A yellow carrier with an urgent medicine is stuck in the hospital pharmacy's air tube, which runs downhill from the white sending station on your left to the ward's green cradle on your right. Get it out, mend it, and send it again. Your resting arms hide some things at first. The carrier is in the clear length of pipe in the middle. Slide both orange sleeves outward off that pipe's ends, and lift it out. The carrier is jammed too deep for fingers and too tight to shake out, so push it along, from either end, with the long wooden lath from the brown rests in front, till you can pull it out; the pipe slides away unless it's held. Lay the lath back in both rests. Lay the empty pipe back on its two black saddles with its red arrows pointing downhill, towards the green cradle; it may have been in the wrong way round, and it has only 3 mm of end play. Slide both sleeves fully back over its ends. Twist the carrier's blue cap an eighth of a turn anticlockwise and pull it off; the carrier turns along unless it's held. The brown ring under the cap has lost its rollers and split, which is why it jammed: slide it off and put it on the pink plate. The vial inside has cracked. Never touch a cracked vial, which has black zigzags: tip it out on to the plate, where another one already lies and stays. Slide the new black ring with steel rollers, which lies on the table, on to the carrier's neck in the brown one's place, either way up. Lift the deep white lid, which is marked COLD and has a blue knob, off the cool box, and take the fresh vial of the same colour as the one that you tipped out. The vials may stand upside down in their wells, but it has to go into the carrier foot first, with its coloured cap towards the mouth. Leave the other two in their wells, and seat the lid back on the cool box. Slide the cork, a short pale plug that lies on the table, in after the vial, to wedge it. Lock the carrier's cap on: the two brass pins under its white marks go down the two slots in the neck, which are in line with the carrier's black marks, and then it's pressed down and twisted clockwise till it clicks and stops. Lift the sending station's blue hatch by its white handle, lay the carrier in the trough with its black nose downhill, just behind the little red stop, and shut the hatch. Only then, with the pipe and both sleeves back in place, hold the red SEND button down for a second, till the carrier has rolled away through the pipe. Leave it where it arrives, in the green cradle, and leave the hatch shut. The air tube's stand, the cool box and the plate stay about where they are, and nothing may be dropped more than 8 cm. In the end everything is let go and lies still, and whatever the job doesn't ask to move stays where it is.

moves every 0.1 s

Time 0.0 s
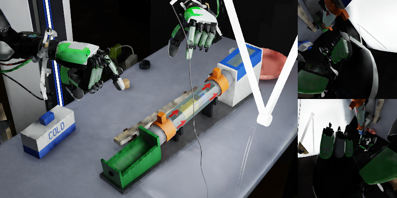C535 R471642459549577541413541527095 L526648516442563448531458415096

R510501499503495507490 L508491493509502497487
R520502498506491513490 L516481486518504494487
R530501491504494515482 L529475479520498491479
R534503486502499516487 L538478476520492489485
R545507491501506519479 L537486475521485491479
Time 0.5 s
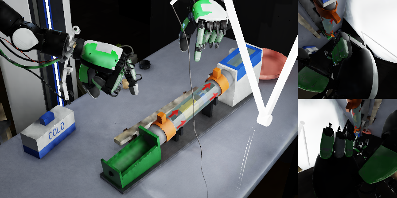C535 R482643457530581550405521523077 L534642508450580469530482406073

R555508491497511523484 L535491471521483488486
R550508499498513521484 L526496470520478489480
R545506498492513518491 L527500470521476484486
R544506495485518517485 L519503474519473482487
R540509498482522517488 L510506476516472483493
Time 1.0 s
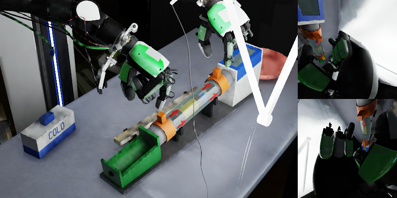C535 R500645453517592536412497548054 L549641498481597483565500424049

R534511503480524513489 L501505484510485489500
R530512508479525509494 L494503489504496497500
R518509508486514506500 L497502496
R509506509495504503500 L503501502
R502502504 L503501502
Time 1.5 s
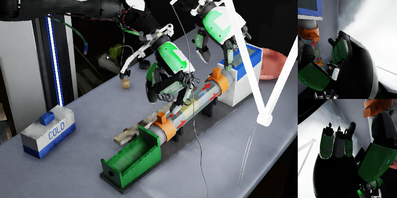C535 R510649455513598512427501568047 L547641494487598487571500430047

R498501498 L503501502
R498501498 L502501501
R499501499
hold
hold
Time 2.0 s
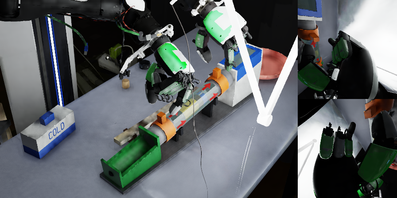C535 R510649454513598512427501569047 L548641494488598487572500430047

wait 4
R500510500500500500495 L500509500500500500495
R500520499500500500495 L500518501500500500495
R499526499500500501492 L500525502500500500492
R501525501500499501494 L499527501501501500494
R503515502500499500460 L498517500501501499460
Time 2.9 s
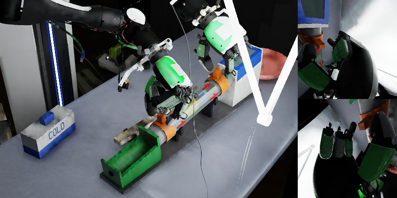C535 R509658453512599512429500570033 L549650495488598487572500431033

R502506502500499500462 L497507498500501500462
R502500501500499500476 L497501498500501500476
R502499501500499500488 L499499497500501499489
R502499501500499500488 L499499497500501499489
R502499501500499500488 L499500497499501500489
R496501495 L505499503
R490502488 L511497510
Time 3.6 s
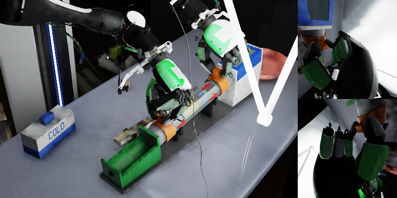C535 R509659453512598513428500569015 L549651496487598487572501430015

R485503483 L516495515
R480503478 L521495520
R484502482 L517496516
R491501489 L511498510
R495500494499501500522 L508498506501499498522
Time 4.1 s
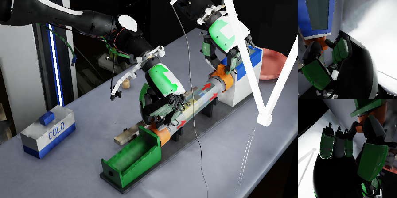C535 R505660449513598514427500569015 L552651500486598487571501429015

R495500494498501500522 L507498505501499498522
R495500494498501501518 L507499505501499498517
R497501497500501501511 L503500505501498500512
R499501500501501500508 L500500503501499501508
R500500499500500500506 L499500501500499501506
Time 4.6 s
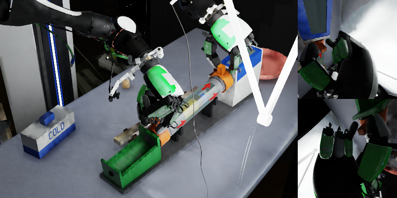C535 R504660448512598512428500569027 L554650501488599488571500430028

R500500500500500500505 L499500500500500500505
R500500500500500500505 L500500500500500500505
R500500500500500500505 L500500500500500500505
R490483504500500498510 L495476495500500500505
R480466508500500496510 L491452490500500500505
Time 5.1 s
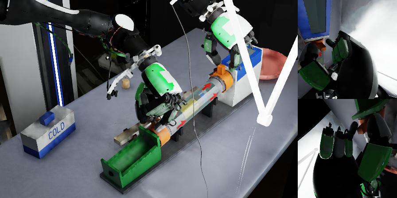C535 R502657449514598513427501569030 L554645501488599490572501431029

R465476512500500494515 L480441477498500500516
R454495516500501494512 L471446468498500501516
R450520516500500496514 L459476458499501501527
R455529514499499495512 L452501451499502501523
R471520507498499498509 L455530457500503500528
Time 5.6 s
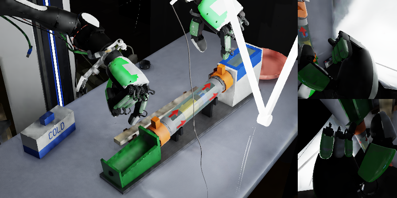C535 R484660456525596514429508570042 L541631486489598485573498432051

R487506502498499501507 L461547464501503500522
R500497499499499500506 L471560475502502500519
R501498500500499500505 L478565481502501500513
R500499500500500500505 L487542489502502499510
R500500501500500500505 L492518495502502499507
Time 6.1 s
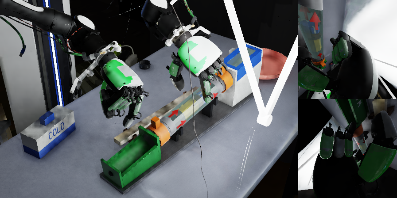C535 R482660456524596512428509569044 L531654477488599488572501431067

L496501496500501500506
L500498498499500500505
L500499499500500500505
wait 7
L500511500
L500522500
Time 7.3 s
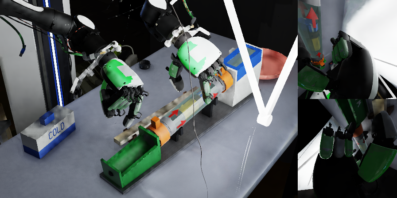C535 R482660456524596513428509569044 L531655476488598487572499431069

L499531501500500500496
L498535502
L498522501501501500460
L499509501501501500460
L499502500500500500460
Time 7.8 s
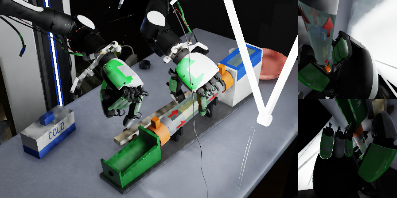C535 R482660456524596513428509569044 L530665477487598488572501430049

L501500500500500499460
L501500500500500499460
L501500499500500500460
L500488498
L499476498
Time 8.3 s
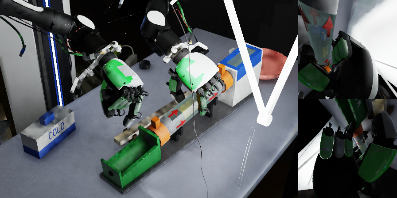C535 R482660456524596513428509569044 L530664477487599489572502431049

L498466495
L498462493
L496458504496500501490
L493454515495500502490
L489464534494500504490
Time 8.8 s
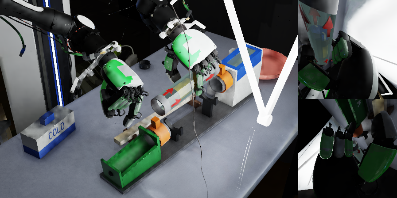C535 R482660456524596512428509569044 L526648479484598486571501430049

L488475548494500504490
L487492559495499504490
L488501562495499504490
R519499519 L489511561496499503490
R538499539 L489517559496500503490
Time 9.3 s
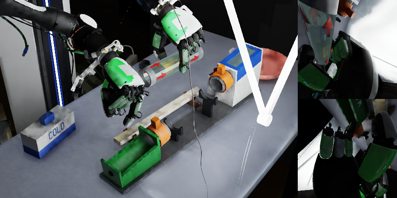C535 R484659458523597510430510571044 L517648504476594477572501430049

R552510555 L489525555496500502490
R554523560502498499500 L489530553496500502490
R542537549 L490538546497500502490
R533545538 L492543541498501502490
R516541522501499501496 L497528525
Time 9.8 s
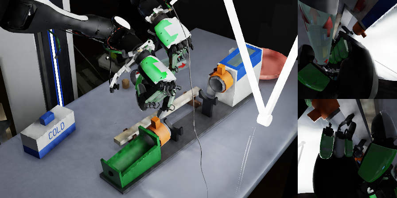C535 R504672479525596513428509569044 L511665524469590470572501431049

R506532509 L500511512
R502516501499500500460 L502497500
R501506498499500500460 L502496498
R501501500500500500470 L501497499
R501500500500500500479 L501497499
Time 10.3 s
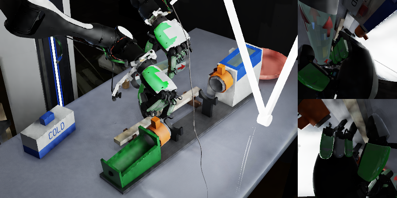C535 R504679479524596512428509569024 L511667525470591471571501430049

R501500500500500500479 L501497499
R501500500500500499479 L501498499
R500486499
R498471497
R482470482499500500490
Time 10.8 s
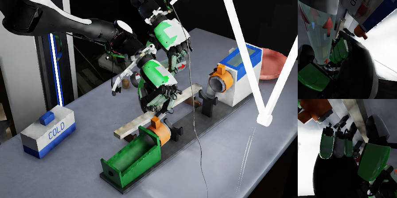C535 R504673480524596513427509568024 L512666525470591470571500430049

R466477465
R450486454498502502490
R446487451497502503490
R447487454497501502490
R447487457497501501490
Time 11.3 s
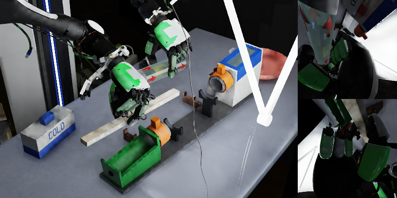C535 R484667462522597511427509568024 L512666525470591470571500430049

R445487459497501502490 L496502490
R443487461497501503490 L492505481
R441487464496501503490 L487507473
R439487467495501503490 L484508472
R437487475495501504490 L484508472
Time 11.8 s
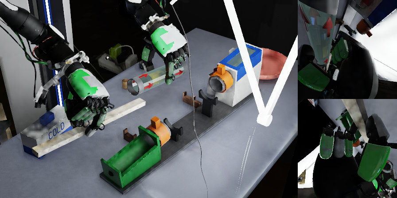C535 R458663448520598508428509569024 L509668517471591470572500430049

R436486481495500505490 L485508472
R459489488496500504490 L484509471
R482492492496500503490 L484509471
R499496497 L488506481
L492503491
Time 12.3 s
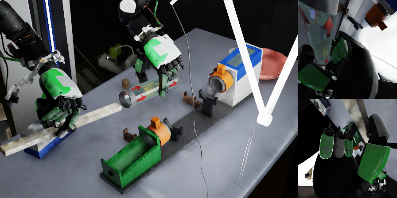C535 R445661444516599504428508569024 L504671506471591470571500430049

L497501498
hold
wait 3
R501501505502499499490 L497502499499500500490
R503503510504499499490 L495503499498500499490
R507505514503499499490 L493504497
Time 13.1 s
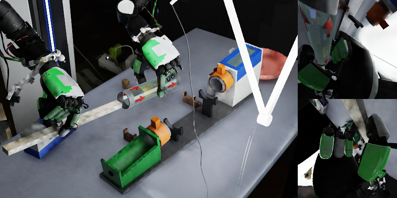C535 R445661446516598506427508568024 L503671505471591469572498430049

R511506514 L491504495
R514507516 L489504491
R515508518 L489503490
R515508518 L489503490
R516508517 L489502490
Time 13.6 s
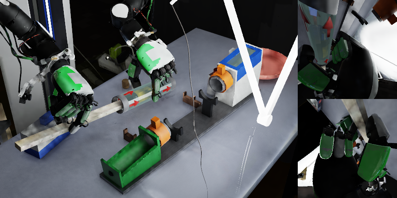C535 R451663452516598506427508568024 L499673502472591469572498430049

R516508518 L489502490
R517509518 L489502490
R519510521503499499490 L485501487
R520510524503499499490 L481501486498503502490
R519510523503499499490 L482501486498502502490
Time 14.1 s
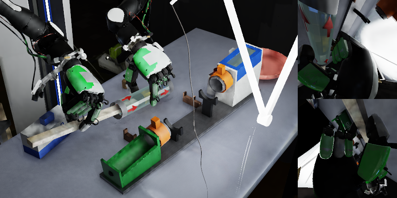C535 R457666457515599504428508569024 L497674499474591469573498432049

R520510523503499498490 L482500486498502502490
R520509522503498499490 L482500486499502502490
R520509523502498499490 L482500486499503502490
R520509523502499499490 L482500486499502501490
R521510524503499498490 L482500486498502501490
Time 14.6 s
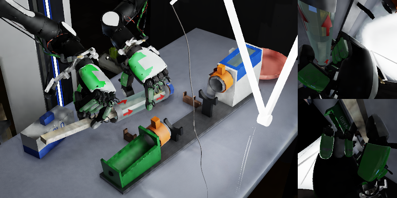C535 R464669465516599505429508569024 L493675495473591469573498432049

R516507519503498498490 L482499488498503502490
R506504509 L491501496
R494499493 L492500492
R487498484 L486499485
R480497478 L479497479
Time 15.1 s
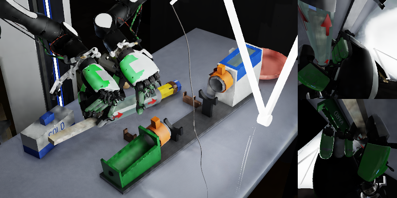C535 R464671466517598508427508568024 L487675489472591468572498431049

R478496476 L475497478
R479495476 L475497478
R479496476 L476498479
R479496477 L476498479
R478496477 L476498479
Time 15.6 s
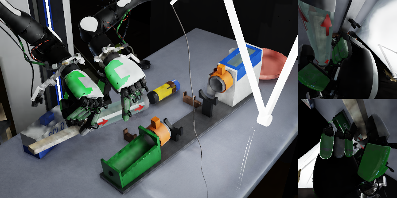C535 R455669456518598507428508569024 L478673480472591468572498430049

R486496484 L483499486
R493497492 L490500494
R499499498 L497501499
hold
hold
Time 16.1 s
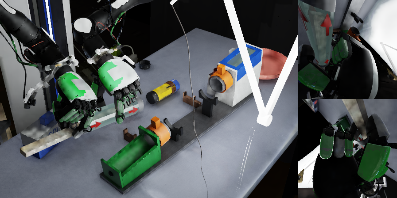C535 R452669453517598506428508569024 L475673477471590468571498430049

L499502501
hold
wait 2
R494488494 L500490502
R488476487 L501479502
R484467480 L503471501
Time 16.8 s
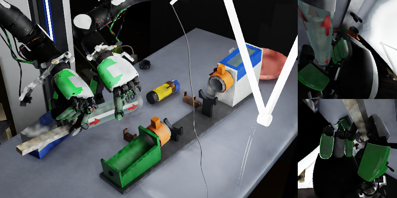C535 R449664452516598509427506568024 L474669478471591469571499430049

R483465478 L505468500
R486472483 L516478514
R489479488 L527487527
R492484491 L537493535
R493485492 L541494537
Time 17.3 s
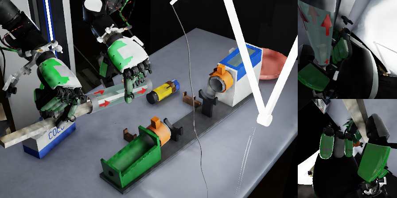C535 R444654446516598508427507568024 L483661486471590469571499430049

R493485492 L540493537
R493484492 L539493537
R493484492 L539493537
R493484492 L539493537
R495490494 L532493535503509499490
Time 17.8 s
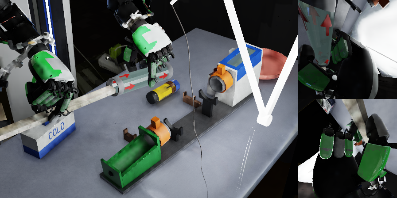C535 R441648442516598507427507568024 L498658502470591470569499428049

R497495497 L525493532505519499490
L519493531505524500490
L518493531504524500490
R521505506499500497490 L516493530503525500490
R542511512498499494490 L514494530502525500490
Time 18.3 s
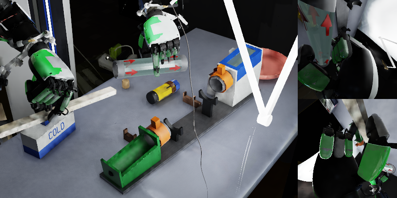C535 R444647442518598504428511569024 L504655514464593491533504406049

R557518524500499491490 L511495530500525500490
R557521531501498493490 L510496530499524500490
R555521534500498493490 L509497529499525499490
R554520535500499493490 L509497528498525499490
R553521536500499495490 L507497526496525501490
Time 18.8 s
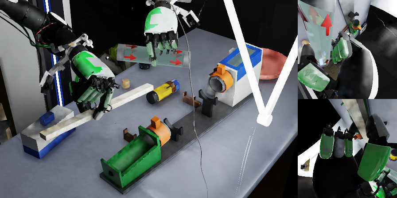C535 R468655453529596502429520568024 L506654526466594505487501401049

R553521538500498495490 L503496524495523504490
R552521539499498494490 L502496521494523504490
R551521539499498494490 L503497520492524503490
R551521540499499494490 L503498518491524505490
R551522540499499494490 L501498517491523506490
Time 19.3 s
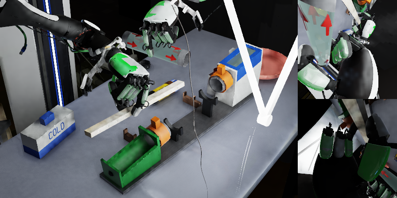C535 R491663468537593499431529567024 L507653535466594508448488416049

R550524541498498494490 L501497513489522507490
R548525541498498493490 L499497511488522508490
R530517528499498496490 L499498506492513506490
R513508515 L499499502497505504490
R502502503 L498498499
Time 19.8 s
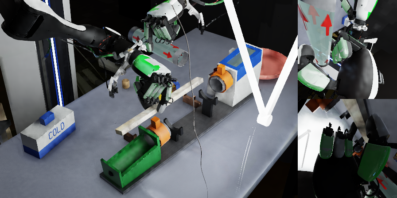C535 R505671480543590499431534564024 L508653539462592506430476432049

R500500498 L497497498
L498497499
L499497499
L499498499
hold
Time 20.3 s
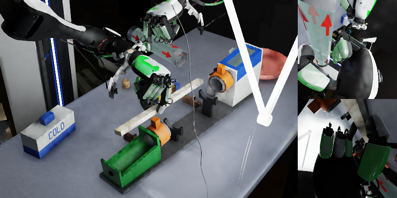C535 R505671480543590498432534564024 L508653539461592505431474433049

hold
hold
R501505500
R501511499499501499490
R500515499
R499517500
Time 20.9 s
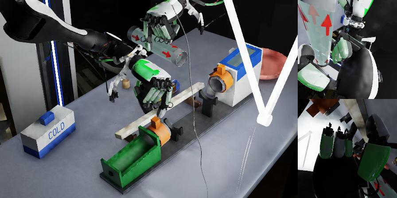C535 R505674479544590496433536565024 L508653539461592505431474433049

R498511502
R498504504
R497501506
R495501507
R497503505505499506490
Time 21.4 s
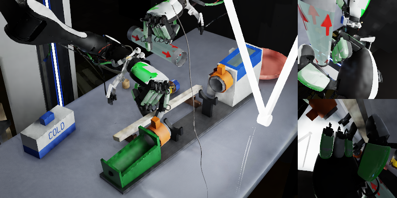C535 R504676480543590496432535565024 L508653539461592505431474433049

R500504503511499511490
R501505500515500514490
R501505500516500514490
R500504500510500509490
R500502500505500503490
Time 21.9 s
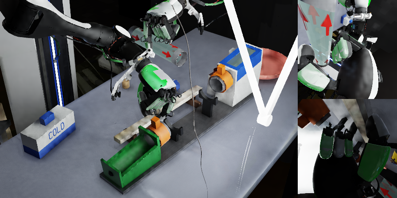C535 R504678480526596514428510569024 L508653539461592505431474433049

R500501501501500501521
R499501500500500500521
R499501500500500500518
R499501501501500500511
R499501501501500500508
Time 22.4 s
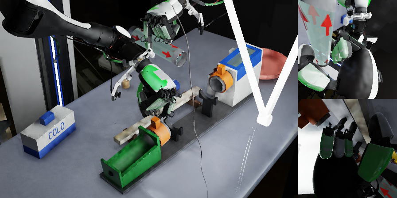C535 R504678480526596514428510569034 L508653539461592505431474433049

R499500500500500500506
R499500500500500500505
R500500500500500500505
R500500500500500500505
R485475494501496501506
R470451489502493502506
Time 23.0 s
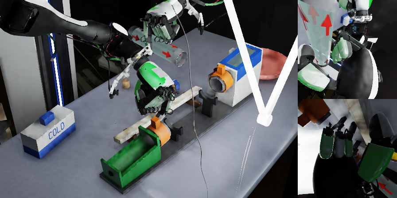C535 R502673480524596516425508565036 L508653539461592505431474433049

R460445484504481505512
R457455484507469508511
R455465487507463507515 L485508483500500499490
R453469489507461504513 L470515465499500498490
R449474491505459500517 L457519453
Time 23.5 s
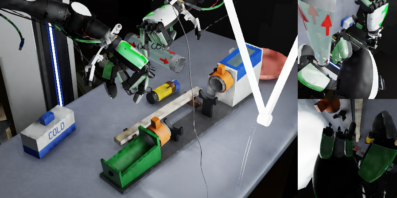C535 R484656476501596529402495521047 L503656531463593504432476431049

R446476492505456496514 L451519452499502500490
R445482492503456495517 L452520452
R446486494503457493513 L453520452
R449490495506456489517 L453522451499501500490
R452492494507455485514 L455524451499501499490
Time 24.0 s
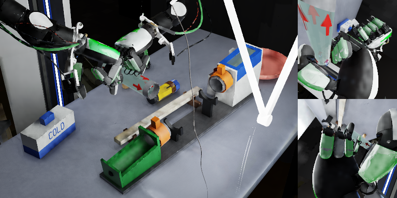C535 R467654475488595530406499467063 L484666509464593503431476431049

R457496493510456480513 L461530459
R460500494514456476509 L465533466499502499490
R471499494512467480507 L477531482
R481497497510477484506 L487526494
R488497498508487490505 L495515500
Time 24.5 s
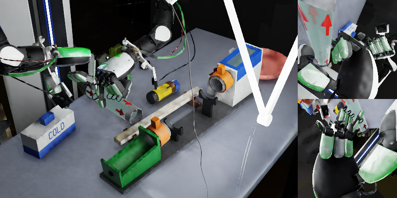C535 R455654473494593535430521432070 L474679499465594503430476432049

R496500499504496497500 L499505499
R501501501
R501501502
hold
hold
L499500499500500500524
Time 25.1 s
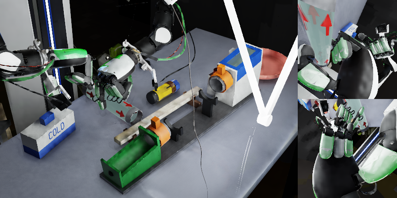C535 R455654473494593537431523431070 L474679499465594503430476432049

L500500500500500500524
L500500500500500500521
L501502501500500499513
L501502501500500499509
L501501501500500500507
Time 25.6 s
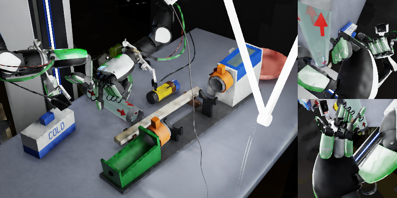C535 R455654473494593537431523431070 L473679499465594502430476433063

L501501501500500500506
L501501500500500500505
L501501500500500500505
L514476503
L527450507
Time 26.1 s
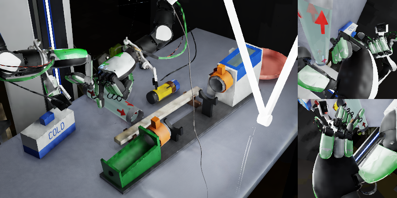C535 R455654473494593537431523431070 L475675500464593505430476433065

L544435506498496498500
L554437505497492496500
R513507519 L560444507497480493496
R526514537 L563448506496470492500
R534519552 L566453507497463494500
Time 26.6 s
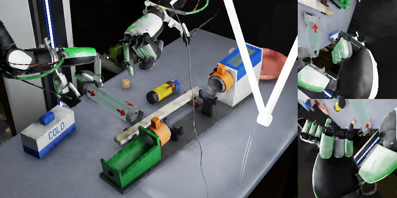C535 R462657481496593537431524432070 L498648501471595492450477417065

R534521554 L568458507498461495500
R532526551 L581463506501453497490
R530531549 L592466505502446499490
R518522532 L577478504503455500490
R506510517 L555488503503467501495
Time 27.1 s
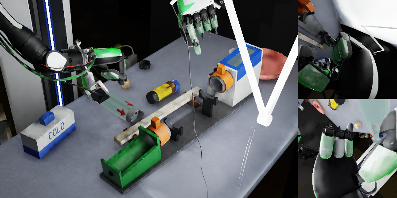C535 R474667500495592538432524431070 L535633503486597478519480404054

R501502503 L545499500505469504492
L546505497508465506493
L544514496512462506494
L536521495514463506500
L516515493509479504500
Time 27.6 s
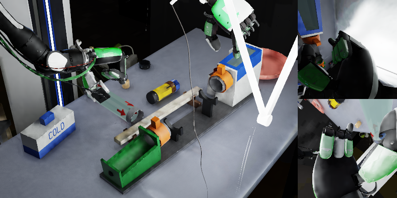C535 R474668500495592538432524431070 L556638504489599487570498428047

L501505492503493502500
L495500494
L498500497
hold
hold
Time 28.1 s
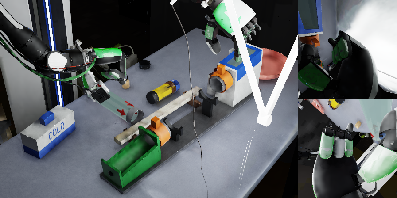C535 R474668500495592538432524431070 L555639502488599488572500430047

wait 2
R498512504500502500500
R496524507500504500500
R495531509501503502500
R497531508
R500519505502500500460
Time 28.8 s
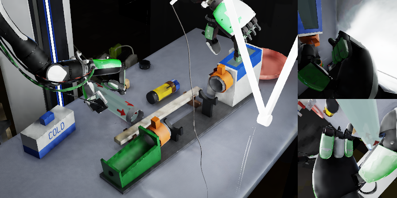C535 R473678501496593537429523434067 L555639502488599488572500430047

R500508503501500500460
R500501503501499500460
R500500502501499500460
R501500502500499500460
R501500502500500500460
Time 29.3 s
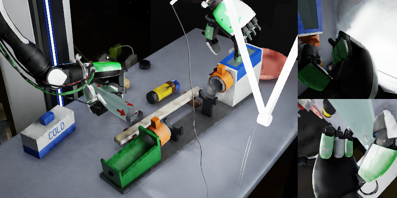C535 R473679501496593537429524434049 L555639502488599488572500430047

R501486502
R500472502
R504457499500502500490
R508451494498505501490
R522451485496514504490
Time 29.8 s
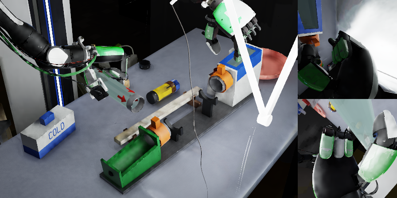C535 R475666502493592538424520438050 L555639502488599488572500430047

R535453479495522506490
R545460474496526505490
R548467474498526503490
R555476471501530504490
R562480471504534505490
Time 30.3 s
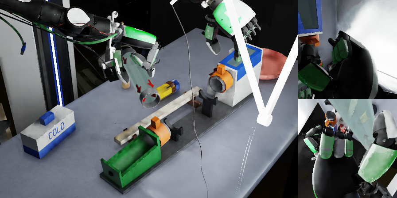C535 R497650489502592540403510480050 L555639502488599488572500430047

R550487479504528504490
R537492486501518502490
R533496487501518502490
R536496485504524503490
R537496483503526502490
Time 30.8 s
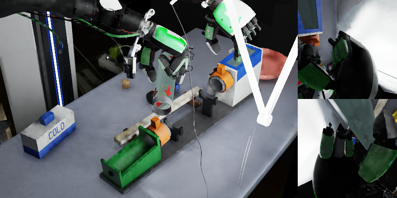C535 R514647480514589543403504522050 L555639502488599488572500430047

R536498485503526502490
R532500488502525501490
R529501490502526501490
R525502492502526500490
R523502493502526500490
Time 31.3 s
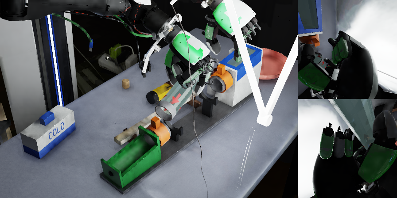C535 R527648475531587539422499563050 L555639502488599488572500430047

R514500496500515500490
R508498499499505499490
R503497500
R502497497
R501497497
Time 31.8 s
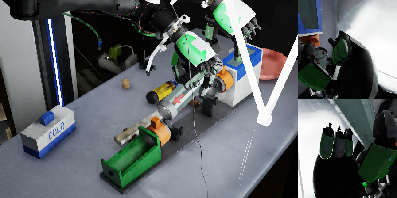C535 R529649475534587537428499569050 L555639502488599488572500430047

R501497498
R501497498
R501498498
R501498499
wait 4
R501511501
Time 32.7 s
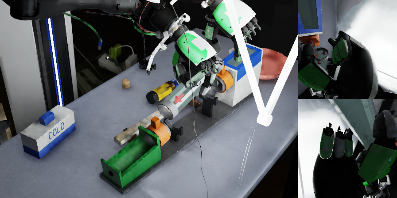C535 R530648474535586536428500569050 L555639502488599488572500430047

R503521503500501501490
R499519499
R497511501
R496502497
R494502495
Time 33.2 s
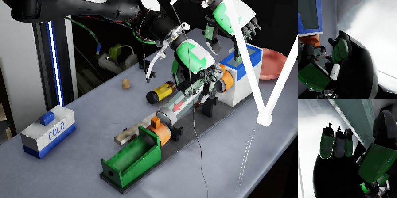C535 R529653474535587536428500570050 L555639502488599488572500430047

R496505497499500501490
R498508499497500503490
R499510500496500505490
R500510501496500505490
R500515501497501503490
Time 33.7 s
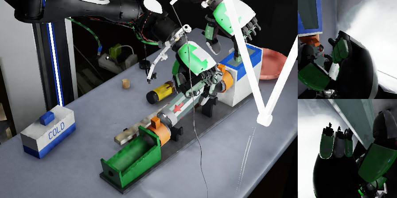C535 R530656474532589533428500569050 L555639502488599488572500430047

R500518501
R500520502
R500520502
R500516501
R501512500
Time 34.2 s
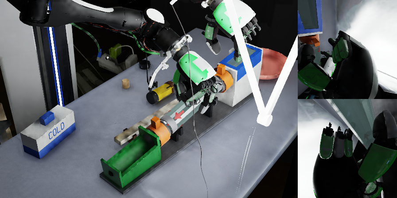C535 R530664475531589533428500569050 L555639502488599488572500430047

R500507500
R500504500
R499502499499500501522
R499502499500500501522
R499502499500500501519
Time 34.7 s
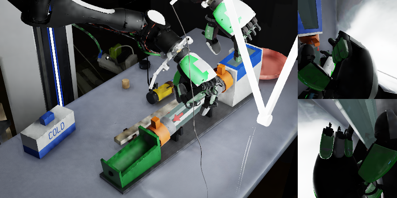C535 R531664475531590532428500570057 L555639502488599488572500430047

R499503500500500500511
R499503501500500500507
R499502502500499501506
R498502502501499501505
R499501501501500500505
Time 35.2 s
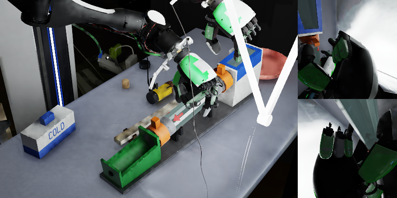C535 R531664475531590532428500570062 L555639502488599488572500430047

R488481488499500501500
R476460475
R464456459494501504492
R456464447490503507491
R449484447487503512483
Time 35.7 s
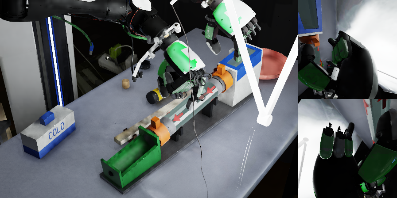C535 R517650461522595522427501568058 L555639502488599488572500430047

R449495449486502514485
R469500469491501508490
R487500487497501502500
R498499499
R502500503
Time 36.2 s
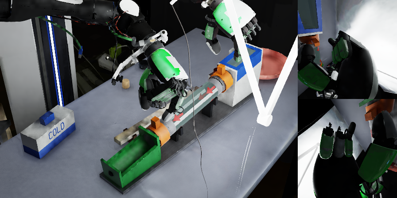C535 R506650450512599511428501570047 L555639502488599488572500430047

R501500502
R501500501
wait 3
R500509500500500500495 L497511496500500500495
R501518501500500500495 L493522492500500500495
R500525502500500501492 L490530491501501500492
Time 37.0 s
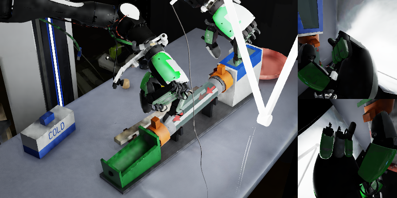C535 R506654450513598512428501570043 L554643500488598486573499431043

R500526502500500501494 L488532490501502500494
R501516501500500501460 L493520493501502499460
R501507501500499501461 L496509497502501499462
R501501500500500500476 L499502499501500500476
R501500500500500500488 L502500499500500499489
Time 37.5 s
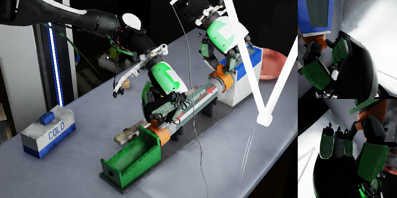C535 R506659451512599512428500570015 L551650499487598488572501431015

R501500499500500500488 L502500500500500499489
R501500500500500500488 L502500500500501499489
R507498506 L497501495
R514497513 L492501490
R519496519 L489502485
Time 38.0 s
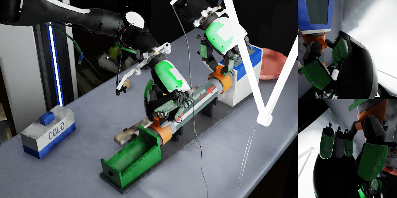C535 R508659453510599512429499570015 L549651497487598488572501431015

R521496521 L487502484
R514497514 L487502484
R510498509 L488502485
R510498509502498497490 L488501485
R510498509502498497490 L489501486497503502490
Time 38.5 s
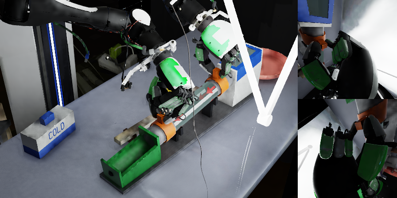C535 R510659454509599510430499571015 L548651495490599490574501433015

R510498509502498497522 L489501486497504502490
R510498509502498497522 L489501486496504502490
R509498508502497497519 L489501486496504502490
R499500501499499501511 L489501486496504502490
R492502494499502502508 L489501486496505502490
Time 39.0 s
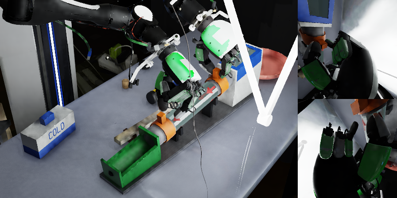C535 R515657459514598513427501568026 L548651495491599490575501434015

R492502493499502502506 L489501486496505502490
R495501495499501501505 L489501486496505502490
R497500497500501500505 L489501486497505502490
R499500499500501500505 L489501486497505502523
R500500499500500500505 L489501486496505502523
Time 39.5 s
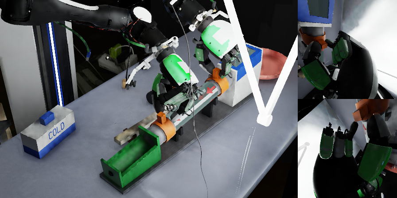C535 R513658457512598512428500569027 L547651494490599489574500433018

R500500500500500500505 L489501486496505502518
R501500501500500500505 L491501493499503502511
L498501501501500501508
L502500503501498500506
L503500503500498500505
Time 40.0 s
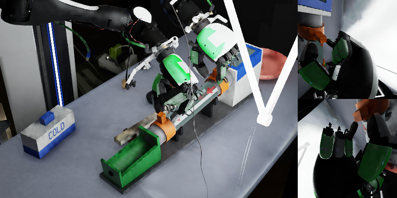C535 R513658457512598512428500569028 L544651491488598488571500430028

L502500502500499500505
L501500501500500500505
L498474508
L496448515
R498491522501500499508 L493432523497500501505
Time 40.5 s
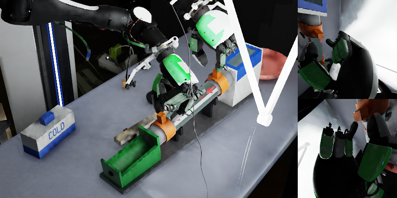C535 R513658458512599512429500570028 L543640494488599489571500429029

R496482543502500498508 L492433530496499502505
R497488560505499496514 L488448545495499504510
R497500565506499494513 L485458555493499506510
R494514565505499495516 L483480565493499508515
R493519564505498496513 L483497571492498508512
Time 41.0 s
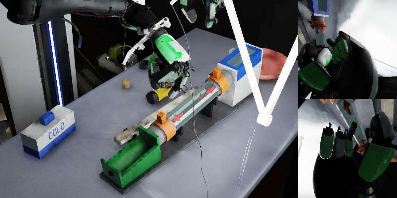C535 R511657484522596520430501571039 L536620515480596480570499428037

R494523563505498496517 L485520570493498508515
R495524562505498496514 L485534566493498508512
R495529560505499495516 L489544556495499506513
R495532559507499494513 L492546547497499504511
R495521538504498497510 L496541536499501502509
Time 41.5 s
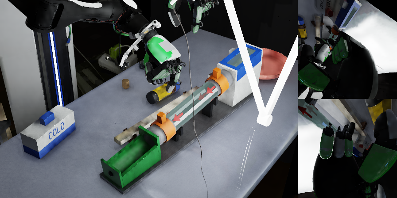C535 R509670510530591530430500571054 L529636538468588466572499431048

R497508517501498500507 L498536527501502500507
R501498501499500500506 L499533520502503499506
R501498497499500499505 L498533517502503499505
R500499498500500499505 L499522511503503499500
L501511507504502498500
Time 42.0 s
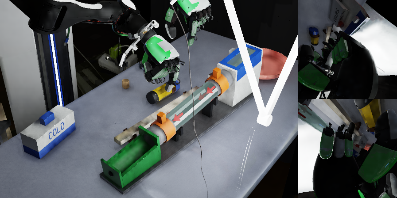C535 R509670513530591530429501570056 L527649545466588467570500429051

hold
hold
hold
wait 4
R501510501
R501520501
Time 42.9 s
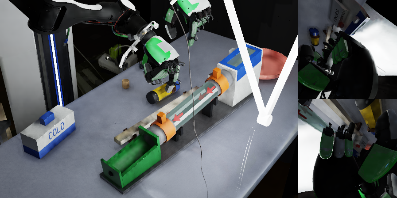C535 R509672512531590529430501571056 L527649545466588467570500429051

R500527501499500501496
R501527503
R502516503500500501460
R501507502500500500460
R501501502500500500460
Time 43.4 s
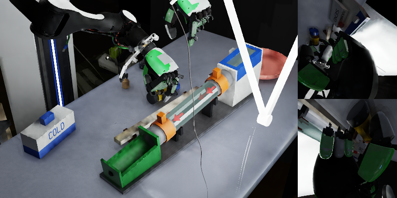C535 R509680512530591529430500571037 L527649545466588467570500429051

R502500502500500500466
R501500502500500500467
R501500501500499500467
R500487501501499500490
R499474500502500499490
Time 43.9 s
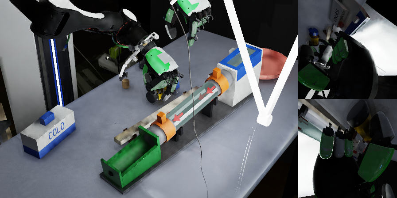C535 R508678513529591531429498571037 L527649545466588467570500429051

R486470492513502497490 L488503484494500513505
R471474482522505495490 L475505468488499526505
R455486469525506497490 L466509456487501530505
R448494464523506498490 L461511451488502528505
R447499464523505497490 L456514448488502527505
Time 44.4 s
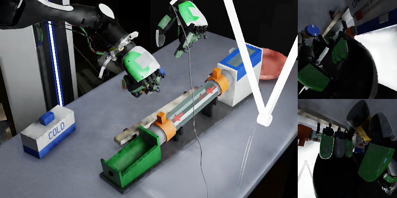C535 R494671508538571560433476570037 L515650528436558449570516430052

R447501467523505497490 L453516447489502527505
R452501469524505497490 L453520453490503526505
R458501471524504497490 L454522458489503526500
R474500479513502498490 L470519477494503514500
R487501485 L486514493499503503500
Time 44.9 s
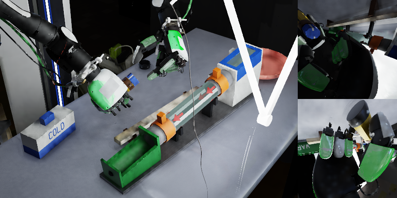C535 R476673498545545577436456563037 L497656510420521444560529425053

R499498494 L497504499
L502501500
hold
hold
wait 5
L492509496
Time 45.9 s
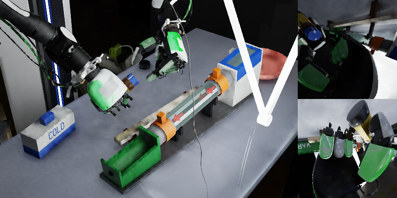C535 R476672497545545577436457563037 L497657509420522444560528425053

L484517492500498500500
L478518490500499501496
L475515490
L484508493500501502460
L493503496500500501460
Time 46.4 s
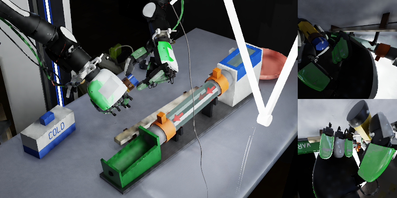C535 R476672497545545577436457563037 L490663506420521444560529426039

L498500498500500500460
L500500499500499500469
L500500499500500500469
L500500499500500500469
L500500500507495504490
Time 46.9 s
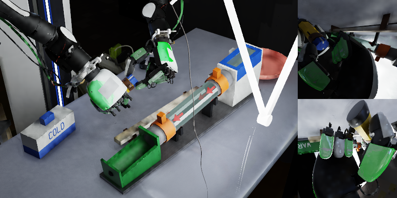C535 R476672497546545577436457564037 L490664506421522443561531427034

L500500501514490508490
L499498500517487511490
R500500502 L499497500517486512490
L499496499517485512490
L499496499518484512490
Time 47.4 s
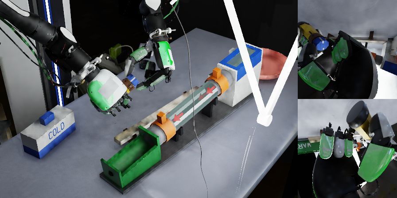C535 R476672497546545577436456563036 L489664507429529436566559453034

L499497498520483512490
L500498498521483513490
L500498498521484512490
L500498497520484512490
L500499497512490507490
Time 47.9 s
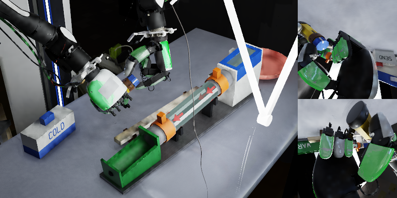C535 R476672497545545577436456563036 L489664508439539431559580494034

L500500497504496502490
L507495501498500499490
L513491505496502498490
L523487511495505494490
L529485515495508490490
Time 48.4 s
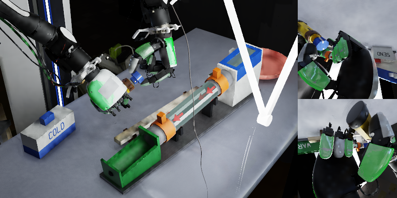C535 R476672497546544577436456563036 L494662510438541434562577490034

L533489523496513483490
L534494529498517478490
R507503495486500501490 L534500534499519475490
R513505490472500502490 L533504536499520475490
R522505491468501501490 L531510540500521475490
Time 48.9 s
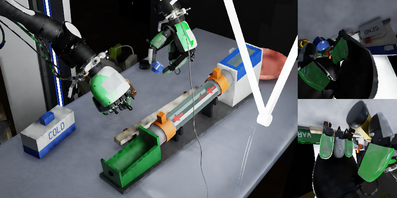C535 R478674492544564563436473572036 L510661524440564452580548463034

R525507494468501501490 L530512541500520475490
R522510498470500503490 L528515541501521475490
R518512500472500505490 L526516540502521475490
R511516503482500506490 L522518536502522475490
R507518506490500507490 L519520534502522475490
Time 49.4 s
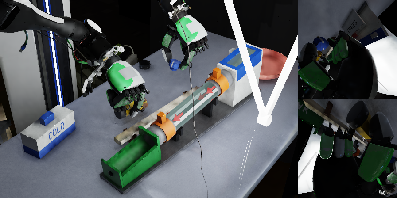C535 R486679490536588530436500577036 L523668540459586470575513436034

R503512504496500504490 L514524527503520478490
R501505501 L510527521503516481490
R499502500500500500527 L504525510501509490490
R499502498500500501527 L498523504500503497490
R499502498500501501524 L497514500
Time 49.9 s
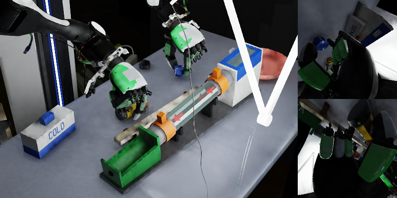C535 R486680491535589528436500577046 L527678547474594477564499423034

R499501498499501500514 L497506498
R499500499499500500509 L498502499
R499501501500500501507
R500501501500500500506
R500500501500500500505
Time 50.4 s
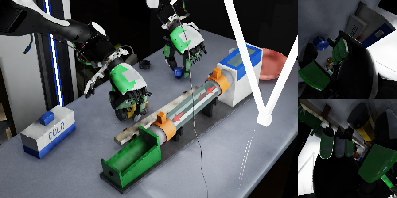C535 R486681491534590528437500577053 L527679546474594477564499423034

R501499500500500500505
R500500500500500500505 L499500500500501501523
L499500500500501501523
L500500500501500500520
L500500500501500500512
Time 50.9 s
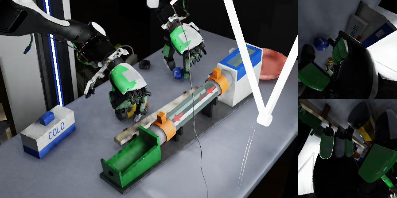C535 R486681491534590528436500577054 L526680547473594478564500423045

L500499500500500500508
L500499500500500500506
L500500500500500500505
L501500500500500500505
L500500500500500500505
R485480492 L491480487500500500505
R470461485 L481461474
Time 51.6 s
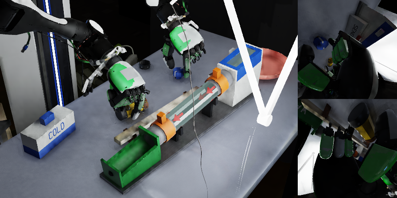C535 R483677491534590529435499576054 L525676545475595480564501423049

R454454473497496502500 L469455457498500500506
R447458467494493504500 L463462451499500500506
R441467466494492505496 L455475445499500501507
R439472466494492505500 L450484440499501501506
R437477464493491506495 L447494438500501501507
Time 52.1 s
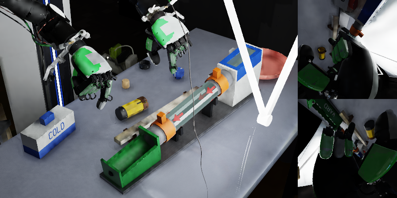C535 R459662478525593527426501567054 L511662524480596482565499424052

R436479463491490506500 L447500437500502501506
R435485462489487508493 L448508438501502500507
R435488462487484510494 L449513440501502499507
R459492474490489508500 L451524444502502498507
R483494485494495504500 L453533448503502498506
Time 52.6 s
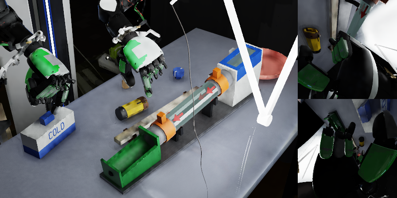C535 R434658466511598519415499552049 L493667498484597484565499424055

R501496495 L467524467502502499506
R500499498 L480512486501502500505
R499499498 L494503498500501500505
hold
hold
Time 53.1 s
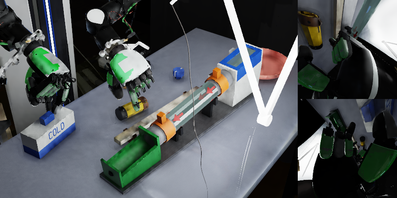C535 R435657465511598518414501551049 L486672492483598486563500423057

hold
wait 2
R501510499 L500509500499499498500
R501519499 L500517500497499497500
R502527501501500501494 L499524502496499496496
R502529503501500501494 L497525502496500496500
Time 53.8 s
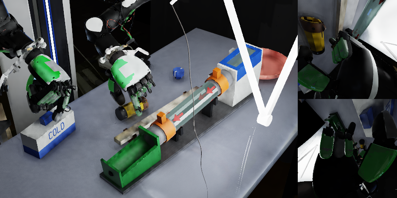C535 R435663464510598517414500552046 L488678492488597481565493424057

R502520504501500500460 L497516501498500497460
R501510504501500499460 L497507500499500499460
R500503503501500500469 L498501499500500500460
R500501500500500500486 L498499498499500501467
R501500500500500500486 L498499499499500501467
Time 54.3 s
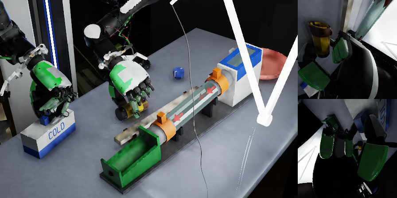C535 R435666465511598518414500552017 L487681493490597480565491424036

R500500500500500500486 L498499499500501500468
R500488500 L499484499505501494490
R500475500 L500469499510500488490
R506464495 L507455504507498489490
R511461489 L513451511504497491490
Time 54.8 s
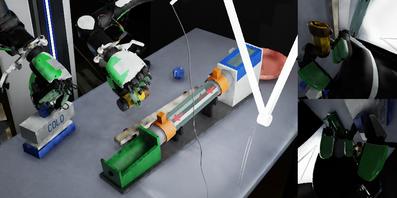C535 R436659465510598519414498551017 L489670495503600491564492424036

R526475475 L527457526501495494490
R537492464 L539461534498492496490
R541515465 L547466540498492496490
R539532472502501498490 L550468541498492496490
R524541486 L551472542498493497490
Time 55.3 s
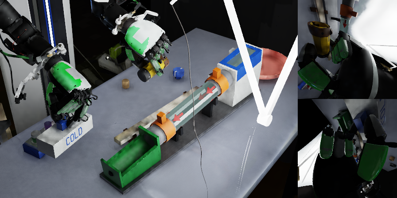C535 R451660449511598516415501553017 L505655510510599491570487430036

R514542497 L552474544498493497490
R505534502 L554478545498492496490
R503525502 L555481545497492496490
R502513501 L557485544497492496490
R502504500 L558488544498492496490
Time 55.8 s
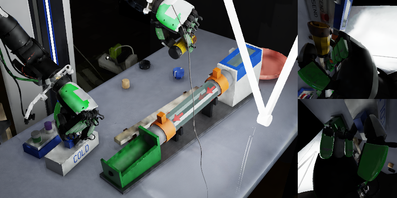C535 R453673449510598518415500552017 L528646527514598487576481438036

R501500500500500500528 L559492545499492496490
R501499500500500500528 L560494543499492496490
R501500500500500499522 L562498541499492496490
R501500500500500499514 L563501539499492496490
R500500501500500500510 L565505536500492495490
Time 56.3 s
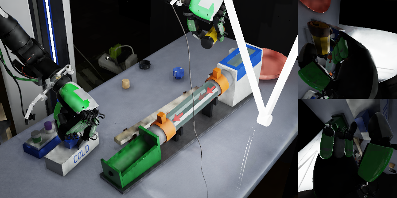C535 R453672449511598517415501552033 L553647543519597485581476447036

R500501502501500501507 L565508533500492495490
R485482514503500499507 L565514525500492495490
R470463526504500498506 L564518520500492495490
R453467535506499496509 L562523510500493495490
R445480538508500494508 L558528501499494496490
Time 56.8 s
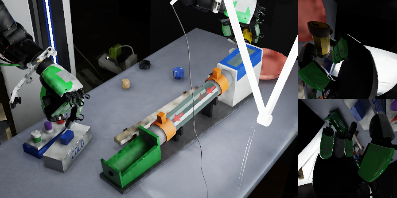C535 R442664460518595527415501553038 L583655552527595484586469459036

R461492523504498498507 L554534491499494497490
R486495509500498500505 L550537484500494497490
R503496499498499498505 L529525486500497498490
R502497498499500499505 L509514490
R501499499499500500505 L500504496
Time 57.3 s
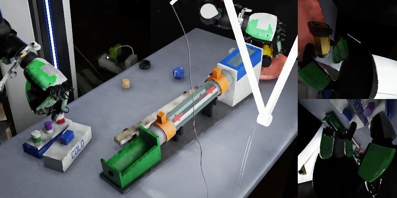C535 R435663465518594529414500552040 L597666547530594485587467465036

hold
L502498502
L502498502
L502498502
L501499501
L501499501
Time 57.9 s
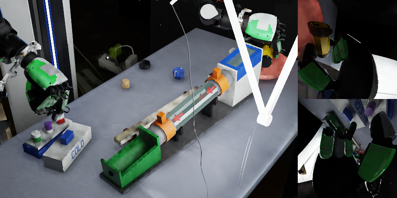C535 R435663464518594529415500552040 L597666547530594485587466465036

hold
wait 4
L502510502492499506490
L504520503484498511490
L505518507484498510490
L505511508486499507490
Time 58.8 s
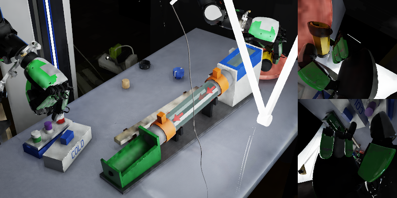C535 R435663464518594529415500552040 L598672547519592466592471473036

L504505505490500504490
L503503504493500503490
L503501502495500502490
L503501501496500501490
L503500501497500501490
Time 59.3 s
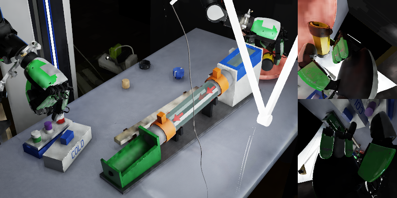C535 R435663464518594529415500552040 L599673548515588455593472477036

L503500501497500501490
L502500500497500502490
L502500501497500501490
L503499500496500501490
L504500501496500501490
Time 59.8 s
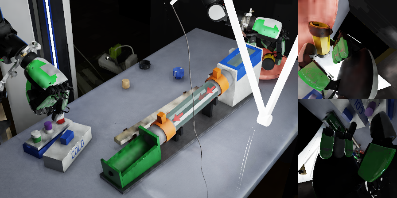C535 R435663464518594529415500552040 L600672548513585449594472478036

L506499500496499502490
L506500500497499502490
L506500499496500502490
L505501498495500502490
L505501499495500502490
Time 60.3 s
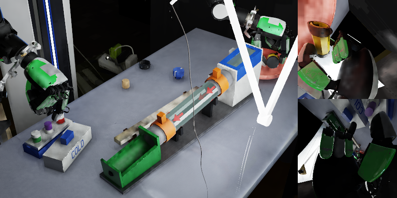C535 R435663464518594529415500552040 L604672548511581443594473481036

L504501499495500502490
L505500500493500503490
L505499501490500504490
L505499503489500504490
L506499504489500503490
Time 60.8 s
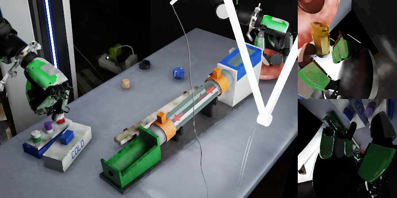C535 R435663464518594529415500552040 L606670547507570429596476485036

L503501503495500502490
L501502502
L499502499
L499501498
L497497492
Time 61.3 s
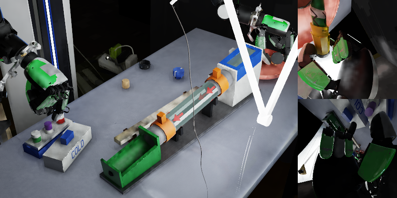C535 R435663464518594529415500552040 L607670548506570429596476485036

L495493486
L494489482
L493489482
L493488483
L493488483
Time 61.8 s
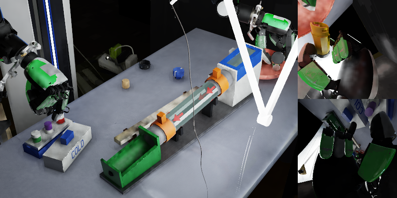C535 R435663464518594529415500552040 L605666541507570429596476485036

L495493488
L498497494
hold
hold
L498501499
L498500499
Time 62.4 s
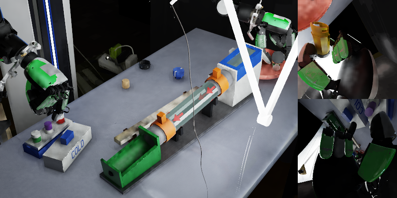C535 R435663464518594529415500552040 L604664539506570428596476485036

hold
L484483508502502500490
L470467517505505499490
L460455519506506499490
L459451520506506497490
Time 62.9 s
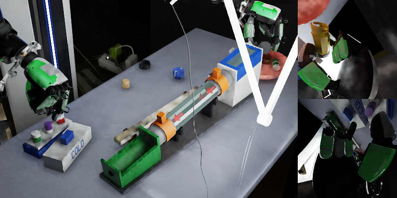C535 R435663464518594529415500552040 L592655544502575434594477476036

L454455512505506498490
L449460506507506499490
L444466496506507500490
L440470488504508500490
L439479481505508500490
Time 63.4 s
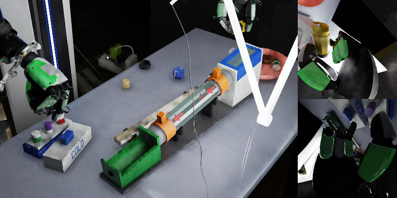C535 R435663464518594529415500552040 L568639544498585447590478462036

L439484476505507501490
L438491470504507501490
L438496466504508501490
L437503462506509501490
L437506459506509501490
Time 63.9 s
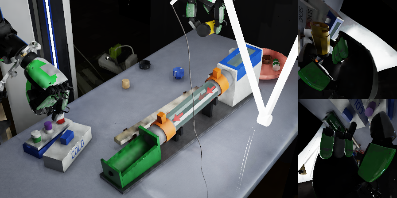C535 R435663464518594529415500552040 L543637533495591458586482452036

L438511458506510501490
L439514457506510500490
R494501491488498507500 L441519458507510500490
R488502482475497514500 L442523457507510500490
R487505482472498516500 L444528458507510500490
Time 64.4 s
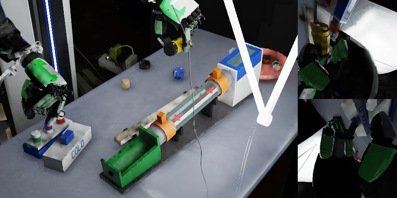C535 R432662457503600503412501548040 L519644516492595469579487440036

R487508486472498517500 L445532460508510500490
R493509495485500509500 L447535461508510500490
R499509505 L448538463507509500490
R501504503 L451542466507509499490
L453545468508509499490
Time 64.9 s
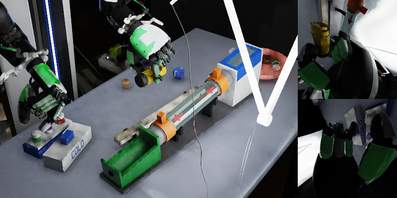C535 R429664455492598484412500547040 L500660501491598482571494430036

L456550472508509500490
L458552474508509500490
L471534485505506500490
L483515493502503500490
L494502497
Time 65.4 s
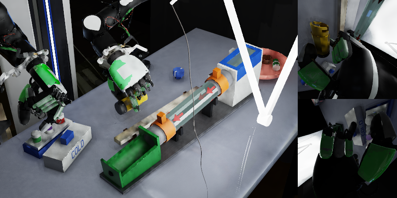C535 R429664455492598484412500547040 L487676494489599492565501424036

L499499498
hold
hold
hold
hold
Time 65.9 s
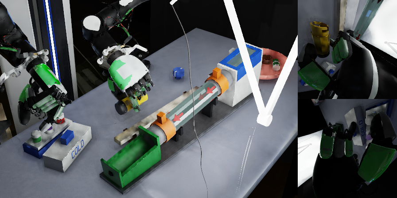C535 R429664455492598484412500547040 L487676494490599492565500424036

hold
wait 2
R500511501500498500500 L501508500499500501490
R501523501500496500500 L501516499498501502490
R500528502501496501496 L501517500498501503490
R499527502 L500517504
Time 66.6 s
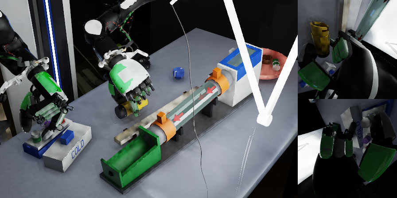C535 R430671454493598484410500544040 L487680493487599489564500423036

R500516502501500500460 L500509503
R500508501500500500461 L502504501
R500502500500500500475 L501502501
R500501500500500500482 L500502501
R500500499500499500482 L500502502
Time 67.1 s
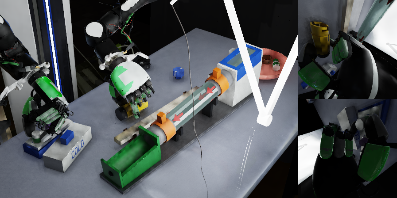C535 R429673455493598484410501544021 L487681493487599489564500423036

R500500499500499500482 L500502502
R500488500 L500501501500500501528
R500477500 L500501500500500501528
R500468499 L500501501500500500524
R500465498 L500500501500500500514
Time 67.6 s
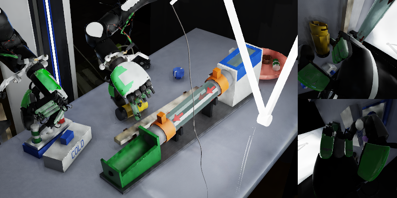C535 R429667455492599485410499543021 L487681493487599489564500423051

R499465498 L500500500500500500509
R500464498 L500501500500500500507
R517476514506500496490 L502482505500500500506
R534487530514501492490 L503463510500500500505
R543497541517500491490 L509458533498502501505
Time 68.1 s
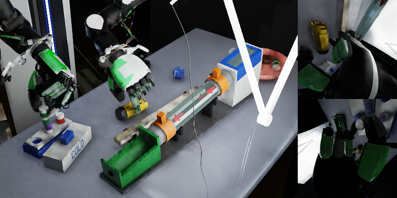C535 R438657461499600496410501544021 L487674496486598489563500422055

R543502544516500493490 L514463553496504502505
R543505544514500493490 L518479574498504504506
R545508547514500493490 L520487580499503503505
R545510549514499494490 L520492581499504502506
R546510549514499494490 L518495580499505502505
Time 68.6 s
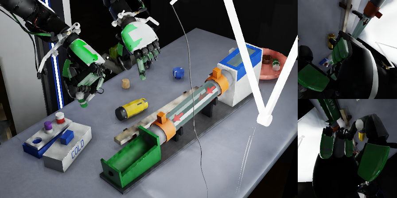C535 R458659480509598517411500545021 L491665526477596484556499417056

R546510547512499494490 L517502581500505502506
R545510546512499494490 L518506582500505501506
R545511547512499494490 L519516581500507501506
R545511546512499495490 L520524579501509500505
R545512546512499495490 L516518551502507498505
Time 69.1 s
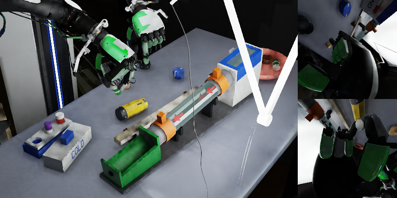C535 R479663500518592535411500545021 L495672560467593482548500412058

R545513546512499494490 L512509525503503496505
R544514545511499494490 L505500503500501498505
R543514545512499494490
R543515544514499493490
R543516543515499493490
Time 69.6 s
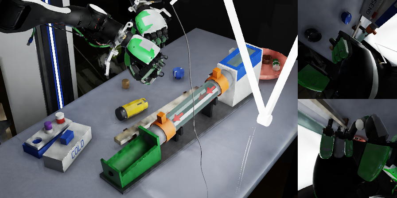C535 R500670519529579554412500547021 L498673563469594483547500412059

R531519532512499494490
R520520521509499495490
R507521508504499498490
R500520499
R498517496
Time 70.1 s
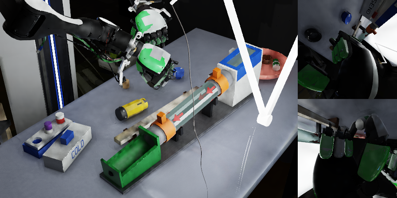C535 R508677526534570563411501546021 L498673563469594483547500412059

R497517496
R495514498
R494510500
R495505502
R496504503
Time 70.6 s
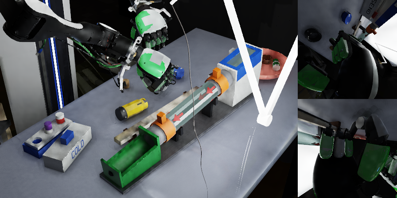C535 R508680524534570562411502546021 L498673563469594483547500412059

R496504503
R496503502
R497502502
hold
hold
R499500500500500500526
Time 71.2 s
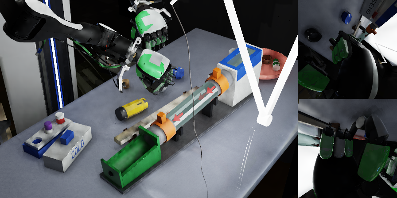C535 R507681525533570563411501546021 L498673563469594483547500412059

R500500500500500500526
R500500500500500500522
R503497499499500499513
R503497499499500499509
R502498499500500499507
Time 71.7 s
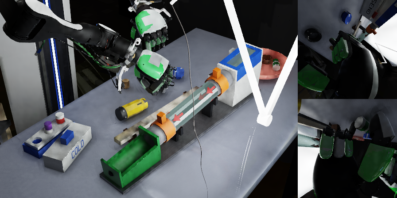C535 R506682525532571563411500545037 L498673563469594483547500412059

R502498500500500500506
R501499499500500500505
hold
R493483491
R487465483
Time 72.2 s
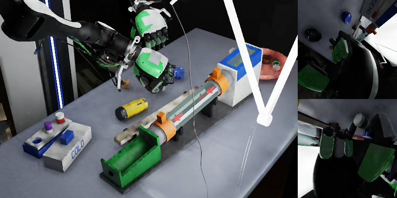C535 R505679525531570564410499544038 L498673563469594483547500412059

R473461462496500501505
R462467444492501502500
R452478434489501505505
R451481432488500506505
R450484432488500506505
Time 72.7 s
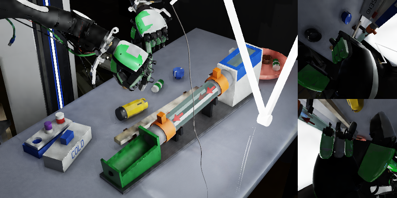C535 R487666501526580554409501542039 L498673563469594483547500412059

R450486432488500505500
R449489431487500506505
R449490430486500506505
R449493431485500506505
R448495430484499507505
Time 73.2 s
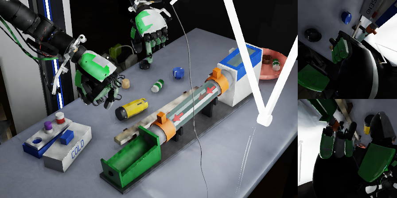C535 R465662473518591538409501540039 L498673563469594483547500412059

R449498430481498509505
R449500429478497510505
R469500455486499506500
R488499479494500502500
R501498495
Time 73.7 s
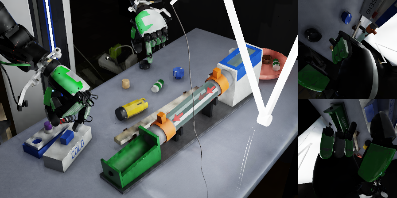C535 R450662452509598519408501538040 L498673563469594483547500412059

hold
hold
hold
R499510501
R499521501
R499529504500500500496
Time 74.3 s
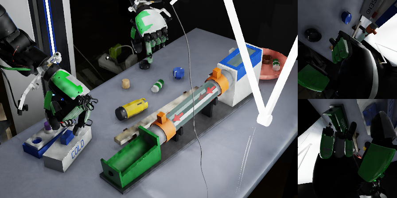C535 R449667452509598518408501538040 L498673563469594483547500412059

R500531505
R500520505501500500460
R501509503501500500461
R501503501501500500475
R500501500500500500486
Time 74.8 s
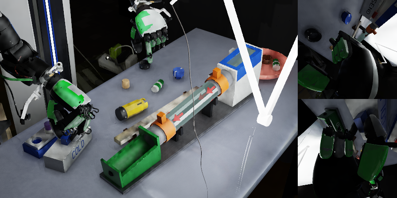C535 R450673453509598518408501538017 L498673563469594483547500412059

R500501501500500500486
R500501501500500500486
R500487501
R500474501
R500462499
R500457494
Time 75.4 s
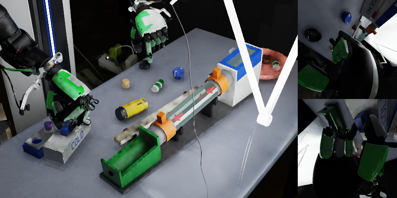C535 R449665455507597521407499538017 L498673563469594483547500412059

R491458502499504504490
R483461511500508508490
R476478527503512510490
R471495536505515511490
R481502528505511507490
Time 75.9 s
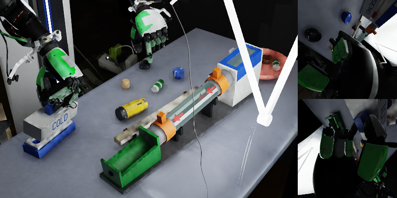C535 R440655462494598520415485550017 L498673563469594483547500412059

R494501516504505501490
hold
R499498496
R499498497
R499498497
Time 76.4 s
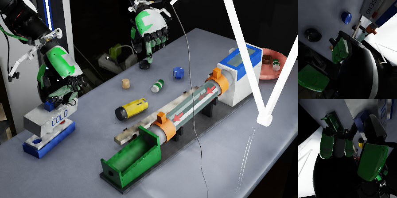C535 R440655465495597523416483551017 L498673563469594483547500412059

R499498497
R499499498
hold
hold
hold
R499508500
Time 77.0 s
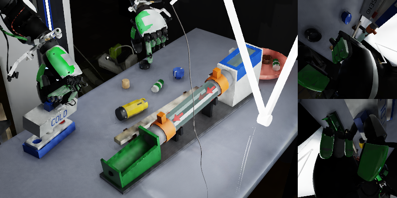C535 R439655464495597522416484552017 L498673563469594483547500412059

R498517501499501500490
R497522502498500500490
R498522504
R499518502499499501490
R500515501
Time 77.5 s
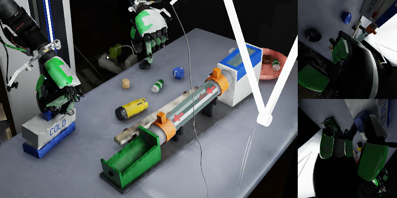C535 R438663464496598520417485553017 L498673563469594483547500412059

R499509501
R496505501
R495502500
R494500499
R493500500
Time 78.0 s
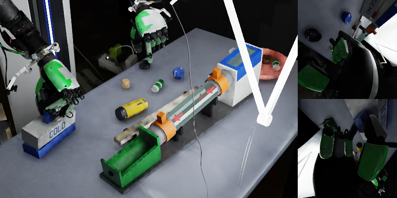C535 R437665464497598521417486553017 L498673563469594483547500412059

R493500499
R495501500
R496501500
R497501501500501501532
R497501501500501501532
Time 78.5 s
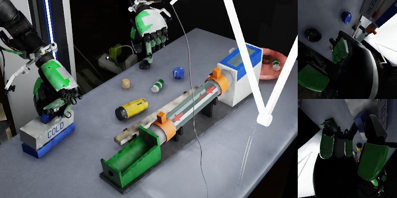C535 R435665464496598520417486554023 L498673563469594483547500412059

R498501501501500501526
R500500501501500500516
R500500500500500500510
R500500500500500499507
R501500501500500499506
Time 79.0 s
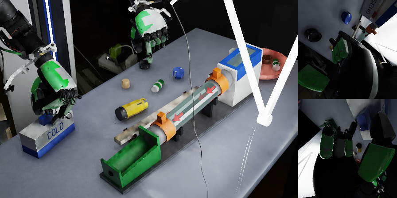C535 R435665464496598520417486554039 L498673563469594483547500412059

R500500500500500500505
R500500500500500500505
R500485501500500500505
R500470500500500500505
R509465504500501499505
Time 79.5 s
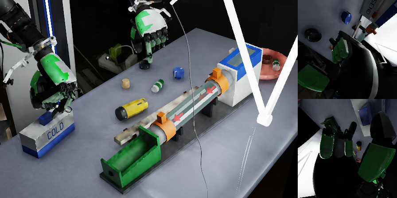C535 R435658465494598520416485553040 L498673563469594483547500412059

R517469508500502498505
R540487524504508492509
R556503536507512489509
R566516543507511489512
R568522544507508490510
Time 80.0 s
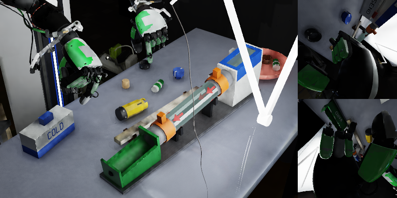C535 R456655474510597523424493565046 L498673563469594483547500412059

R567527542505508490512
R566529540504508491510
R564533539504509490512
R563537538505511488510
R538525525503506493508
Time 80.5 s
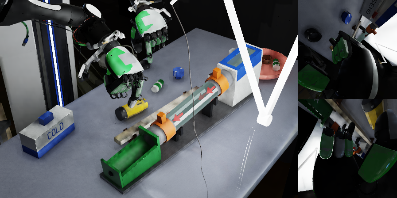C535 R485668490532591527436500577055 L498673563469594483547500412059

R515512513501501498506
R502503502500500500505
R500501498499501500505
hold
hold
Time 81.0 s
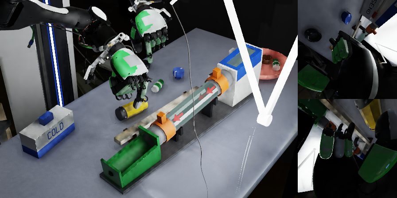C535 R486670491533591526437500578056 L498673563469594483547500412059

hold
hold
R501510500 L500510500
R501520500 L501519500
R500526500500500501496 L500526499500500500496
R501527501 L498528500
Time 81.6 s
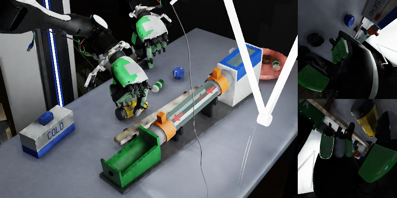C535 R487677491533591526438501578056 L498679563470594483546499411059

R502517501500499500460 L497518500500500501460
R501507501500499500460 L497509501500500501460
R501501501500500500460 L499502500500500500460
R501499500500500499467 L500501500500500500463
R501499500500500500467 L499501500500500500463
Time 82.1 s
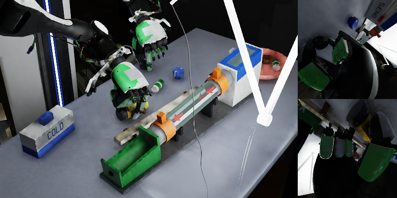C535 R487680491533591526437500578036 L498682563469594483547499412040

R501499500500500500467 L500501500500500500463
R499485501504500499490 L499487500
R498471501507500498490 L500472499500500501490
R488471503518502495490 L499465482494495511490
R477480505527504492490 L500465465488490520490
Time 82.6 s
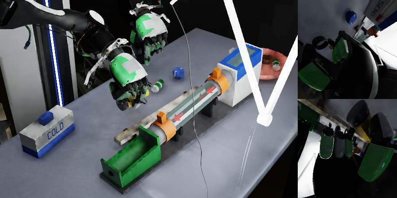C535 R486673495538582542437490577036 L495674559458588477551502414040

R464492506532504493490 L502470452487489521490
R460497505532503494490 L503474448488489520490
R464500503530503494490 L498478443488490521490
R469500501528502494490 L496481442488491520490
R480501497515499498490 L491485440487490521490
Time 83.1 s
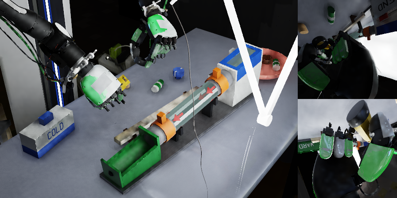C535 R472672501550543575438457566036 L495663534438561451565506424040

R489503493502497501490 L486488439487490523490
R499499495 L478495441486490525490
R500499498 L472500443486490526490
L478504466492495516490
L486503486497499506490
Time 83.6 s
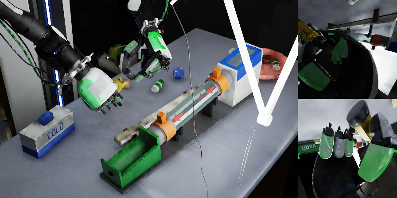C535 R470672499549543576437457565036 L486661512430528434571518432040

L497500497
L501499499
hold
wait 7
L494500497
L488499494500499500490
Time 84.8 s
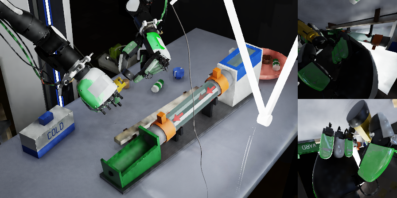C535 R470672499549543576437457565036 L486661511432528432573517433040

L486501493
L485503494
L491504496
L497503496
L501502496
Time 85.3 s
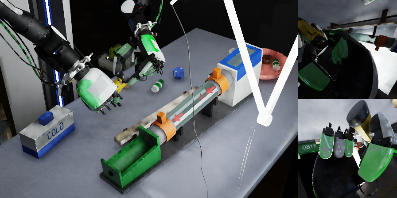C535 R470672499549543575438457565036 L482662509432527432573517434040

L502502496
L501502496
L501502496
L501502497502505503490
L500502498504510506490
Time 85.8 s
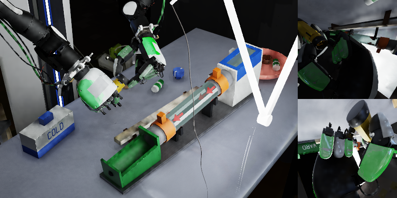C535 R470672499549543576438457565036 L482663507428526435569521431040

L502501498505512507490
L504500498505512507490
L501502498503507504490
L498504497
L495505497
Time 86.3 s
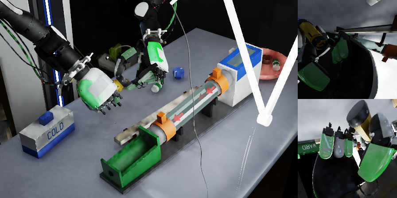C535 R470672499549543576438457565036 L482664506419523446559529424040

L492505497
L492505497
L492506497
L494504497
L495502499
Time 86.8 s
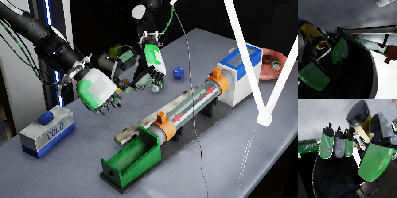C535 R470672498549544575438458566036 L480665504420523445559528425040

R500500502 L496502500
R500499502 L496501501
R500499502 L496501501
L496501501
R501500502 L497502500
L498502500
L497501501
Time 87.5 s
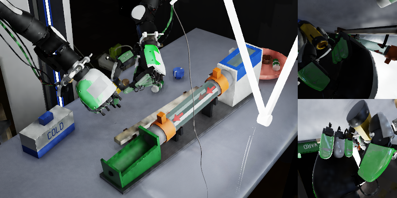C535 R470672498549544575438458566036 L480665504420523445559528425040

R501499502 L497500501
R501499502 L498501501
R501499502
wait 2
L499501501500501500519
L499501501500501500519
L499500500500500500517
R498502498 L501499499500499500510
R496505491497501502490 L506497498499498499507
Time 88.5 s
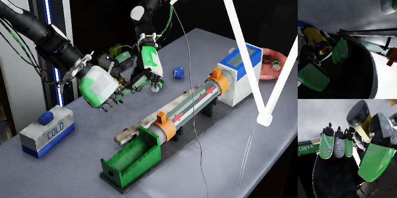C535 R471671501549541577437456564036 L478666505418523447557530424049

R497503492 L506497498499499499506
R499502494 L505498499499499500505
R499501497 L504499499499499500505
R500501498 L517494509
L530488518
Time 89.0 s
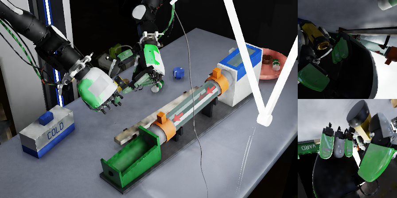C535 R470672500549543576438457565036 L481664506418521447557529423051

L542492527507497489500
L545499532514494478500
L539499532517491476500
L535500531517490474500
L530506530518489472496
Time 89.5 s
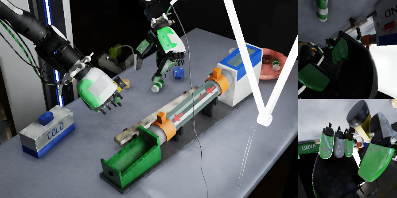C535 R470672499549543576438457565036 L501666522442566452574520436051

L527511529518489471500
L519516523518490471500
L512521518519492471500
L499516507511495484500
L491509498503499496500
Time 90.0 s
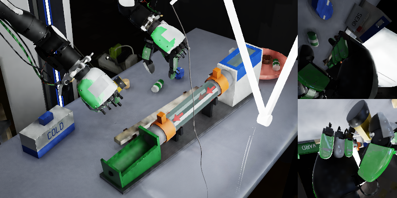C535 R470672499549543576438457565036 L511673532482593469586500450051

L493503497
hold
hold
hold
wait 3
L501510499500499500500
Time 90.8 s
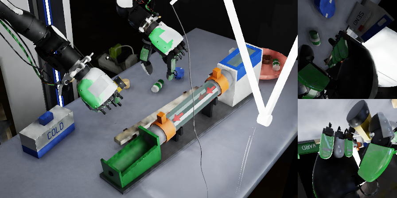C535 R470672499549543576438457565036 L510673531482593468586500449051

L501520499500498500500
L499527500500498500494
L498528500501498500494
L498518500501499500460
L498507499500499501460
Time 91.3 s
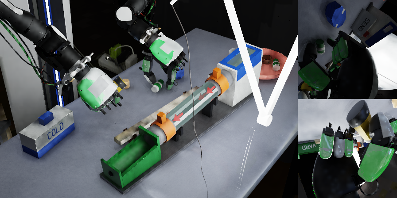C535 R470672499549543576438457565036 L510683531484593468588499452026

L498501500500500501467
L499500500500500500486
L500500500500500500487
L499500500500500501487
L499487500
L500473499501501500490
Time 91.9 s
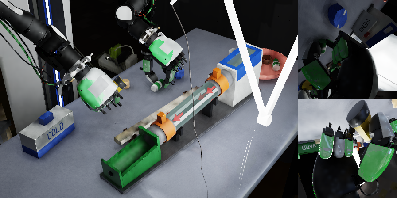C535 R470672499549543576438457565036 L509681532482594470588501452017

L499465491507510499490
L499464483512519499490
L497466473515524501490
L496468469515524501490
L494470463515524501490
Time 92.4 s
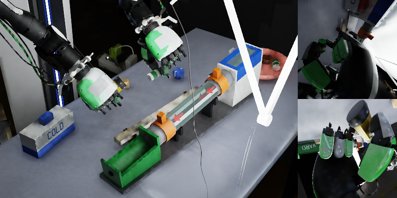C535 R470672499549543576438457565036 L509667525481598505566517426017

L491472460515524501490
R510501491 L484477457515524502490
R520503481499501500490 L481481457516524502490
R518502484 L475490460517525502490
R509501494 L471495461517525502490
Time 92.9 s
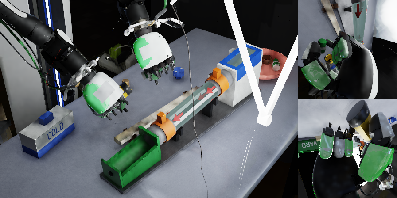C535 R475673493550545574439458567036 L504658509493590542530542415017

R502500503 L477499475510514502490
R501500504 L485499486502504502490
R501499503 L496499496
R501499502
L502499500
L502499500
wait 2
L493503498499494498490
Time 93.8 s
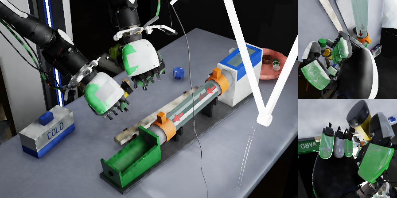C535 R475673494550545574439458567036 L499658504494588547524547415017

L485507496498488496490
L483509495500493497490
L483510495
L490507496
L497505497
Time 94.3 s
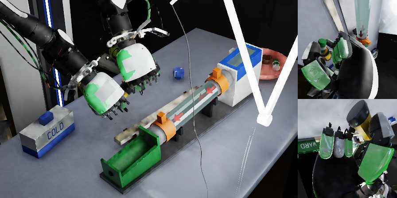C535 R475673494550545574439458567036 L495660502493589546533545417017

L498503496
L499503496
L499503496
L499503497
L500503496
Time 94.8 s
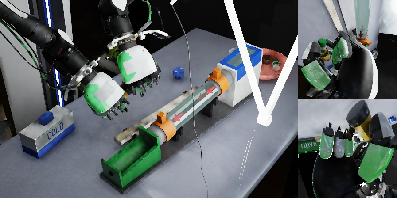C535 R475673493551545574439458567036 L495661501492589546533546418017

L500503496
L499501498497495496490
R499500502 L497500502495489491490
R499500503 L496499504495488488490
R499500504 L495499504495488488490
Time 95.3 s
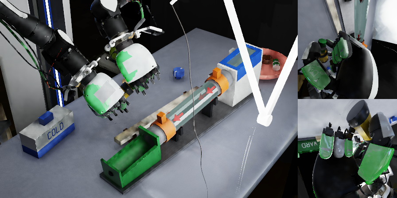C535 R475673493551545573439458568036 L494661502494592539550537422017

R499500503 L495498504495488489490
R499500502 L495498504495488489490
L493501501497493492490
L491504497499499496490
L489507494
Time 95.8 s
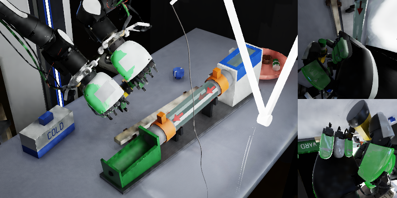C535 R475673494550544574439458567036 L491661503500594535565527428017

L489508493
L493505495
L496502497
L499501498
hold
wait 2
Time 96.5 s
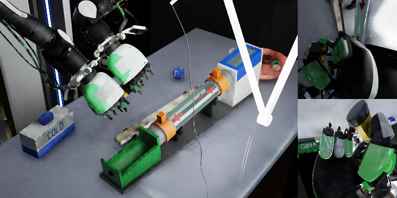C535 R475673494550544574439458567036 L489663502500594534564527428017

L500500499499500500523
L499500499499500500523
L500500499500500500518
L499501502501500501511
L498501502501500501508
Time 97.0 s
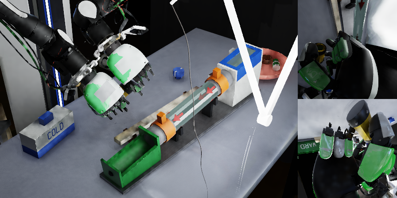C535 R475673494550544575438457566036 L490663501500594533564525428029

L499501502500500500506
L500500501500500500505
L500500501500500500505
L500500501500500500505
L507486504500500500505
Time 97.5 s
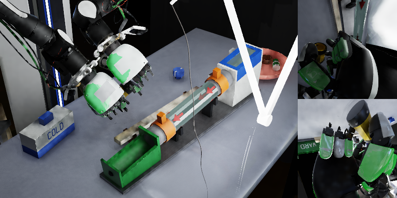C535 R475673494550544575439457566036 L489663502499594534564526428031

L513472508499500500505
L507480528488505507509
L498495546477509513509
L489518565476512515512
L486530571476512515511
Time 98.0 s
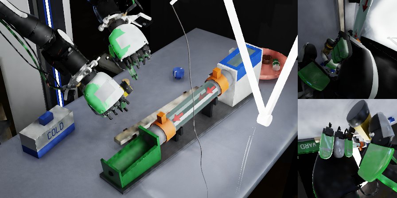C535 R475673494550544575439457566036 L485661515484599503551511415037

L489533562480511513511
L493531551483510510509
L502518529491506503507
L507508515499503498505
L504500503500501499505
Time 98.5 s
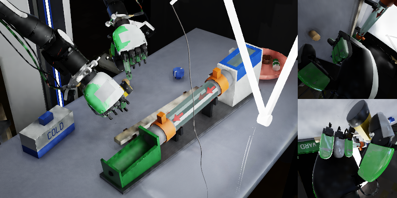C535 R475673494550544575439457566036 L482671531472595488541500409042

hold
hold
hold
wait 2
L500510499500503500500
L500520498500506500500
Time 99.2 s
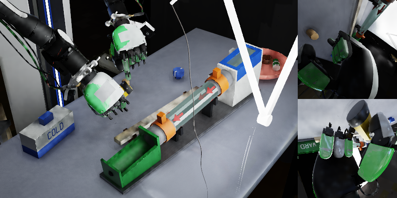C535 R475673494550544575439457566036 L482672530471595487538499408043

L501527498500507500496
L500528499501508500500
L500518499501505499460
L500509500501502499460
L500502500500500500472
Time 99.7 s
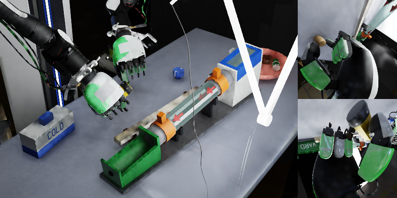C535 R475673494550544575439457566036 L482680530470595490531499405021

L500501500500500500483
L501502500500500500483
L501502501500500500483
L501488501
L501474500
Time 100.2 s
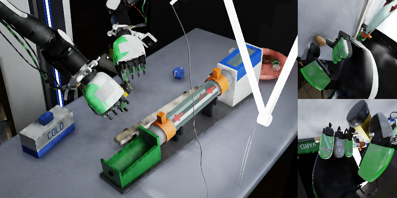C535 R475673494550544575439457566036 L482678531470595491531500405020

L504467494494493510490
L508467487488486518490
L520473485487483520490
L524475482486482520490
L525478479486483519490
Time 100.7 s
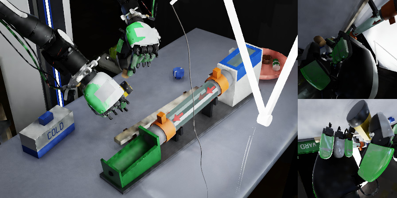C535 R475673494550544575439457566036 L484665523445575463554498416020

L526481478487483519490
R489500510499501502490 L520486476487483519490
R477500520498502503490 L516489475487482520490
R481500518 L505496475487482521490
R491500509 L495502476487483522490
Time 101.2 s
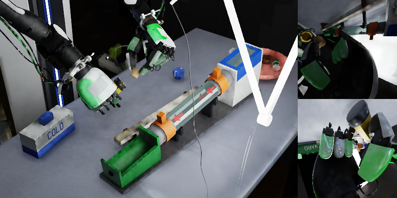C535 R470673500549546574441456567036 L492658511440539430577505437020

L491505486492491513490
R500499497 L492505495498498504490
R499499498 L496501499
hold
hold
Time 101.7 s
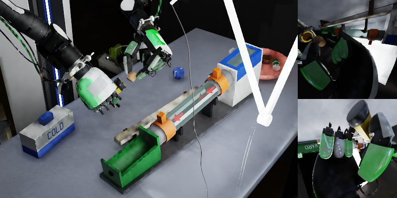C535 R470673499550547573441457568036 L489659509441532426580509441020

hold
hold
L493503498500501500490
L486507496501502500490
L483509495
L484509495
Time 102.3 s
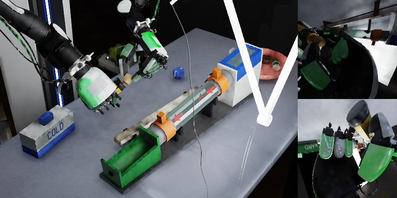C535 R469673499550547573441457568036 L486661507440532427579509439020

L489505498
L493502502
L493501504
L494500504
L494500504
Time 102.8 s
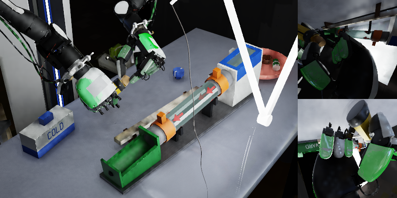C535 R469673499550547573441457568036 L484662508441532426580509440020

L494500505
L494499505
L495499504
L497500501503509506490
L499501498506517511490
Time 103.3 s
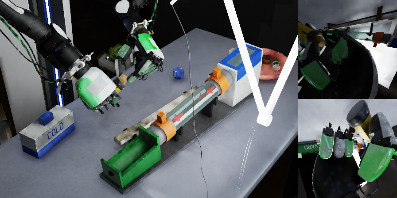C535 R469673500549547574440456567036 L483662509435531431575514435020

L503502497509521513490
R502500498 L506502496509522513490
R501500498 L503503496505514508490
L500504497502506503490
L496505497
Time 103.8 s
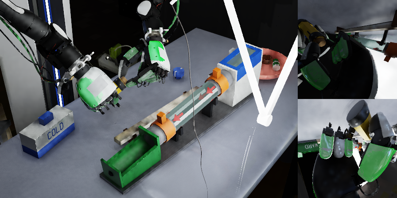C535 R470673499550547573441457568036 L483663507417526450556529422020

R499501502 L493505496
R499501502 L495503497
L495502499
L496501501
R501499502 L496501501
L496501501
L496501501
L497501501
L497501501
L498501500
hold
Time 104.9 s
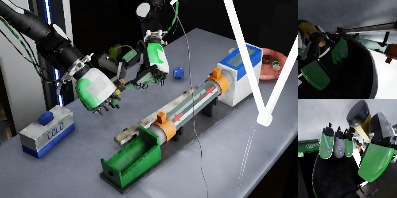C535 R469673498550548572441457569036 L482664506418525449556528422020

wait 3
L499500501501501500521
L499500501501500500521
L499500501500500500517
L497499500500501500511
L496499501500501501508
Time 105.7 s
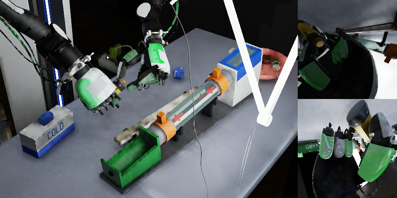C535 R469673499549548573441457568036 L483665506418527449557528423030

L496499500500501501506
L496499500500501501505
L496499500500501501505
L497499500500501501505
L511494509500501501505
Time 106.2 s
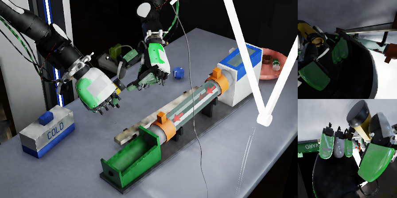C535 R469673499550547573441457568036 L483664506417525450556529423031

L526489517500501501505
R499501498 L547491532505500487510
R495505494 L567496543508499474510
R494505493497500502490 L577496546509496468515
R495503496 L581499548510496464513
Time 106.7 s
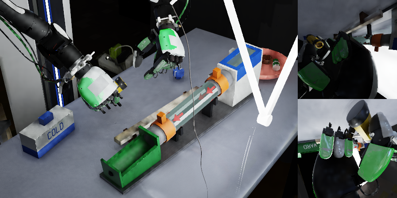C535 R470673500550546573440457568036 L499664523424554463556523420039

R497501499 L575502548510496464517
L572505549511496462514
L564511545512497461515
L556513538511497461511
L536507522506496476509
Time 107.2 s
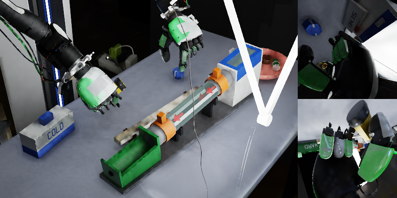C535 R470673499550547573441457568036 L522670543467592479562504421053

L518501508501496490506
L513496501499497496505
L516495501499497495505
L517494502499496495505
L518494502499496495505
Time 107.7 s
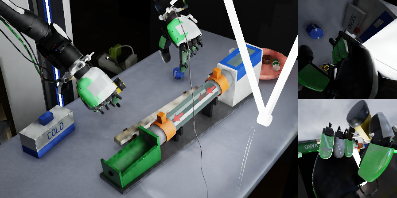C535 R470673500550547573441457568036 L523671544471593479562502422055

L514496501499497497500
L509497501
L506498501
L503499500
hold
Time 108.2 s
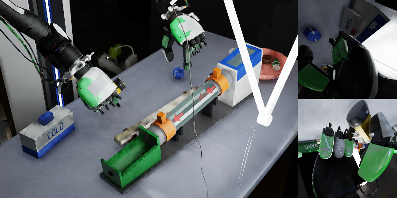C535 R470673500550547573441457568036 L526670544473594478564500423055

hold
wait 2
L500510501500497500500
L501519502500494500500
L499526504500492500496
L497529503500492501500
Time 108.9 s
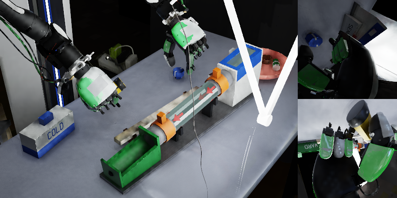C535 R470673500550547573441457568036 L528676545476594475570499429055

L496520502501495501460
L496510500501499501460
L497503499500501500460
L499501500500500500469
L499501501500500500469
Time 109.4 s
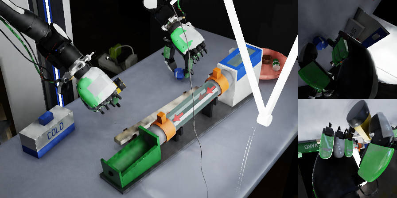C535 R470673500550547573441457568036 L527679545476594474573499431035

L499501501500500500469
L498488500
L498475500
L493469492497492509490
L489470485494484517490
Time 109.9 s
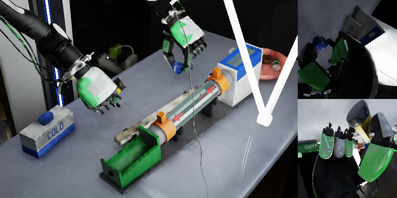C535 R470673500550547573441457568036 L525672544471592472577505436035

L480475477492480521490
L474477471491480522490
L469480466491481523490
L465482463491481523490
L462485461492481523490
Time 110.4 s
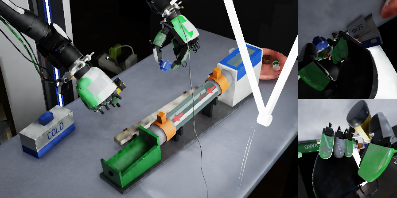C535 R470673500550547573441457568036 L513663531454572448588530464035

L459488460492481523490
L457491460492481523490
L458495462493481522490
L459500465493482522490
L459503468493483522490
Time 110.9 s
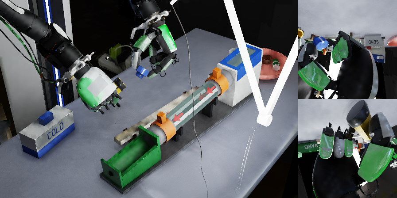C535 R470673500550547573441457568036 L495660514455544422579561488034

L472503482496491513490
L486503494500499504490
L498501499
hold
hold
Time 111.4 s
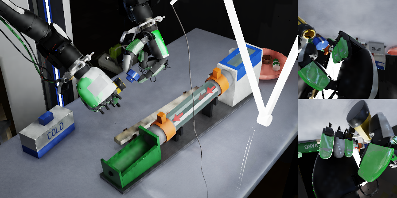C535 R470673500550547573441457568036 L489661510455539420574566491034

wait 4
L495503497498500502490
L489506494497500504490
L487508494498501504490
L488507495
L492503498
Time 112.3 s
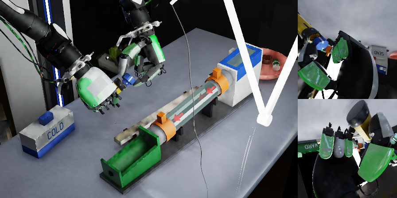C535 R469673499550547573441457568036 L486663508454536419572568489034

L494501501
L494500503
L494499504
L494499505
L494499505
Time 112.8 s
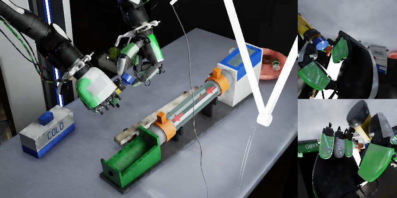C535 R469673499550547572441457569036 L485663509454536419572568489034

L496500502502506504490
L499501499504512508490
L501500496505514511490
L504499493504513512490
L504499492501506508490
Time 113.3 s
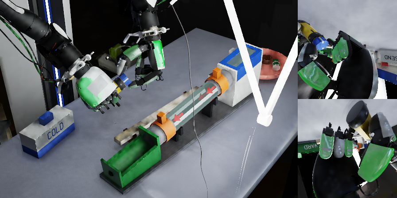C535 R470673500550547573441457568036 L484664509434535434560578481034

L502500492499500504490
L496503495
R499501501 L491505495
R499501502 L491503496
R500500503 L493501498
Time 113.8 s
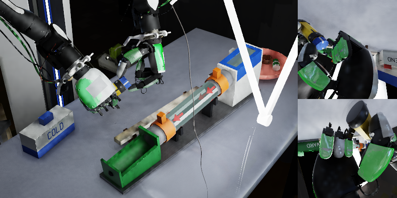C535 R469673498550549571442458570036 L484665507434534433560578481034

R501499504 L495500499491507496490
R501499504 L496500499482512492490
R501499505 L496501502478516490490
R500499507 L496501504478517490490
R500499506 L496502504479516490490
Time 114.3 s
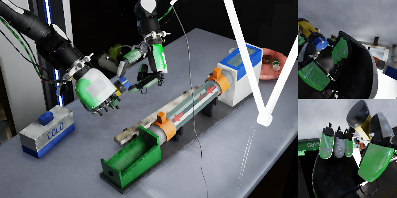C535 R469673497551549571442459570036 L484665506427523436563558449034

R500499506 L496502504480516489490
R500500504 L496503504481516489490
R500500503 L496503503481516489490
R500500502 L497503503479517488490
L497503502478517487490
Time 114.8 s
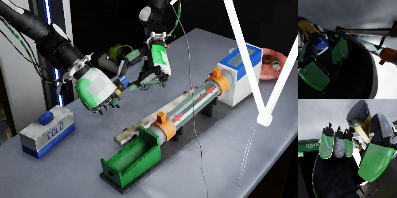C535 R469673498550548572441458569036 L484664507416515447555526421034

L497504501486512491490
L496504501494507494490
L495503501499503498490
L495501500
L495500500
L495500500
L496501500
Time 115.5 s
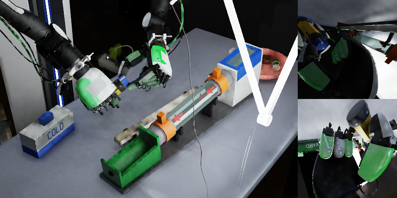C535 R469673498550548572441458569036 L484665506414515452550516415034

L497501500
L498500500
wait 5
L499500500500500500521
L499500501500500500521
L499500500500500500518
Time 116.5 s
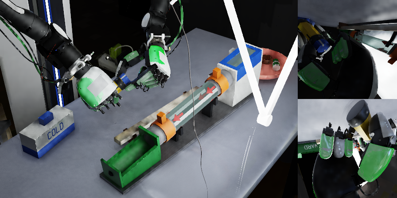C535 R470673501550546574440456567036 L482665506413517454549514414041

R499501495 L502499500500499501511
R499502491498502500490 L506499499500498500507
R499502491 L506500499500498500505
R498502493 L505500500500499500505
R499501495 L503500500500499500505
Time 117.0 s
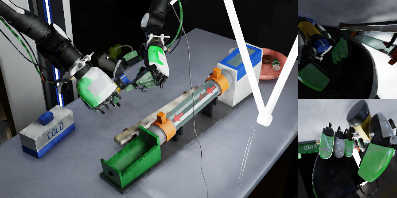C535 R470673500550546574440457567036 L482665506413516453549515414046

R500500497 L517494507
R500500498 L530489513
L547487519504501486500
L556488521508502473500
L553483518510505468500
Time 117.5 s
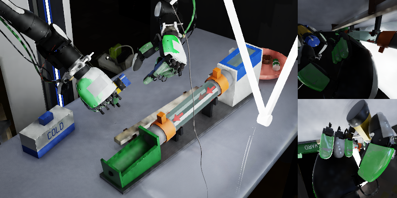C535 R469673500550546573441457568036 L498662513417539459548510413047

L546480515510508467500
L541481515510511469500
L539481515510513472500
L534485512508512477500
L527486509505509484500
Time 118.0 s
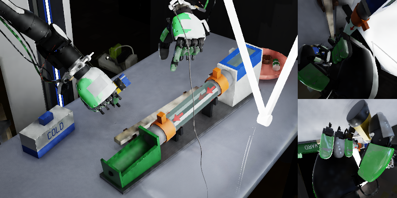C535 R470673500550546573441457568036 L517655520443580483532502405047

L532488511506514480500
L542487514507520475500
L545487513505522475496
L537487511503520482500
L535489512502523482500
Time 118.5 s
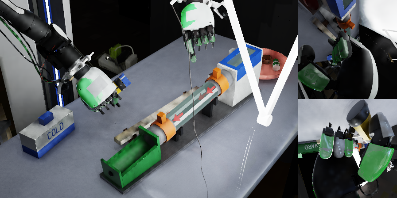C535 R470673500550546573441457568036 L536650525481598505497504400047

L538490512501526479500
L537492512499526481500
L536494513497527480500
L533496513495527481500
L530499513494527482500
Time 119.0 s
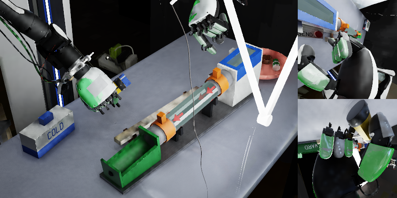C535 R470673500550546573441457568036 L554646529524597496451509413046

L528502512493527482500
L526504511492527482500
L514505508496515490500
L503505505500504499500
L498503500
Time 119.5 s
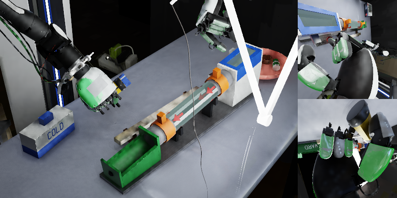C535 R470673500550546573441457568036 L562646533540589480432514429046

L498501498
L498501499
hold
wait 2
L504508498
L508516497
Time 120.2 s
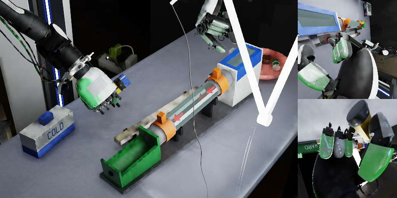C535 R470673500550546573441457568036 L562648532539589479431514429046

L510522497501500500493
L510523497501500501493
L505515497501500501460
L502507498500500501460
L500502499500500500473
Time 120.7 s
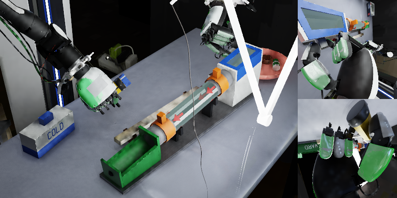C535 R470673500550546573441457568036 L566654531539590480431514429018

L499500499499500500485
L499500498500500500485
L499500499500500500485
L501490496498500498490
L502479493497501497490
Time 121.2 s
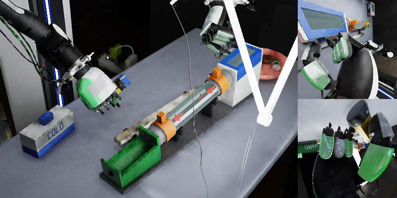C535 R470673500550546573441457568036 L566654531540590480431515429018

L505471488495501495490
L509467484493501494490
L513470481492501494490
L516472478492501494490
L519478475493500494490
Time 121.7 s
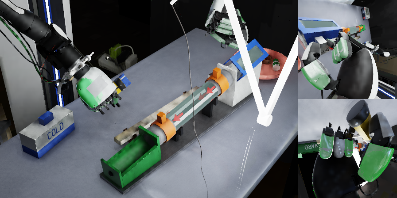C535 R470673500550546573441457568036 L570642525545585472430514430018

L520482474494500494490
L521490474495500493490
L521495474496500493490
L521500475497499494490
L521504475498500494490
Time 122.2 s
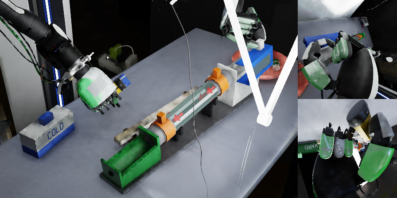C535 R470673500550546573441457568036 L580637514553577466432515428017

L520509477498500493490
L520513478497500493490
L511511485498499497490
L503507492
L501504496501499500526
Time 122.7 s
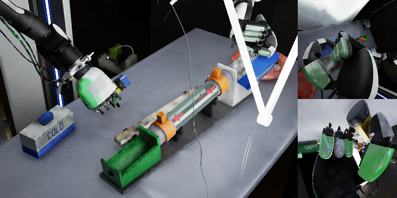C535 R470673500550546573441457568036 L586639509558573463433516428017

L500504495501499499526
L500504494501499499522
L500501499500500500513
L502499502500500500509
L502500503500500500507
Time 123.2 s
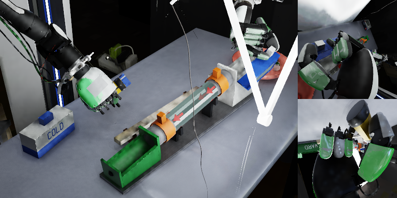C535 R470673500550546573441457568036 L586640507558573464434517427034

L502500502500500499505
L501500501500500500505
L500500501500500500505
L499473510
L498446519
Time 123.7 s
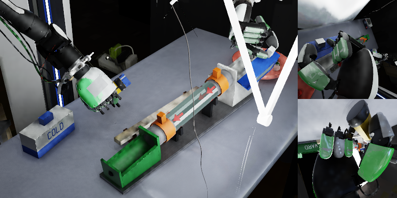C535 R470673500550546573441457568036 L585637509558574466433519428035

L501428528489492500506
L504428535480484500506
R517486502493499500490 L503446541479475505509
R534471504486497500490 L503458543479469509508
R551463511487499498490 L503474541482466513510
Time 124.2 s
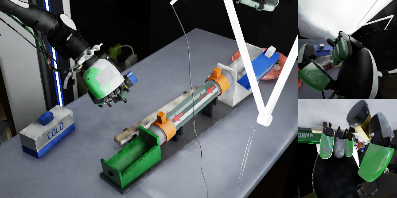C535 R477667497548558566440467573036 L586609523564568465462489408039

R554467518490498498490 L502486540486466517509
R555472519491497499490 L502499536491468519510
R557475516490497499490 L501505531493471519509
R559477514490498499490 L501515528496470523511
R559479515490498500490 L501524528497469528509
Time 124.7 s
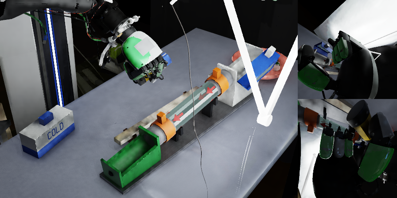C535 R502654501545570555437481575036 L588612539550586487521474406047

R560480516490497500490 L501530524501471530510
R561481517490496499490 L499535519504474532509
R561482517490496499490 L498539512507476533509
R561483516490497499490 L500540510511478531507
R562484515489497499490 L501540506514479531506
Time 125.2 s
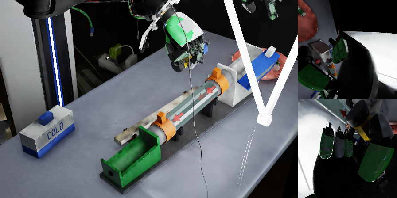C535 R529646505543579544434494575036 L589630550501599511565508425053

R563485515488497499490 L500539503516480530506
R563487515487496499490 L499523497510488518505
R563488516487496499490 L498508492504496507505
R563491516484496499490 L498501493
R563494514482495499490 L499500496
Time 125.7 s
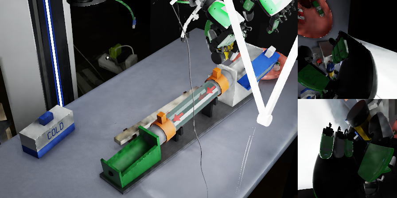C535 R557642507541588525431512571036 L589638550478595521571530437055

R540497514489496499490
R518499512496498500490
R505499507
R501498501
R501498500
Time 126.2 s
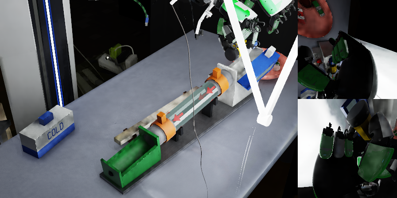C535 R564642511540589521429517568036 L589638550478595521571531437055

R501498500
hold
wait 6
R499508501500500499490
R498517501499500498490
R499516503
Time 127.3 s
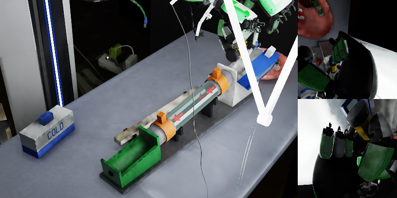C535 R564644511542589519429519568036 L589638550478595521571531437055

R501509504
R504502506
R506497507
R504506506502500498490
R502515505504500497490
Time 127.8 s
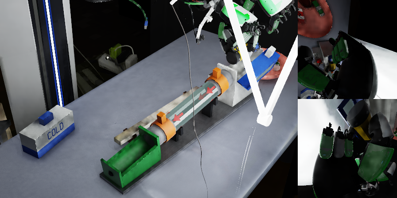C535 R566646512544588520430520569036 L589638550478595521571531437055

R500520502504500497490
R500522502504499497490
R500518501503499498490
R500514501
R500508500
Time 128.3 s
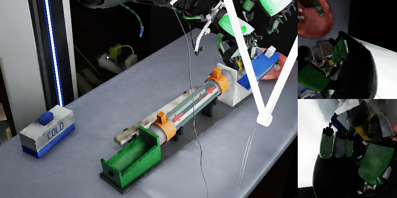C535 R566654513547585524430519569036 L589638550478595521571531437055

R500504499
R500501501501500499518
R500501502501500499518
R499501501500500500515
R499502500500500501509
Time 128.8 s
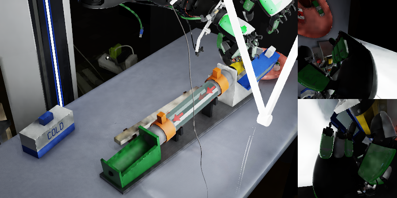C535 R566653513548584524430520569042 L589638550478595521571531437055

R499503501501500501507
R499503500501500500506
R499502501500500500505
R499501500500500500505
R500488500
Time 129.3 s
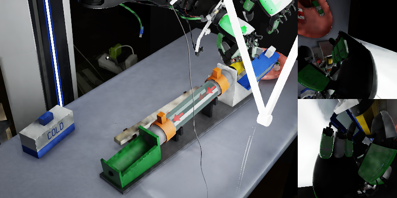C535 R566654514547584525430519569044 L589638550478595521571531437055

R500475500
R490464495500500499507
R479458489500500499507
R460469479500501500510
R449478470500502500509
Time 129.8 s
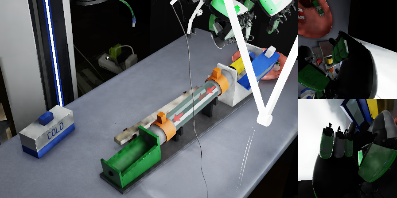C535 R557638511548584526429520568048 L589638550478595521571531437055

R441488466500502501512
R440491464500501500510
R440492465500501500513
R440492465500501500511
R462495476500501500509
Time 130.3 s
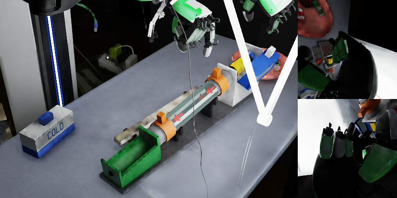C535 R531635498547585525430519569057 L589638550478595521571531437055

R483497487500501500506
R497499497500500499505
R500499502500500499505
hold
hold
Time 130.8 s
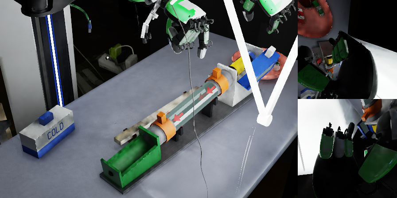C535 R528634496548584525430519569059 L589638550478595521571531437055

hold
L495481480
L490462460
L484463435
L479475421499503500500
L477492418500503499500
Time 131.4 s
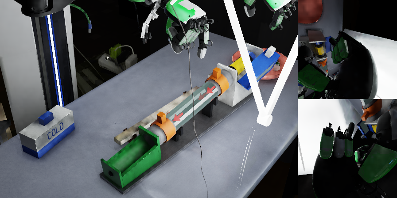C535 R528634496548584525430519569059 L584626529477595520572530438055

L476503419
L477520424501503499500
L478533428501503500500
L484543450
L488547471
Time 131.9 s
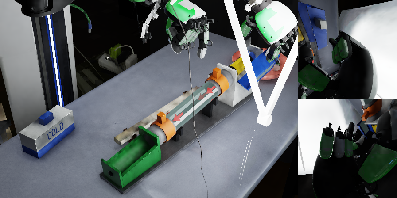C535 R528634496548584525431519569059 L576638500478595520571530436055

L492539490500501499500
L496528501
L491504510497501495500
L483487516494501493500
L476482525494503492500
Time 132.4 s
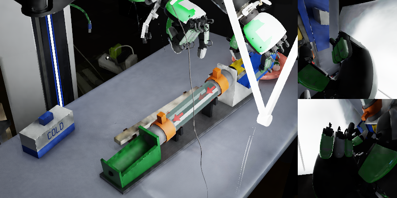C535 R528634496548584525431519569059 L571643500485598513573520435055

L474486530493503491500
L474493532493504491500
L474499535493503491500
L476506534495502493500
L479511533497502494500
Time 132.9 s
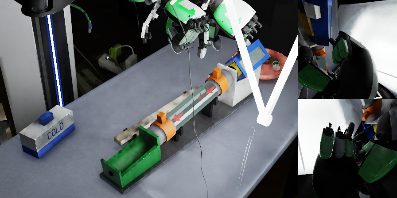C535 R528634496548584525431519569059 L558641511498600499572501431056

L484513528500501496500
L487514525
L489514520
L490515518
L494510511
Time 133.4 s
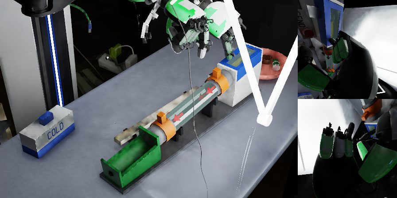C535 R528634496548584525431519569059 L552647520501600499571499430056

L498505506
L502486508501499501500
L505469512501498501500
R510506510488495498486 L523467528499493501500
R521512521477491495486 L539474543498490500500
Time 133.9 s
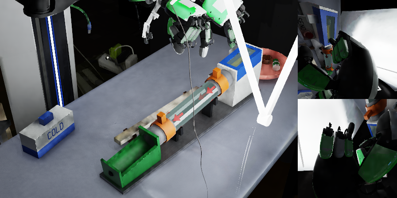C535 R531634496550585516430529565056 L556638525501600500573500431056

R532521539472488494472 L549486557499489500500
R538525550472487494478 L552491561499489500500
R543527552471488493468 L552493561499488500500
R544529551471488493478 L551494560499487500500
R540533544470488494475 L533497540499490500500
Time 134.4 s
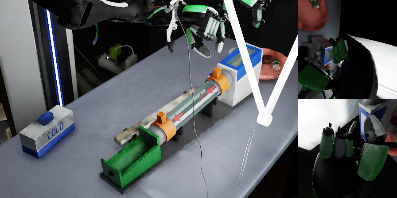C535 R549645515560579485426562528012 L578635551500600501583500445056

R537535537469488494485 L515498519499495500500
R522524521481493496494 L502500503
R508512508492498499500 L499500498
R502500500
R502496497
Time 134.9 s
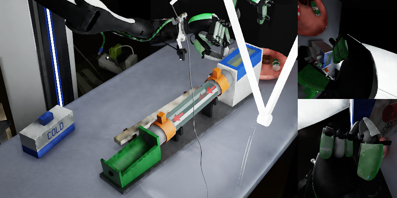C535 R556653523565572475427568507000 L580635554500600500585500447056

R501498497
R500500497
R500500497
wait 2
R499509499
R499518499
R498522499
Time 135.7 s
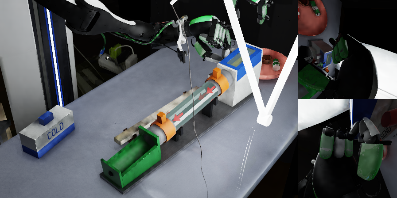C535 R557656521566571473428569507000 L580635553500600500585500447056

R497523501
R499517503
R500514502
R500513502
R499516502
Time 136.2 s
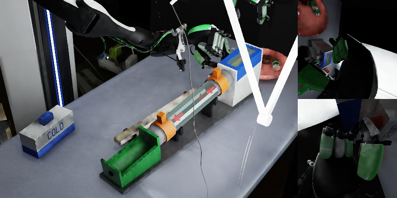C535 R557662521566570472429570507000 L580635553500600500585500447056

R498514502
R498509502
R498507502
R498507502
R498507502
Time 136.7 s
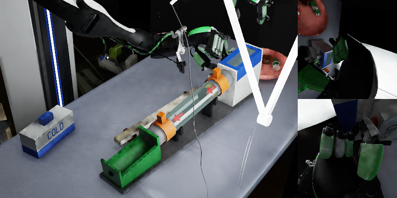C535 R557663521566570472429570507000 L580635553500600500585500447056

R498507502
R498506502
R498506502
R498505501
R499504501
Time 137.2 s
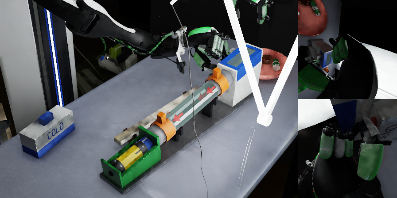C535 R557663521566570472429570507000 L580635553500600500585500447056

R499504501
R499504501
R499504501
R499503501
R499489501501500501514
R499476500501500501505
R486461497500500500514
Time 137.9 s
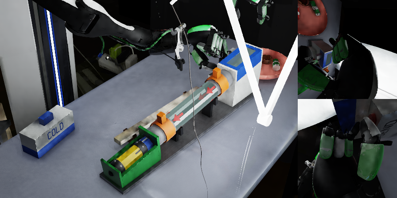C535 R554661523563573474425566507002 L580635553500600500585500447056

R474449493499500497515
R457449487500500496530
R448449481499501495526
R445451479499502494536
R445455480499502495529
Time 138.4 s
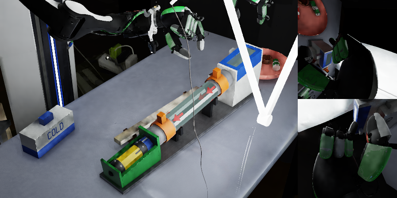C535 R532647521562575476424565507031 L580635553500600500585500447056

R467467485499502495521
R489477489499502495512
R501484491498502495508
R503484494498502495506
R503484493498502495506
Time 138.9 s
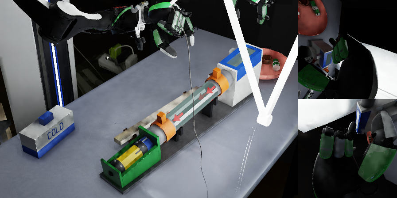C535 R525643519562574476425566507043 L580635553500600500585500447056

R504484493498502495505
R503488495498501497505
R501493497
R500497498
hold
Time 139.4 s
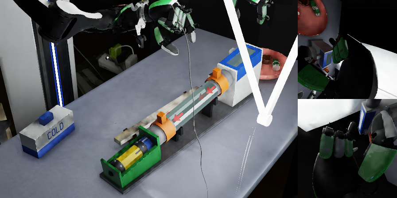C535 R526640518564572474427568507044 L580635553500600500585500447056

hold
hold
hold
hold
hold
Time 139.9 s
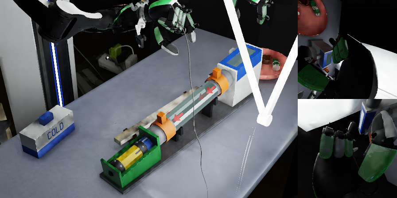C535 R526640518564572474427568507044 L580635553500600500585500447056

hold
hold
hold
hold
hold
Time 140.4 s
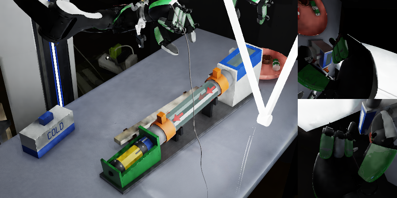C535 R526640518564572474427568507044 L580635553500600500585500447056

done
